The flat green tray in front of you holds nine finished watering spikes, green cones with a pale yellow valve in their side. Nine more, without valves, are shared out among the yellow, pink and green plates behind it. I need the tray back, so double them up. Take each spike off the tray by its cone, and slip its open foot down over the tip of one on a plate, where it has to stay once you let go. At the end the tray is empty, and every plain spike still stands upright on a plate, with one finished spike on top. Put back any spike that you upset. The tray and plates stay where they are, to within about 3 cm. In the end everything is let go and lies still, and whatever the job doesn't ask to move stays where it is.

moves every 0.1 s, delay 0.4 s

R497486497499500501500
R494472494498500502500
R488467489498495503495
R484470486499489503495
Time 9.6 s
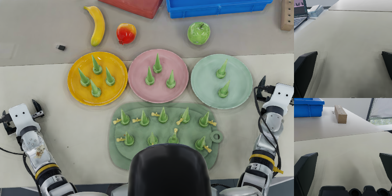C567 R594708358534514593594492467082e558691274 L391713343447526581585518549082e441688269

R481477481499484503491
R478480479499482503493
R476482477499481503491
R475484476500481503494
R474485474500480503491
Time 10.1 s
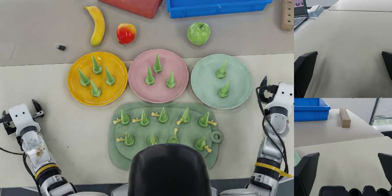C567 R591699353527518595596492474077e560691267 L391713343447526581585518549082e441688269

R474486473499480502494
R475487473499479502491
R475488473499479502494
R475488472499480502491
R475487471499480501494
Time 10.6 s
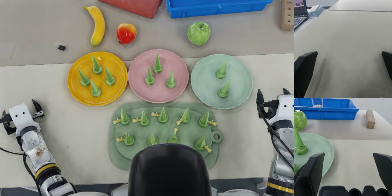C567 R581695344500521598600496501064e564689256 L391713343447526581585518549082e441688269

R475488471499479501491
R476488471499479501493
R476489471499479501491
R476489471499480500494
R476490470499480500495
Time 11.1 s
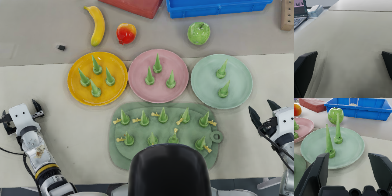C567 R568691330466525591593499536050e567684245 L391713343447526581585518549082e441688269

R476490470500479500500
R486492480501487500500
R487493483501489500500
R488494482500489500500
R487495481500488500500
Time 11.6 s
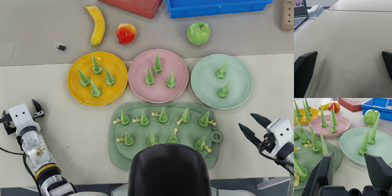C567 R556687318438526574577501564039e569679240 L391713343448526581585518549082e441688269

R493496487500493500500
R495496490500494500500
R495497490500495500500
R495497490500495500500
R496497491500496500500
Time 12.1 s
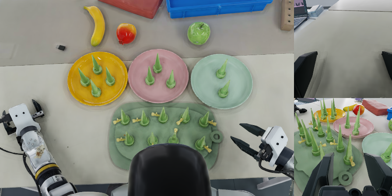C567 R548685310424525560562501578039e570677238 L391713343448526581585518549082e441688269

R498497492500496501500
R498498492500496501500
R498498492499497500500
R499499493499498500500
R500499495
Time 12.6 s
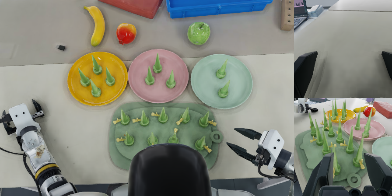C567 R545684307419525553555500584039e570676237 L391713343448526581585518549082e441688269

R502499498
R503499499
R503499499
R503499499
R503499499
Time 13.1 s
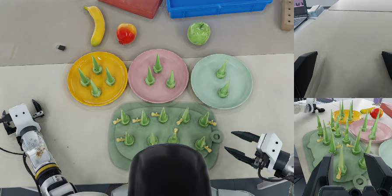C567 R543683304416525548549500587039e570676236 L391713343448526581585518549082e441688269

R503500499
R502500500
hold
hold
hold
hold
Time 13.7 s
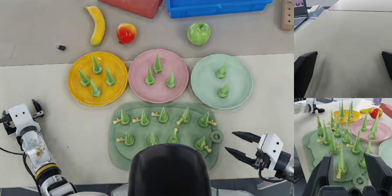C567 R543683304416525548550500587039e569675236 L391713343448526581585518549082e441688269

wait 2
R490510503
R481520506
R472528508
R468530508
R470529509500498499495
R472527510500498499495
R480521508500498500489
R485515506500499500491
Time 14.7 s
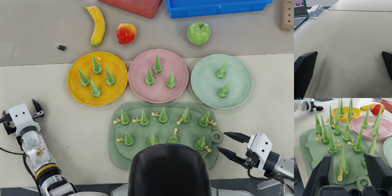C567 R538690306417525549551502586039e567679237 L391713343448526581585518549082e441688269

R491508503500499500469
R493503501501499500473
R495500500501499500487
R496500500501499500491
R496500500501499500491
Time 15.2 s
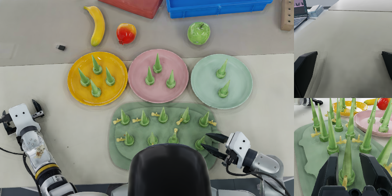C567 R530699309417526548551502586020e564684240 L391713343448526581585518549082e441688269

R496500500501499500491
R497481501
R499463501
R502443508
R505436514
R509436525
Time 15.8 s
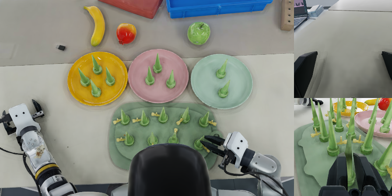C567 R529699309416526548550502586010e565684241 L391713343448526581585518549082e441688269

R513440530
R511463521498501502491
R508485510497502503491
R504497503498502502491
R503497502
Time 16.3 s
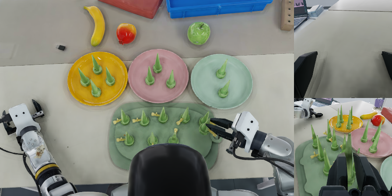C567 R530676316416526547549499587010e574678249 L391713343448526581585518549082e441688269

R503497502
R503496502
R502497502
R501498501
hold
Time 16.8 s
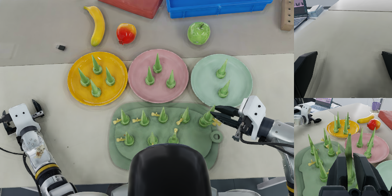C567 R532670319416527547549503587010e577674257 L391713343448526581585518549082e441688269

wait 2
R505499511500505500491
R509498521500510500491
R513500532500514500491
R515503537498516501491
R512504528498512500491
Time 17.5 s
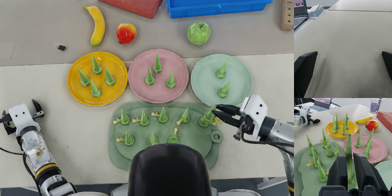C567 R533670320416526548550502587010e578674257 L391713343448526581585518549082e441688269

R512506528498513500491
R514506532498514499491
R513504530499513499491
R514507532498514499491
R515507535498516499491
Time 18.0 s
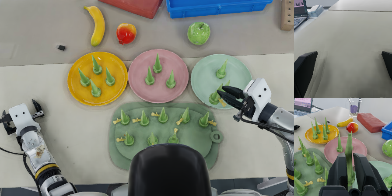C567 R537668333426525563565502576010e578674264 L391713343448526581585518549082e441688269

R513506532499514500491
R514508532498514500491
R515506535499515500491
R513504533499514499491
R513507531498516499491
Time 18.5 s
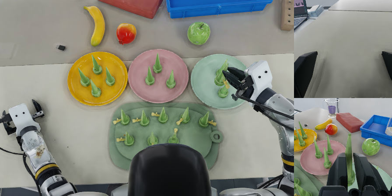C567 R542668346439525576578501562010e576674271 L391713343448526581585518549082e441688269

R513507531498519498491
R510509527499513499491
R508512521499507498491
R505517512
R499517506
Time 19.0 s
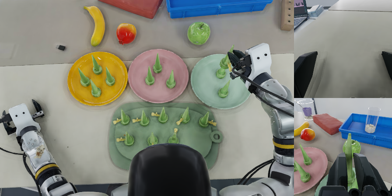C567 R548670361459526588591503541010e572674281 L391713343448526581585518549082e441688269

R497516502
R497514501
R496510501
R496507501
R496506501
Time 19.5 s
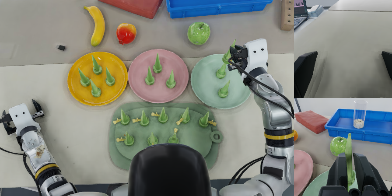C567 R552677368469528591595503532010e569676284 L391713343448526581585518549082e441688269

R496506501
R496506501
R496506501
R496503501502498499523
R495500501502498499523
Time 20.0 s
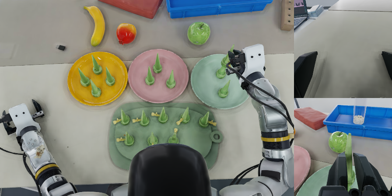C567 R552682368469528591595502531010e568678282 L391713343448526581585518549082e441688269

R495498501501499499518
R495499501
R495499500
R495497500
R496497500
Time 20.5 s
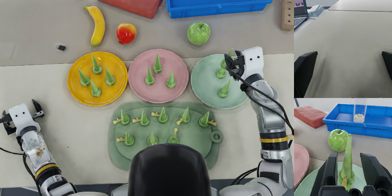C567 R552684368469527591595502532030e568679282 L391713343448526581585518549082e441688269

R497498501
R498498501
hold
hold
hold
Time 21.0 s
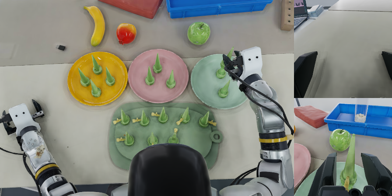C567 R551685368468528591595502533031e568680282 L391713343448526581585518549082e441688269

R504498488
R508496475
R502495464501494500500
R492492462502488501500
R491492475502489501500
R487492476502489501500
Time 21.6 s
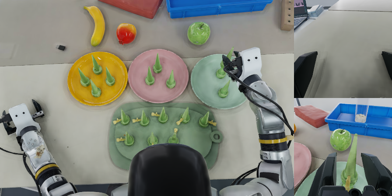C567 R551685366468528591595501533031e568680280 L391713343448526581585518549082e441688269

R483495473502487501500
R484498473501488501500
R482496473502488501500
R479498470501487501500
R481499472501487500500
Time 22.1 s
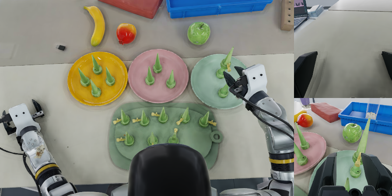C567 R550684354458528587590501543031e573680270 L391713343448526581585518549082e441688269

R479497472501486500505
R478498470501486500505
R479500471500487501500
R479500471500486501500
R477500469500485501500
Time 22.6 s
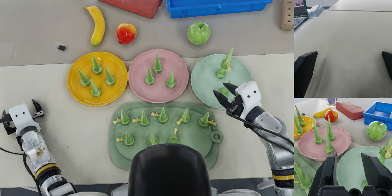C567 R540684340440527576579501562032e574680261 L391713343448526581585518549082e441688269

R480501471500487500500
R480502471500487500500
R481503472500488500500
R482504473500488500500
R488504481499492500500
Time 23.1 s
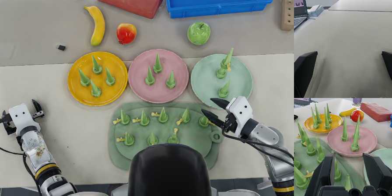C567 R531684327425526561564502577036e575678255 L391713343448526581585518549082e441688269

R490504484499493500500
R491505485499494500500
R491506485498494500500
R493505487498495501500
R494505488498496501500
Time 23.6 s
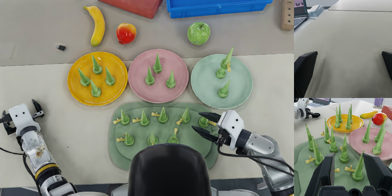C567 R523684317416525549551500586036e574677251 L391713343448526581585518549082e441688269

R495504489498497501500
R495504490498497501500e503494495
R495504490498497501500e503493496
R495505490498496500500
R497503493498498501500
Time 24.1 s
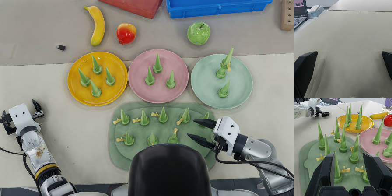C567 R520685313413525543544500590036e574677249 L391713343448526581585518549082e441688269

R498503495
R500503497
R500504497
R501504497
R501504497
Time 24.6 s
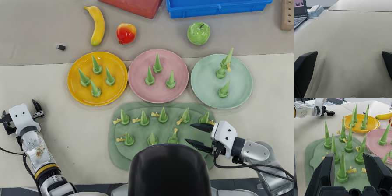C567 R518685310411525539540499592036e575676248 L391713343448526581585518549082e441688269

R501503498
hold
hold
hold
hold
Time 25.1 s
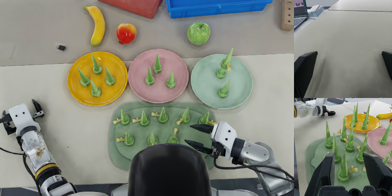C567 R518686309411525538540500592036e575675248 L391713343448526581585518549082e441688269

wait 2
R491512502
R483524504
R483524505
R484525505
R483525506
R485522506500500500490
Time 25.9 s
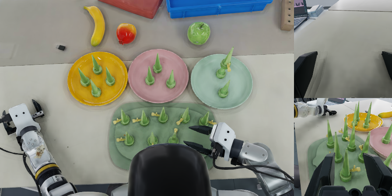C567 R517688309411525538539502592036e574676248 L391713343448526581585518549082e441688269

R489517503500500500490
R494508501500500500468
R496502501501500500473
R497499501501500500486
R498498501501500500490
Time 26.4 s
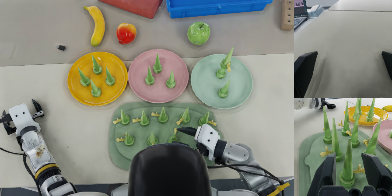C567 R511698311411526538540502592032e570683251 L391713343448526581585518549082e441688269

R498498501501500501490
R498498501501499501490
R498480502
R499462502
R498443508
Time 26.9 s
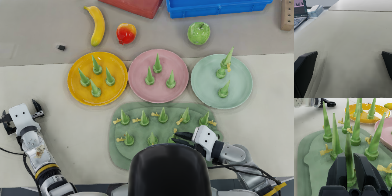C567 R510700311411526538540502592010e569684251 L391713343448526581585518549082e441688269

R497436515
R496438524
R497445530497501500490e508475561
R500469521495501500490e505480539
R503491511494502500490
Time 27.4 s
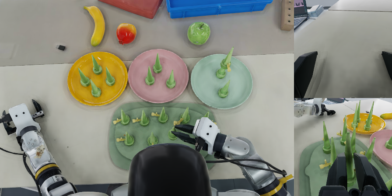C567 R509687314411525538539500592010e572681258 L391713343448526581585518549082e441688269

R503503502495502501490
R503500502
R503499502
R502498503
R502498503
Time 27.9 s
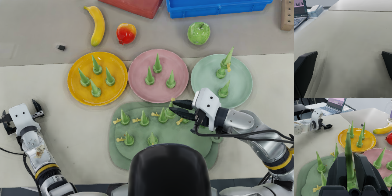C567 R507670322411526537538501592010e574675276 L391713343448526581585518549082e441688269

R502499502
hold
hold
hold
hold
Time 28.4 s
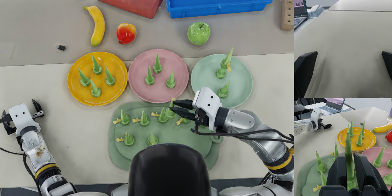C567 R507670323411527537539502592010e574675276 L391713343448526581585518549082e441688269

R498500514501504500490
R496500528501509500490
R494502538500512500490
R494506541498514499490
R495507537498512499490
R495506538498512499490
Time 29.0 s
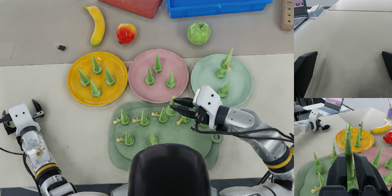C567 R507669325412525540542501591010e574675277 L391713343448526581585518549082e441688269

R496506540499513499490
R494504542499514499490
R495505543499514498490
R495504543500514498490
R495504543500514498490
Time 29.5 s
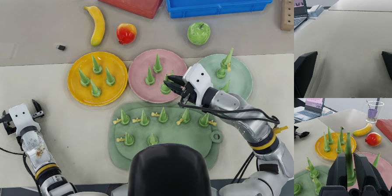C567 R504669340419525554556502583010e567676287 L391713343448526581585518549082e441688269

R496501530501510499490
R495500531501511499490
R495499535501514499490
R493497533502513499490
R497503525502508498490
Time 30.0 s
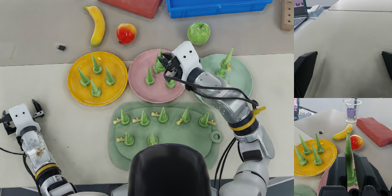C567 R501671360434527570573503568010e557675297 L391713343448526581585518549082e441688269

R497505519502503498490
R495510511
R493513504
R493513500503498500490
R493511499502498500490
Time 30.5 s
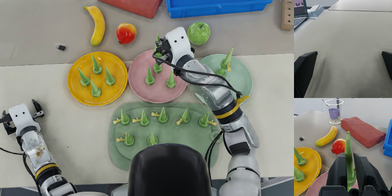C567 R501673372447529580583503555010e549674301 L391713343448526581585518549082e441688269

R493506499503498500490
R493504498503498499490
R493503498503498499490
R493503498502498500490
R492503499
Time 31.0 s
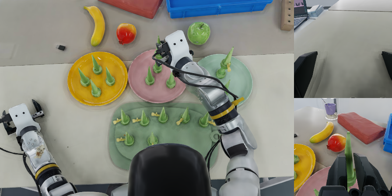C567 R501681375448529580584503554010e548676300 L391713343448526581585518549082e441688269

R492503499502498500490
R492500499502498499522
R493497498502498499522
R493496498502498499517
R493495498502498500500
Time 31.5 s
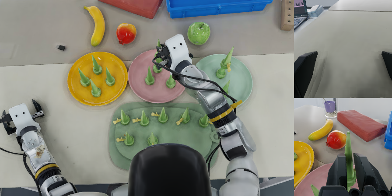C567 R501684375448528581584502554010e547677299 L391713343448526581585518549082e441688269

R493495498502497500500
R493495498502497500500
R494495499
R496495499
R497496500
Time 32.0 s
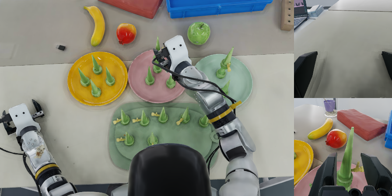C567 R501685375448528580584502554030e547678299 L391713343448526581585518549082e441688269

R498497500
hold
hold
hold
R507499489
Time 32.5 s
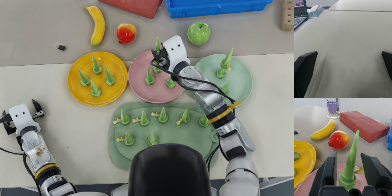C567 R499684374446527580583501556030e547678299 L391713343448526581585518549082e441688269

R514496478
R521496468500498500500
R523496466500496501500
R519496471500496501500
R519496471500495501500
R521498469500495501500
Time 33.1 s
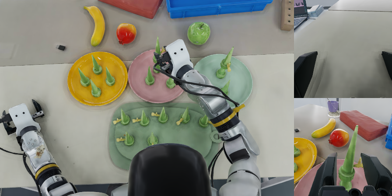C567 R502684370446527580583500556030e551679296 L391713343448526581585518549082e441688269

R524499468500495501500
R523497467500495502505
R524496468501495502505
R524496469501495502500
R524496469501495501500
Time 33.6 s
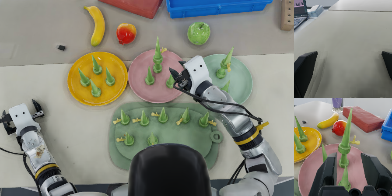C567 R512684358442528577580499560030e562681287 L391713343448526581585518549082e441688269

R525496468501495501500
R524496469501495501500
R524496470502495501500
R524496471502495501500
R523497473502496500500
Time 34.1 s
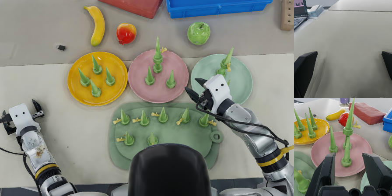C567 R523685343435528571574501567035e573679271 L391713343448526581585518549082e441688269

R516496483503497500500
R513497486502498499500
R513501486501498499500
R515504485
R514502489500499499500
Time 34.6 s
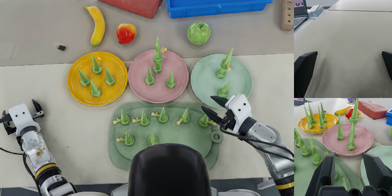C567 R533685330429527566569503573035e577674256 L391713343448526581585518549082e441688269

R512502491
R511503492
R510504492
R510504492498500500500
R510504492
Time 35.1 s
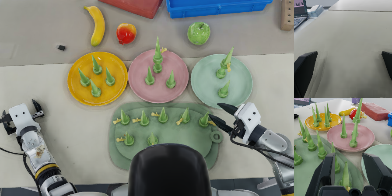C567 R536685325427525563565501576035e577673250 L391713343448526581585518549082e441688269

R510504494
R507504496
R506504498
R505504498
R505504498
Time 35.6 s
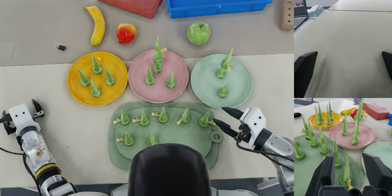C567 R539685322426525562564501577035e577672247 L391713343448526581585518549082e441688269

R505504498
R504503499
R502501499
hold
hold
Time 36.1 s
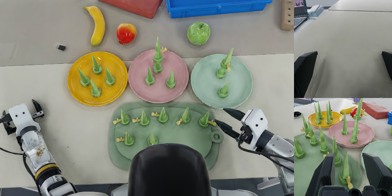C567 R540686322426525562565501576035e577672246 L391713343448526581585518549082e441688269

hold
hold
R492512505
R485524511
R486526510
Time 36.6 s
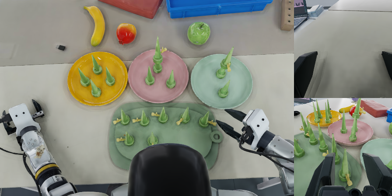C567 R541686321427526563565502576035e576672246 L391713343448526581585518549082e441688269

R487529509
R486529510
R487525510500499500491
R490521505499499499491
R494512502500499499468
R496505501500499499472
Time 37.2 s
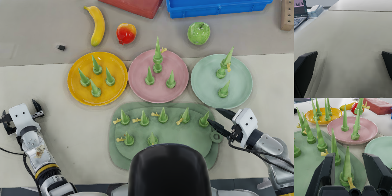C567 R536693325426525563565502576035e575677249 L391713343448526581585518549082e441688269

R497501500500500500486
R497501500500500500491
R497501500500500500491
R497501499500499500491
R498483500
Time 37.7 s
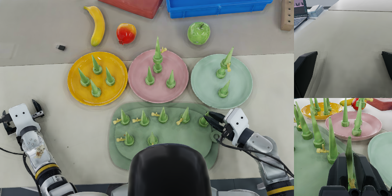C567 R533699327426526562565501576009e573681252 L391713343448526581585518549082e441688269

R499464501
R505444508
R510436513
R517435522
R522438527
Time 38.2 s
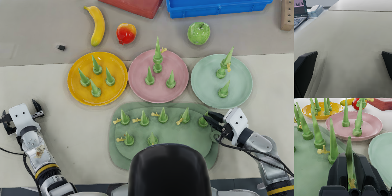C567 R533697327426527562564501576009e573679253 L391713343448526581585518549082e441688269

R519461520
R512483510499502502491
R506496502
R504496502
R504495502
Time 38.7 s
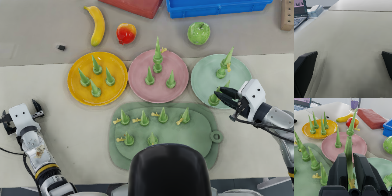C567 R537672335426527561564499577009e580668262 L391713343448526581585518549082e441688269

R504496502
R503496502
R501498501
hold
hold
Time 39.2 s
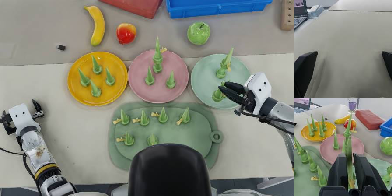C567 R539670336426527562564502577009e581667264 L391713343448526581585518549082e441688269

hold
R506499508500506500491
R511499515500511500491
R518501523499517501491
R522504527499519501491
R521506526498521501491
R519507523498522500491
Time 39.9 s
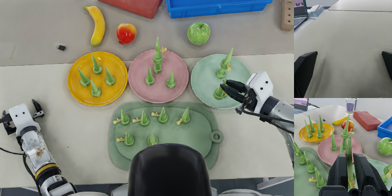C567 R540669338428526565567501574009e581667264 L391713343448526581585518549082e441688269

R514511518497515500491
R510514514498507500491
R507521509
R504525505
R500523501
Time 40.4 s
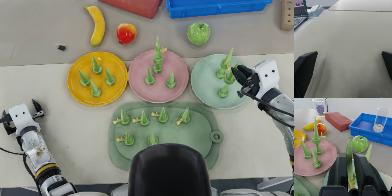C567 R548669348448525582584500554009e580668268 L391713343448526581585518549082e441688269

R500520500
R500516500
R499514500
R499513499
R498512499
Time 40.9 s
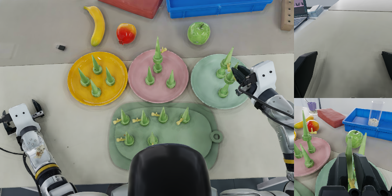C567 R551676352453526584588502548009e578671269 L391713343448526581585518549082e441688269

R499512499
R499512500
R499509499499499499523
R498506499499499500523
R498504499499499500518
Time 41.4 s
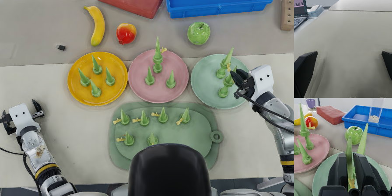C567 R551681352453526585588502548009e577674268 L391713343448526581585518549082e441688269

R499504499
R498504499
R498503499
R498503499
R499502500
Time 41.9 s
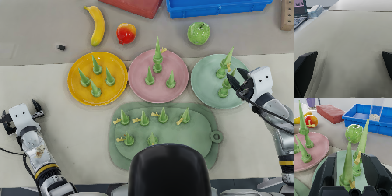C567 R551682352453526584588502548030e577674268 L391713343448526581585518549082e441688269

hold
hold
hold
hold
R506497488
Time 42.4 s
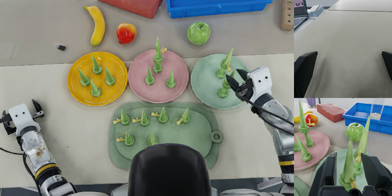C567 R551683351453527584587502548031e577674267 L391713343448526581585518549082e441688269

R512495477
R504493469502496499500
R491488471504491500500
R477492472503487500505
R470495474502485500505
R475497482502488500500
R473500483501489500500
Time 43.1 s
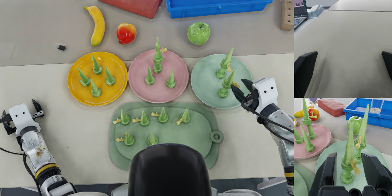C567 R553685343451529583586502550031e578673260 L391713343448526581585518549082e441688269

R471503483501489500500
R468506481500488500500
R479504487500492500500
R483504489499493500500
R484505490499494500500
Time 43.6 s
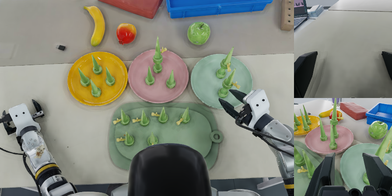C567 R543683334437526573576501565035e578672255 L391713343448526581585518549082e441688269

R483505490499493500500
R485504491499494501500
R487503492499495501500
R489503493499496501500
R490502494499497500500
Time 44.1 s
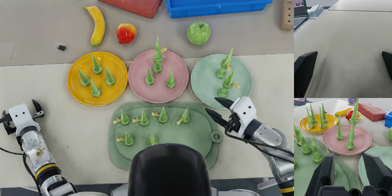C567 R534684329429526565568501574035e578673254 L391713343448526581585518549082e441688269

R491502495499497500500
R490502495499497500500
R492504495499497500500
R495503496
R498502498
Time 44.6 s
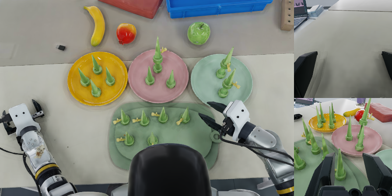C567 R529685326425526561563501578035e577674254 L391713343448526581585518549082e441688269

R499501499
R499501499
R499502499
hold
hold
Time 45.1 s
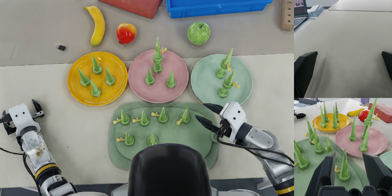C567 R527686325423526558561501579035e577674254 L391713343448526581585518549082e441688269

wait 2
R493512505
R486525510
R487524509
R488526508
R487526509
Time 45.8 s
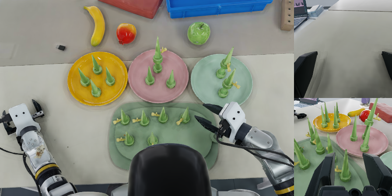C567 R526686325423526558560502580035e577675255 L391713343448526581585518549082e441688269

R488523509500500499490
R491519506499500499490
R496510503500500499468
R497504501500500500473
R499500500500500500487
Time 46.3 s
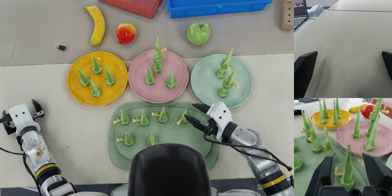C567 R521695329422525558560502580035e573681259 L391713343448526581585518549082e441688269

R499500500500500500491
R499500500500500500491
R499500500500500500491
R499482501
R499464502
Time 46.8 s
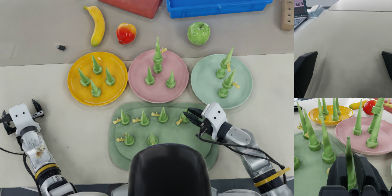C567 R519699330423526558560502580010e571683260 L391713343448526581585518549082e441688269

R497443509
R495435515
R493438524
R492445529
R496469521497501500491
R502493510495501500491
R504505502496501500491
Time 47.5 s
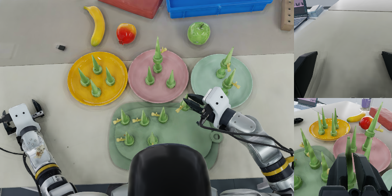C567 R517680335423525558560499580010e574678269 L391713343448526581585518549082e441688269

R503500502
R502499501
R502499501
R502498501
R502498502
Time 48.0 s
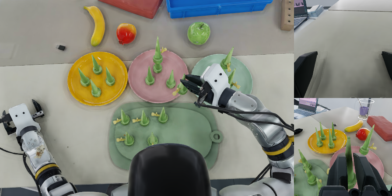C567 R515670341422526557560501580010e574673280 L391713343448526581585518549082e441688269

R502498501
R501498501
hold
hold
hold
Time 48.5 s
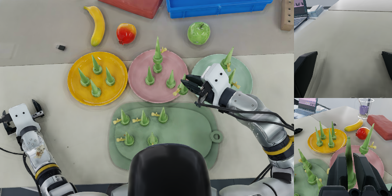C567 R515670341423527557560502580010e574673280 L391713343448526581585518549082e441688269

R495499515501506500491
R491499529501511500491
R492504528499510499491
R494510530497514498491
R493508534497517498491
R491506528498514499491
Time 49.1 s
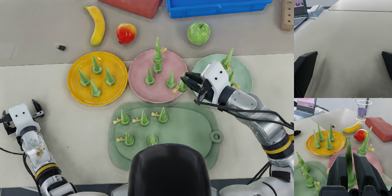C567 R515669342423525559561501579009e573673281 L391713343448526581585518549082e441688269

R496512522498509498491
R497515517499504498491
R496518511
R497520505
R497520501
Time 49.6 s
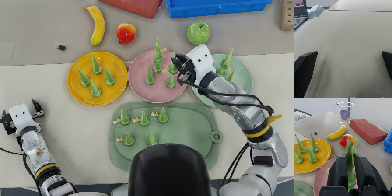C567 R510669356437526573576502565009e564674292 L391713343448526581585518549082e441688269

R497517500
R496514499
R497511499
R497510499
R497509499
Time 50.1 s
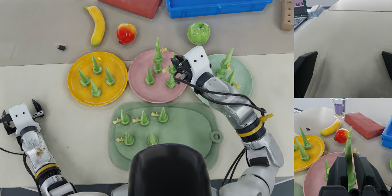C567 R510676360440527575578501562009e562677292 L391713343448526581585518549082e441688269

R496510499
R496510499
R496507499500499500523
R497504499500499500523
R496502498500499500518
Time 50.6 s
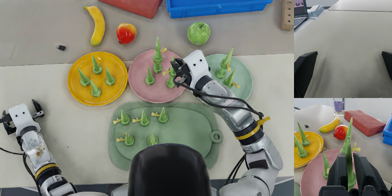C567 R511681360440527576579501562009e562679290 L391713343448526581585518549082e441688269

R496502498
R496502498
R496501498
R497501498
R498500499
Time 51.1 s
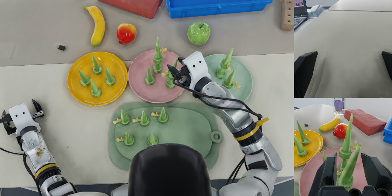C567 R510683360440527576579501562031e562680289 L391713343448526581585518549082e441688269

hold
hold
hold
R507497489 L504486498501500499500
R515495479 L507472497501500497500
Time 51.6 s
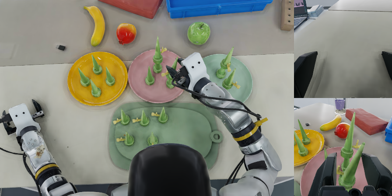C567 R510683360440527575578501562031e561680289 L391713343448526581585518549082e441688269

R527494475 L513467496502504497496
R533493478501502501500 L515468498504508498500
R534493481 L515474496504509499500
R534492481502503502500 L516477496504510499494
R535492480502503501500 L517479495504511498494
R536492479502503501500 L517481495503512499500
R526490486502502501500 L512484497503509499500
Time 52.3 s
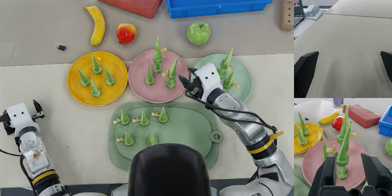C567 R520684352441529576579500561031e569679280 L395706340453530583588516545079e441688262

R526491486502503501505 L513485496503509499495
R530493483502503501505 L515486494503510499495
R537495479501504500500 L518485492503512499500
R525491487503502500500 L512486495503508500500
R526490491503502500500 L513486495503509500495
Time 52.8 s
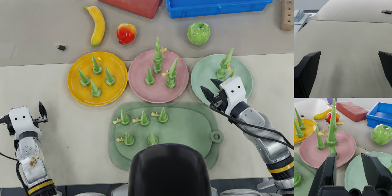C567 R533683343444528578582501558032e576676266 L403702338467530590594512530072e439687255

R532493490502502500500 L515487494503510499495
R543497488500504500500 L518486491503512499500
R534495492501504499500 L513487494503509499500
R535495494501504499500 L513486494503509500495
R538496493501504499500 L515487494503510500495
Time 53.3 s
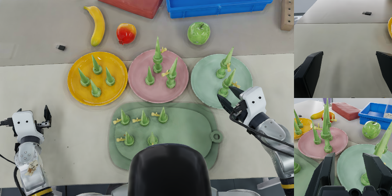C567 R545682337446527580583502555036e578673255 L410699335482530594598510516066e439686251

R547497492500505499500 L519487491503512499500
R536497494500504500500 L514488494503509499500
R522498497500503500500 L518486492503512499495
R510499498 L524485489503516499495
R506500499 L531484485502520499492
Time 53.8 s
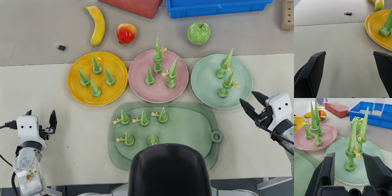C567 R559681333449526582585502552036e578671249 L418698332498530595600507500060e438684246

R505500499 L533484485502521498494
R505501499 L534484484502521498492
R505501499 L533485484502521498495
R504501499 L534485484502521498493
R502500500 L534486484502521498495
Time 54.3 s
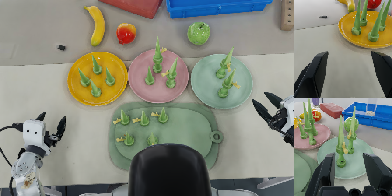C567 R565680332451525583586502551036e578670248 L430695327521530593597503477052e437682242

L535487483501522498493
L535488483500522498500
L534488483501522498500
L535489482501521498500
L522492488501514499500
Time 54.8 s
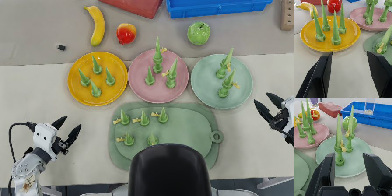C567 R567681332452526584587502549036e578670248 L443691321547529583587500451042e436679239

L520491490502513500500
L519492490502512500500
L521491489502513499500
L514493493501508499500
L511494495501507499500
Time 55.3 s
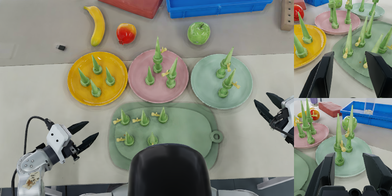C567 R567681332452526584587502549036e578670248 L459687315572528564567497426038e433676240

L510495495501506500500
L510495495501507500500
L509495495501506499500
L508495496501505499500
L508495496501505499500
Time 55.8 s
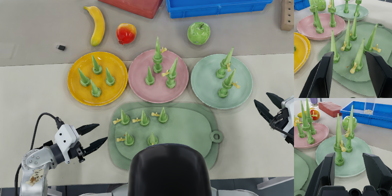C567 R567681332452526584587502549036e578670248 L466685311580528553556498417038e432676241

L508495496501505499500
L506495497501504499500
L503496498
L501496499
L500497500
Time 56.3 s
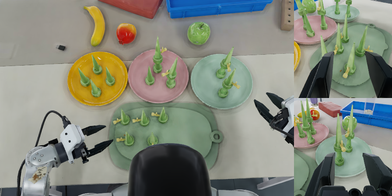C567 R567681332452526584587502549036e578670248 L470685310584528546548497413038e431675243

L500497500
L500497500
L499497500
L499497500
L499498501
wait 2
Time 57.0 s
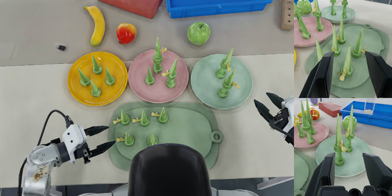C567 R567681332452526584587502549036e578670248 L471684309586527543546497411038e431675243

hold
L509511502
L516520504
L520527505
L517523503
L514520503
L512517503
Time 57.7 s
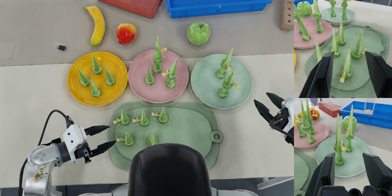C567 R567681332452526584587502549036e578670248 L472684309586526544546498411038e431676243

L510515503
L509513502
L508511502
L507508501
L507508501500501501488
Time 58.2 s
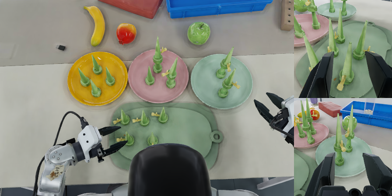C567 R567681332452526584587502549036e578670248 L478693311586526544546498411038e434681245

L507507501500501500488
L507508502500501500493
L506506501
L504504500500500500473
L503502499500500500473
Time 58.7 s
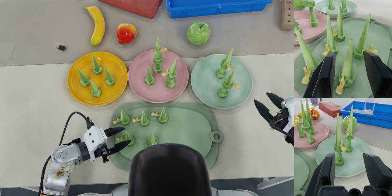C567 R567681332452526584587502549036e578670248 L481696312586527544546498411030e436682246

L503501499500501500487
L503501499500501500492
L503501499500501500492
L502501499500500500492
L502501499
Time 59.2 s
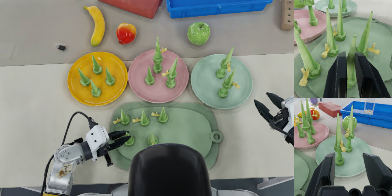C567 R567681332452526584587502549036e578670248 L482698313586527544546498411008e437683247

hold
hold
hold
hold
L499483500
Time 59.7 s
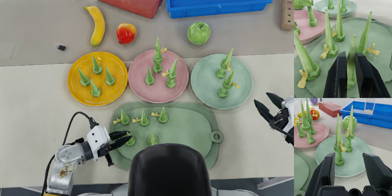C567 R567681332452526584587502549036e578670248 L482698313586526544546498411008e437683247

L499465501
L496444509
L494434516
L489434525
L485438530
L483461532499494498492
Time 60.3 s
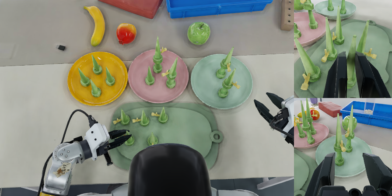C567 R567681332452526584587502549036e578670248 L482692313586528543545498411008e434681249

L483483531498489498492
L482496533499485498492
L482497538500484499492
L481497540500482499492
L482498538500483500492
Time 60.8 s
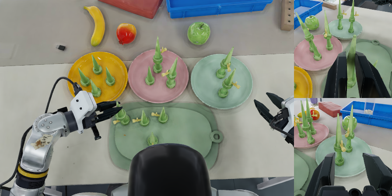C567 R567681332452526584587502549036e578670248 L478669324585528545547500412008e427673264

L483498532500485500492
L486498527501488500492
L488497522501490500492
L490496519502492500492
L491495516502493500492
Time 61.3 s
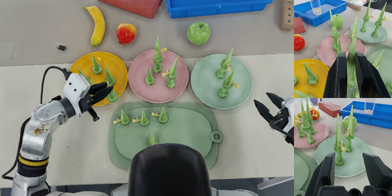C567 R567681332452526584587502549036e578670248 L471669338573528562565498424008e428673270

L492494514502494499492
L493493512502495499492
L493494511502495500492
L493494511502495500492
L494494511502496500492
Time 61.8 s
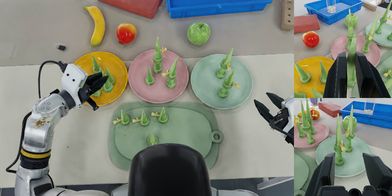C567 R567681332452526584587502549036e578670248 L467670346565529570574498432008e429673273

L495493508502497499492
L496493505
L497492504
L497492503
L497492503
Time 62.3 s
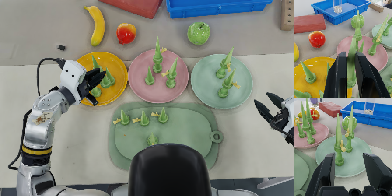C567 R567681332452526584587502549036e578670248 L466671349562530573577497436008e430673275

L497492503
L498493503
L498495502
L499496501
L499498501
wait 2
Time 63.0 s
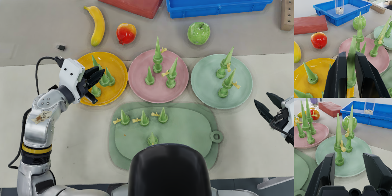C567 R567681332452526584587502549036e578670248 L465669350561529574578498437008e430673276

hold
hold
L495500512500495501492
L489500525500489501492
L484503535499484500492
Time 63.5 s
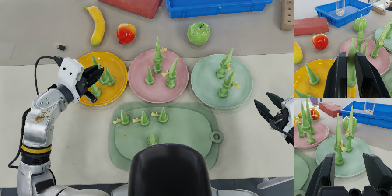C567 R567681332452526584587502549036e578670248 L465669350561528575578498437008e430673276

L482507538497483500492
L483508533497485500492
L486508527497486501492
L489508522498487501492
L491505521499488501492
L491505521499488501492
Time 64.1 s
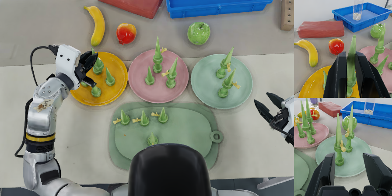C567 R567681332452526584587502549036e578670248 L459667362547526584588499452008e433672283

L492508519499492501492
L494511517499497501492
L497518510
L501522505
L504520501
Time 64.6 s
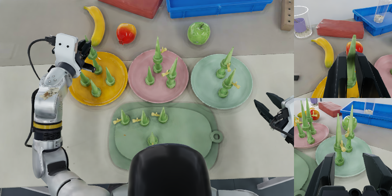C567 R567681332452526584587502549036e578670248 L454669372530528591595499469008e437671288

L504517500
L504514500
L505511500
L505510500
L505510499
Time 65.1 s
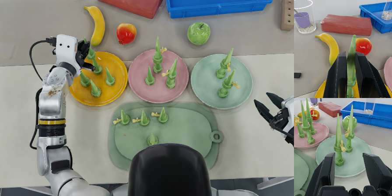C567 R567681332452526584587502549036e578670248 L451676376527529592596499472008e438673289

L504511499
L504510499
L505507500500501500524
L505504500500501500524
L505502500500501501518
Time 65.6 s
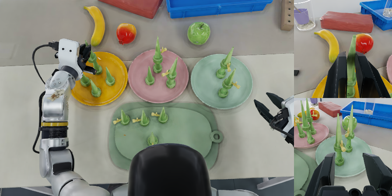C567 R567681332452526584587502549036e578670248 L451680376527529592596499472008e439674288

L504502499
L505502499
L504501499
L503500500
hold
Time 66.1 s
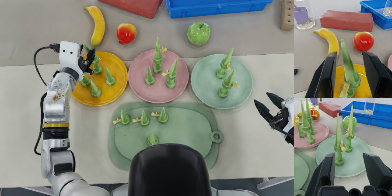C567 R567681332452526584587502549036e578670248 L451682376527528592596499472031e440675288

hold
hold
hold
L496497488
L492495475
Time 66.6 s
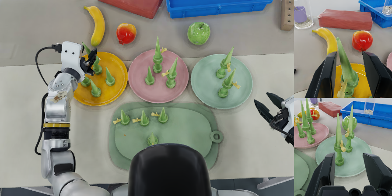C567 R567681332452526584587502549036e578670248 L452683375528529592596500471031e440676288

L497493464500506499500
L507489462502512498500
L509490473502511498500
L514492474502512498500
L516494470501513498500
L515497469500513499500
L518495469501514499500
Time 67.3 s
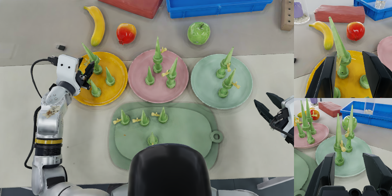C567 R567681332452526584587502549036e578670248 L452683364534530589594500465031e435678278

L520496468501514499500
L520496468501514499500
L521495467502514499506
L521496466501515499506
L521498467501515499500
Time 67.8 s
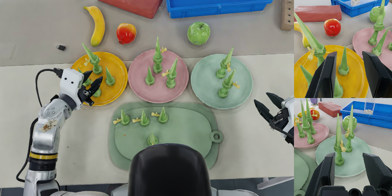C567 R567681332452526584587502549036e578670248 L459682353549530582586499449031e432678271

L521498467501515499500
L522499466501515499500
L522499466500515499500
L522500466500515499500
L522502465500515499500
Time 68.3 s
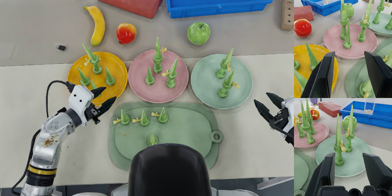C567 R567681332452526584587502549036e578670248 L470682337568529568571499430036e430678262

L521504467500514499500
L514503477500510500500
L511504482499508500500
L510505483499507500500
L509506483499507500500
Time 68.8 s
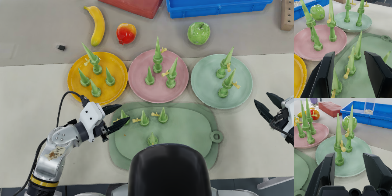C567 R567681332452526584587502549036e578670248 L481682322582527551554499416036e429677256

L508505485499506500500
L506504488498505500500
L505504489498504500500
L504504490498503500500
L504504491498503500500
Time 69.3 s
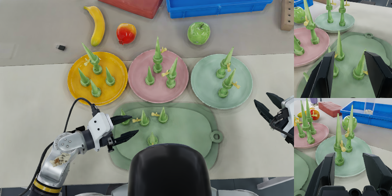C567 R567681332452526584587502549036e578670248 L487683315587527541542500409036e430677254

L504504491498503500500
L503504492498503500500
L501504494
L500503497
L499503498
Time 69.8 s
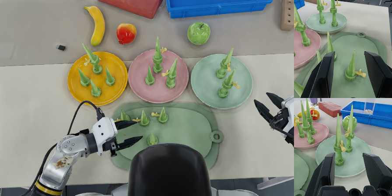C567 R567681332452526584587502549036e578670248 L489683311589527536538500407036e430677253

L499503498
L499503498
L499503499
hold
hold
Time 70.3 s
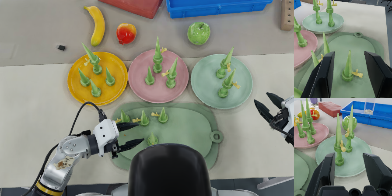C567 R567681332452526584587502549036e578670248 L490683310590527534535500406036e430677253

hold
hold
hold
hold
L509512501
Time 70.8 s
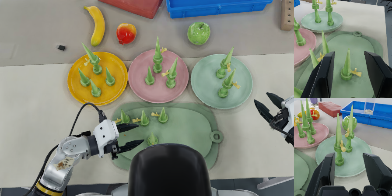C567 R567681332452526584587502549036e578670248 L490684309590527533535498406036e430678253

L517524502
L518525503
L518526503
L518525505
L516522504501500500490
L512516503501500500490
L507508501500500500467
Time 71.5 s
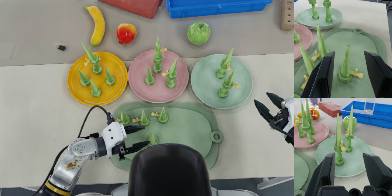C567 R567681332452526584587502549036e578670248 L495691310590527533535498406036e433681254

L504502501500500499473
L502499500501500499486
L502499500501500499491
L502499500500500500491
L502499500500500500491
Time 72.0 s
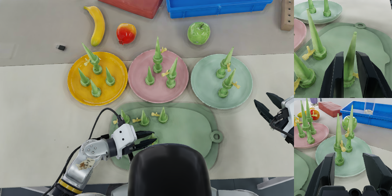C567 R567681332452526584587502549036e578670248 L499699311590528533535498406011e436685255

L501481501
L500463501
L496442507
L492435513
L485437521
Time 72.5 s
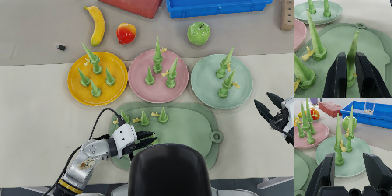C567 R567681332452526584587502549036e578670248 L499698311590528533535498407009e436684257

L480443526
L484465520497499498491
L490484510497499498491
L495496503
L497496502
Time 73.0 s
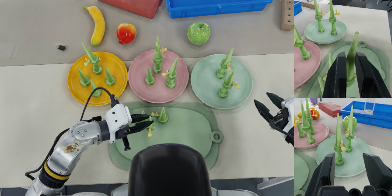C567 R567681332452526584587502549036e578670248 L497675317590528533534501406009e432679267

L497497503
L498497503
L498497502
L499498501
hold
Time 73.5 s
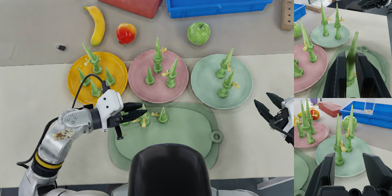C567 R567681332452526584587502549036e578670248 L494669321590528533535498406009e430675273

hold
hold
L494499510500495500491
L488499519500490500491
L481499529500485500491
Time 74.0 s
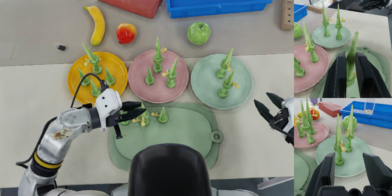C567 R567681332452526584587502549036e578670248 L493668321590527533535498406009e430675273

L478499535500482501491
L484500526501487501491
L483501527500487501491
L480501531500485500491
L482500529500486500491
L481502530500485500491
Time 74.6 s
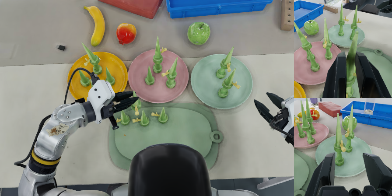C567 R567681332452526584587502549036e578670248 L487668330584527547549497413009e430674274

L479502532500484501491
L481503530500485501491
L480503531499485501491
L480503533499484501491
L481503531500485501491
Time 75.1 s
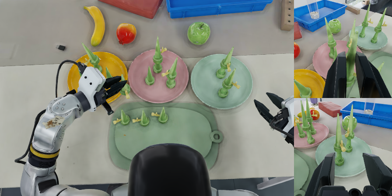C567 R567681332452526584587502549036e578670248 L479668342573527563566498425009e431674277

L481505530499482501491
L480504530500480501491
L484506526500485501491
L486510520500493502491
L493516512
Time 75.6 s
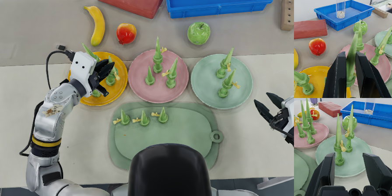C567 R567681332452526584587502549036e578670248 L470668355557528578581498442009e433674281

L498518505
L501518501
L503515500
L503511501
L503509500
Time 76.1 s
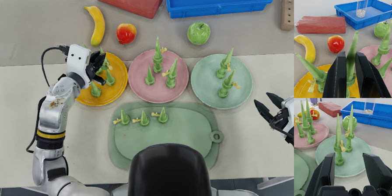C567 R567681332452526584587502549036e578670248 L464673364544529585589498455009e436675284

L503508500
L503508500
L503508500
L503508500
L503504500501501501523
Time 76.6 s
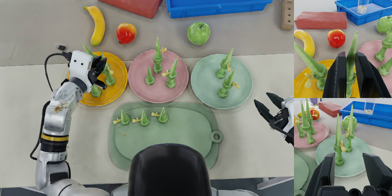C567 R567681332452526584587502549036e578670248 L464679364543528585589498455009e437678282

L503501500501501501523
L503500499500501501518
L503500499
L503500499
L503499500
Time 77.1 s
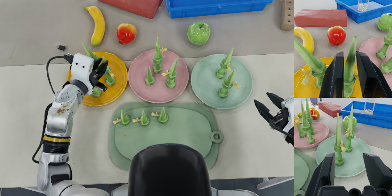C567 R567681332452526584587502549036e578670248 L464682364543528586589498455013e437679281

L502498500
hold
hold
hold
hold
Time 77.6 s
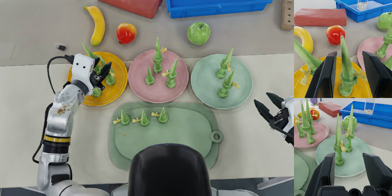C567 R567681332452526584587502549036e578670248 L464683364544529585589498455031e437679281

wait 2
L493498489
L487496477
L490496465501505499500
L498494461502511498500
L502494473502509498500
L505494473502510498505
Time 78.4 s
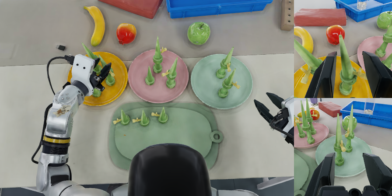C567 R567681332452526584587502549036e578670248 L463683362543530585589500455031e436679279

L508498468501512499505
L506501470501511499500
L508499469502512499500
L508500469501512498500
L508501468501512499500
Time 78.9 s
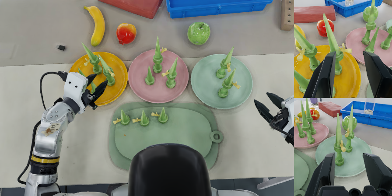C567 R567681332452526584587502549036e578670248 L463683348554529579583499444034e432679268

L505498480501507499500
L504499484501506499500
L503500484501505499500
L503502483500505499500
L502501486500504500500
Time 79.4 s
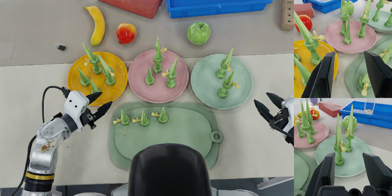C567 R567681332452526584587502549036e578670248 L467684334567529568572498430035e430678259

L502501489500504500500
L501501490
L500502491500502500500
L500502491500502500500
L500502491500503500500
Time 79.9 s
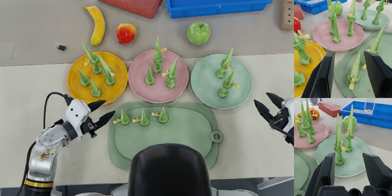C567 R567681332452526584587502549036e578670248 L469684328573528563566499425035e430677255

L499502493
L498502496
L498502498
L498502499
L497502499
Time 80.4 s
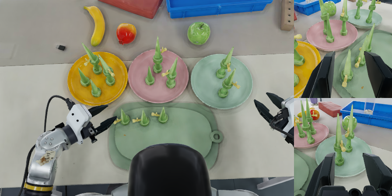C567 R567681332452526584587502549036e578670248 L471684325575527560562499422035e430677253

L497502499
L498502499
L498501500
hold
hold
hold
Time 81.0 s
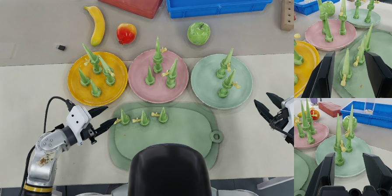C567 R567681332452526584587502549036e578670248 L471684324576527559562499421035e430677252

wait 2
L508513504
L516525509
L517526508
L516527508
L516526508
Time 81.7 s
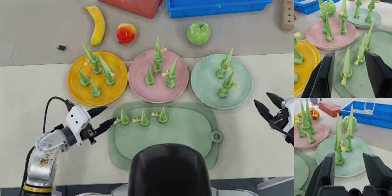C567 R567681332452526584587502549036e578670248 L470685324576527559562499422035e430677252

L515523508499500500490
L512518505499501500490
L507510502500501500468
L505504501500501500473
L504500500500501500487
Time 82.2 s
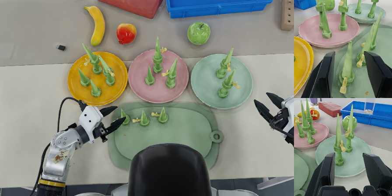C567 R567681332452526584587502549036e578670248 L476695328576527560562498422034e434683255

L504500500500501500491
L504500499500501500491
L504500499500501500491
L503482500
L501463501
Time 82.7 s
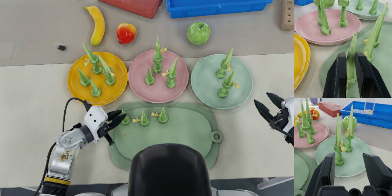C567 R567681332452526584587502549036e578670248 L478698329575528560562498422009e435684256

L494443506
L489435511
L481436519
L475440523
L480464517498498497491
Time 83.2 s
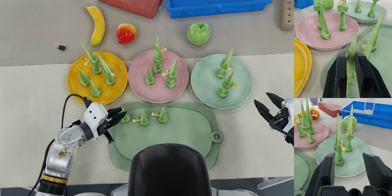C567 R567681332452526584587502549036e578670248 L478694329576529559562499421009e434683258

L488484508498498497491
L496497501
L497496501
L497496501
L498496501
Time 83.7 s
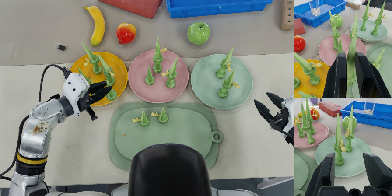C567 R567681332452526584587502549036e578670248 L471669337576529559562499421009e427671270

L498497501
L499498501
hold
hold
hold
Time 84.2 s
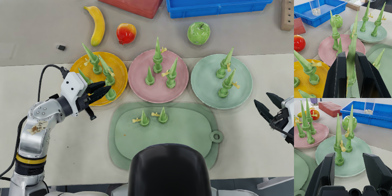C567 R567681332452526584587502549036e578670248 L470669337576528559562498422009e427671270

L493499507500496500492
L486499514500491500492
L478499523500486500492
L474500528500483501492
L470501531500481501492
L469503532499481501492
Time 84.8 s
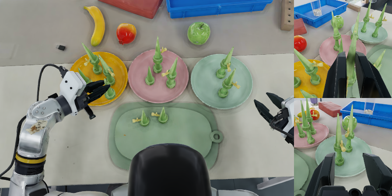C567 R567681332452526584587502549036e578670248 L470668338575527560563498422009e427671270

L478504522499487501491
L478505522499487501492
L475506525499484501492
L479505523499486500492
L480507521499485501492
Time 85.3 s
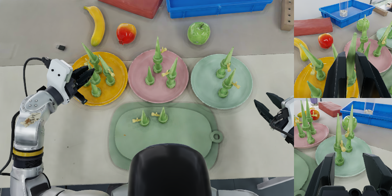C567 R567681332452526584587502549036e578670248 L458667350558527577580498440009e428671273

L480507520499483501492
L482509519499487501492
L485512515499494501492
L491519509
L498521505
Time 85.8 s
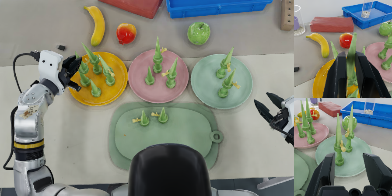C567 R567681332452526584587502549036e578670248 L448668359541527587591498458009e429671277

L502521502
L502517501
L502514500
L502512500
L503511500
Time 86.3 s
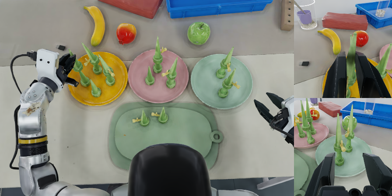C567 R567681332452526584587502549036e578670248 L443674364533528590594497467009e431673279

L503511500
L503510500
L503510500
L503507500500501502524
L503504500500501502524
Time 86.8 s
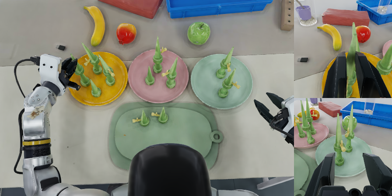C567 R567681332452526584587502549036e578670248 L443679364533528590594498467009e432675278

L503502500500501501518
L503502500
L503502500
L503502500
L502501500
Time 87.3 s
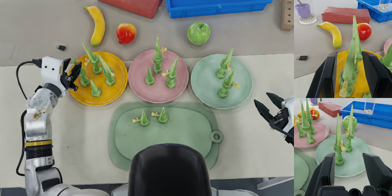C567 R567681332452526584587502549036e578670248 L443682364533528590594498467030e433676277

hold
hold
hold
hold
L496497488
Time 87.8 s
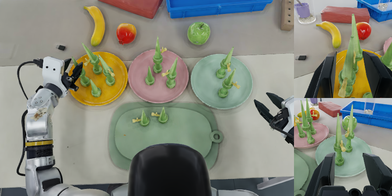C567 R567681332452526584587502549036e578670248 L443682364533528590594499466031e432676276

L491496476
L499493467501505500500
L512490465502510499500
L515491475502510499500
L520493478502511499500
L525495478502512499500
L528498475501513499500
L531498475501514499505
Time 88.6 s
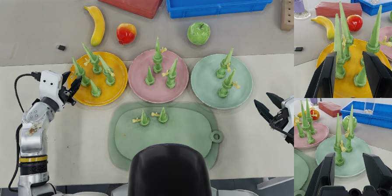C567 R567681332452526584587502549036e578670248 L444683352539530587592499460031e430677268

L533499475501514499505
L535500474501515499500
L526501482500511499500
L525502482500510499500
L528503480499511499500
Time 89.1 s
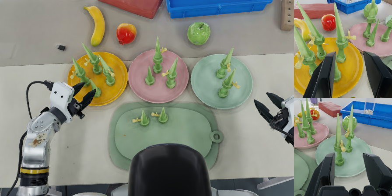C567 R567681332452526584587502549036e578670248 L456683342555529579582499443034e429677262

L533504476499514499500
L526503481499511499500
L522503483499509499500
L519504485499508500500
L518504487499507500500
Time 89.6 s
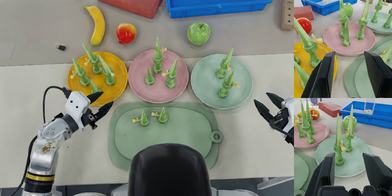C567 R567681332452526584587502549036e578670248 L469683334568528568571499429036e430678259

L515504489499506500500
L512503491499505500500
L510503493499504500500
L509502494499503500500
L508503494499503500500
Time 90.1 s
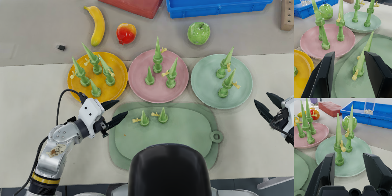C567 R567681332452526584587502549036e578670248 L478683328576527558561499421036e430678258

L507503494499503500500
L506503495
L505502496500502499500
L503501498
hold
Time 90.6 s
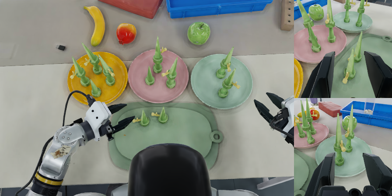C567 R567681332452526584587502549036e578670248 L483684325580527553555499417036e430679258

L499502500
L499502500
L499502500
L499502500
L499502500
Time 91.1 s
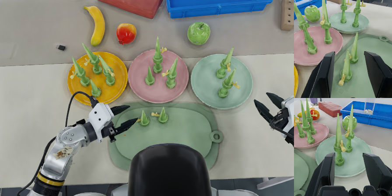C567 R567681332452526584587502549036e578670248 L485684324582527551553499415036e431679258

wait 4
L508512503
L516525507
L516525507
L515525508
L515525508
L513522508500500501490
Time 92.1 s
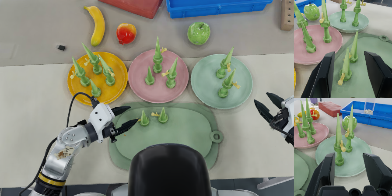C567 R567681332452526584587502549036e578670248 L486686324582526551553498415036e432680259

L509517505500500501490
L505508503500500501468
L503503501501500501473
L502499501501500501487
L501499501501500500491
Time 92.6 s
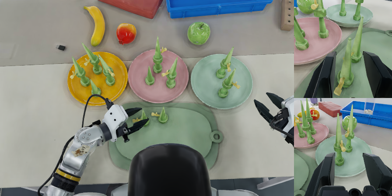C567 R567681332452526584587502549036e578670248 L492697327582527551553497415030e437685261

L501499500500500500491
L501499500500500500491
L500481501
L500463501
L493443505
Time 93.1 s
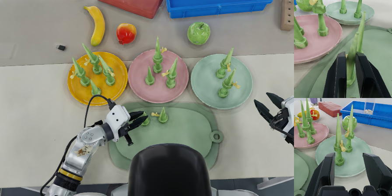C567 R567681332452526584587502549036e578670248 L493698328581528551554498416009e437686262

L487436508
L477437514
L471441517
L477463513
L487483507
L495495501
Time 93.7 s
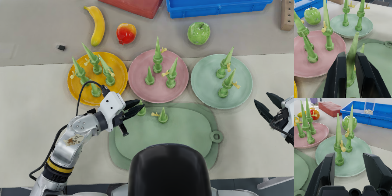C567 R567681332452526584587502549036e578670248 L490680331581528551553500415009e433681269

L497496501
L497496501
L497497502
L498498501
L499498501
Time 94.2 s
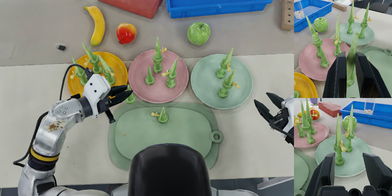C567 R567681332452526584587502549036e578670248 L484669334581528551553498415009e430674275

hold
hold
hold
L490500507501496500491
L480500514501492500491
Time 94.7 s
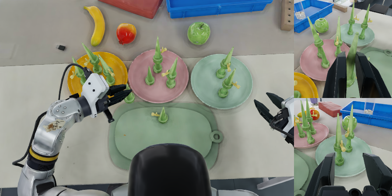C567 R567681332452526584587502549036e578670248 L484668334581528551554498416009e430674274

L470500522501487500491
L465501525500485501491
L472501520500488501491
L470502520500488501491
L468501522501487500491
L468501522501487500491
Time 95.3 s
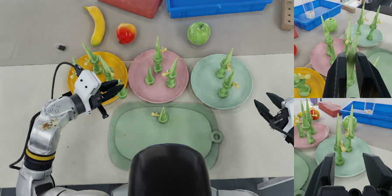C567 R567681332452526584587502549036e578670248 L479668338578527557560498420009e429673274

L468500522501485501491
L467500523501482501491
L471504520500487501491
L477508515500493501491
L488516508
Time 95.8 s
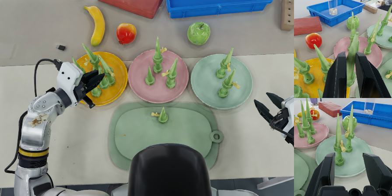C567 R567681332452526584587502549036e578670248 L464669347565528571575497433009e429672274

L496521503
L500521501
L501518500
L501515500
L502513499
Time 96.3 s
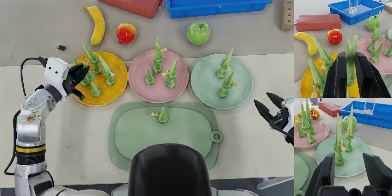C567 R567681332452526584587502549036e578670248 L454672354554528580583498445009e429673274

L502511500
L502511499
L502511499
L502510499
L502507500500501500523
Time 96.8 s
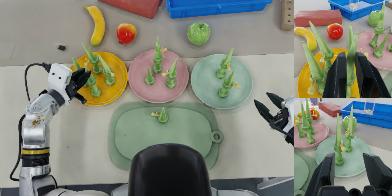C567 R567681332452526584587502549036e578670248 L454678354553528580583498445009e430676273

L502505499500501500523
L502503499500501501518
L502502499
L502503499
L502502499
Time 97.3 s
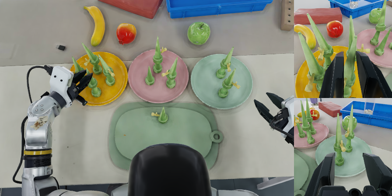C567 R567681332452526584587502549036e578670248 L454681354553527580583498445021e431677272

L502501499
hold
hold
hold
hold
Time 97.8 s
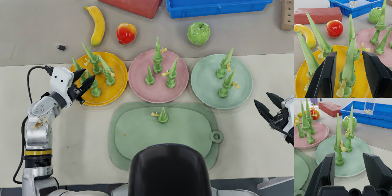C567 R567681332452526584587502549036e578670248 L454682354554527580583499445031e431677272

hold
L492499490
L484496479
L492493469501504499500
L507489466502508499500
L511490476503507499500
L519491481503508499500
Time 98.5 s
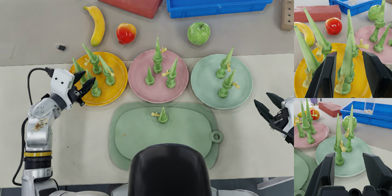C567 R567681332452526584587502549036e578670248 L453683351554529579583499444031e431677270

L527494482502509499500
L533497479501510499500
L536500481500510499506
L539502483500510499506
L541503483500511499500
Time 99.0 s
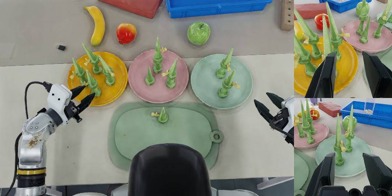C567 R567681332452526584587502549036e578670248 L455682340559529575579499438031e429677261

L530503487499508499500
L530503489499508499500
L534503490499509500500
L540504489500510500500
L531505491499508500500
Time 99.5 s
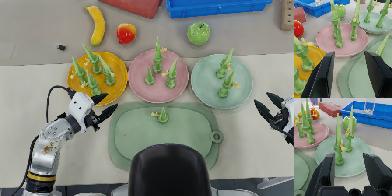C567 R567681332452526584587502549036e578670248 L471682333571528565568499427036e430678259

L526506492499506500500
L523505494499506500500
L522504494499505500500
L518504495499504500500
L515503496499504500500
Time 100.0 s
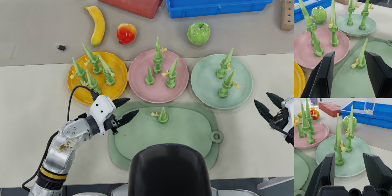C567 R567681332452526584587502549036e578670248 L486683329579527555557499418036e432681263

L512502497500503500500
L510502498500503500500
L509503498
L509502498500502500500
L509502498499502500500
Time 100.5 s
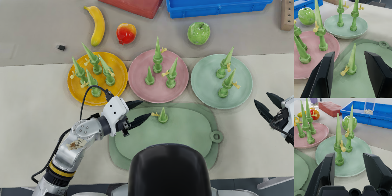C567 R567681332452526584587502549036e578670248 L494684327583527549551498414036e434682266

L507501498
L505501499
L503501499
hold
hold
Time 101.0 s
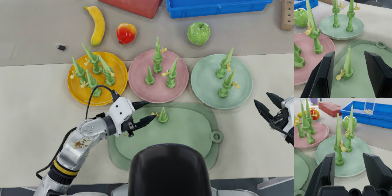C567 R567681332452526584587502549036e578670248 L498684326584528546548499412036e435683268

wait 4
L508512503
L516524507
L515524507
L514525507
L514526507
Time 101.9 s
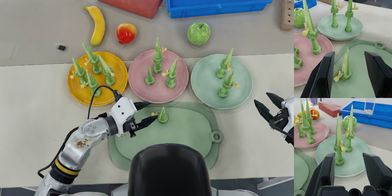C567 R567681332452526584587502549036e578670248 L499685326585528545548498412036e436683269

L513523507500500500489
L509518505500500501489
L505509502500500501468
L503504501500501500473
L501501500500501500487
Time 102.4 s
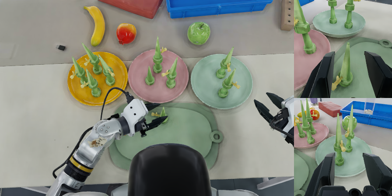C567 R567681332452526584587502549036e578670248 L506695329585527545548498412034e441687270

L500501500500500500491
L500501499500500500491
L500501499500500500491
L500483500
L500465501
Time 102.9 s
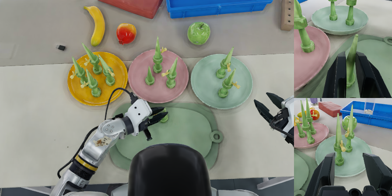C567 R567681332452526584587502549036e578670248 L507698330585528546548498412009e443688271

L497445508
L495437515
L490439525
L488444531
L489468524497499499491
L492488512497499499491
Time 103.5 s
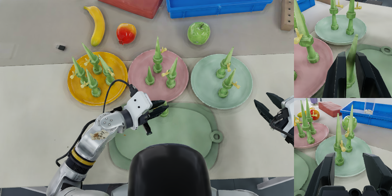C567 R567681332452526584587502549036e578670248 L508688331585528545547500412009e442686275

L495499503
L497497502
L497497502
L497497502
L498498502
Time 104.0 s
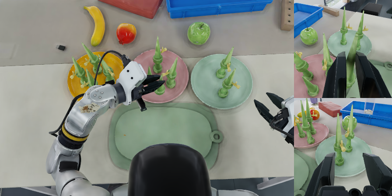C567 R567681332452526584587502549036e578670248 L505669340585528545547499412009e442676290

L499498501
hold
hold
hold
hold
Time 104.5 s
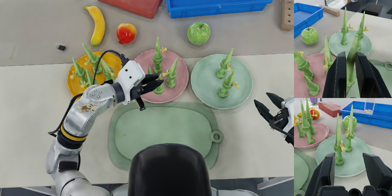C567 R567681332452526584587502549036e578670248 L504669341585528545547499412009e442676290

hold
L497500511500494500491
L494500522500488500491
L491500535500481500491
L488501541500478500491
L490502531499484500491
L491502523499487501491
L493502518500488501491
L495500518500487501491
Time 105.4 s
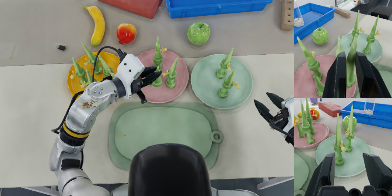C567 R567681332452526584587502549036e578670248 L502668348578527556559498419009e444676291

L494500518500486501491
L494504518500490501491
L494510518500495501491
L496516512
L500520505
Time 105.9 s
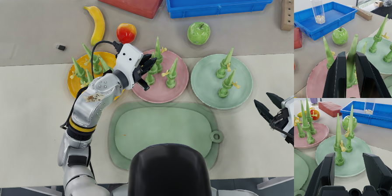C567 R567681332452526584587502549036e578670248 L499668357566528569573498431009e448676294

L502520501
L503517500
L504513499
L504511499
L503510499
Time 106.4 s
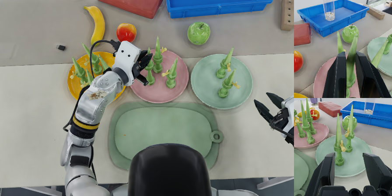C567 R567681332452526584587502549036e578670248 L496674363559529575579498438009e450678294

L503510499
L503510498
L504510498
L504507499501501500523
L503504499501501500523
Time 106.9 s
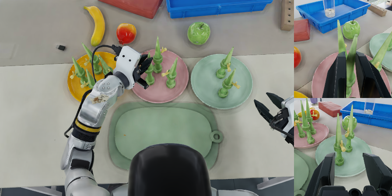C567 R567681332452526584587502549036e578670248 L496679364559529575579498438009e450680291

L503502499501501501518
L503502498
L503502498
L503501498
L502500498
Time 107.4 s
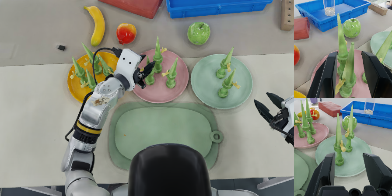C567 R567681332452526584587502549036e578670248 L496681364559528575579498438030e450681290

L502500499
hold
hold
hold
hold
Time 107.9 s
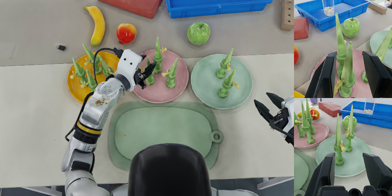C567 R567681332452526584587502549036e578670248 L497681363560528575578499438031e450681290

L492498490
L483496480
L473494475500499499500
L469491476501498498500
L473492481
L472492482501498499500
L469493482
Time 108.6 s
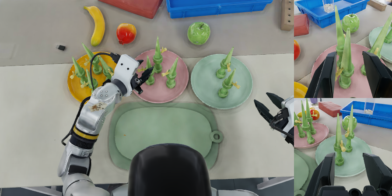C567 R567681332452526584587502549036e578670248 L493682359559530575578500438031e447682287

L466495482501497499500
L465495483501497499505
L464493483502497498505
L462493483502497499500
L461493485502497499500
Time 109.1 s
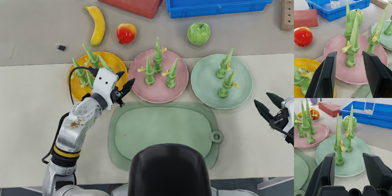C567 R567681332452526584587502549036e578670248 L480682350557530577581499441031e439683276

L460493486502497499500
L458494487502497499500
L456496489502496499500
L455496490502496500500
L456496491501496500500
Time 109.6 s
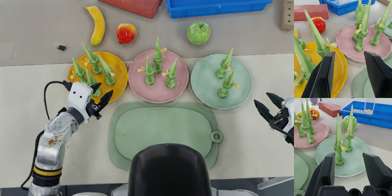C567 R567681332452526584587502549036e578670248 L467682342554530579583498444035e433682264

L466497494501497501500
L471497495501497501500
L474499496
L474499495500497501500
L477499496
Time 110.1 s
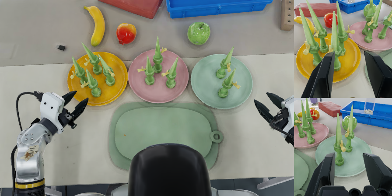C567 R567681332452526584587502549036e578670248 L449681336551528581585497447035e430678255

L481499496
L484499497
L485500497
L485500497500497501500
L485499497
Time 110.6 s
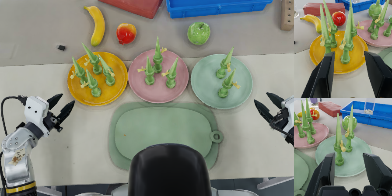C567 R567681332452526584587502549036e578670248 L440681334550527582586498449035e429677253

L486499497
L489499498
L492499498
L494499499
L494499499
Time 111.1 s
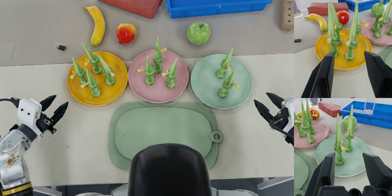C567 R567681332452526584587502549036e578670248 L437681333549527583586498450035e429676253

L494499499
L495499499
L496499499
L498500499
hold
hold
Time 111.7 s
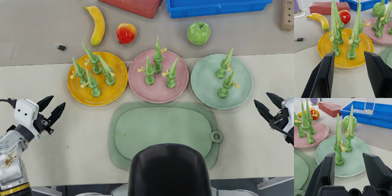C567 R567681332452526584587502549036e578670248 L435681333548527583587498451035e429676253

hold
hold
hold
hold
hold
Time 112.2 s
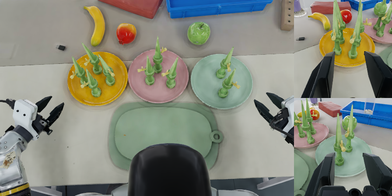C567 R567681332452526584587502549036e578670248 L434681333547528584587499451035e428675252

hold
hold
hold
hold
hold
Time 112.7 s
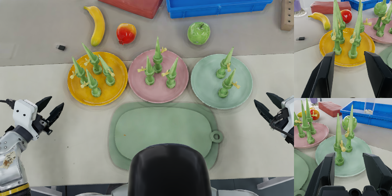C567 R567681332452526584587502549036e578670248 L434681333547528584587499451035e428675252

hold
hold
hold
hold
hold
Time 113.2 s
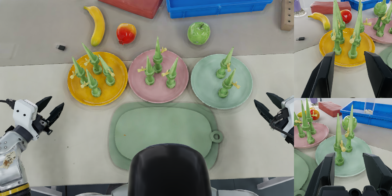C567 R567681332452526584587502549036e578670248 L434681333547528584587499451035e428675252

done
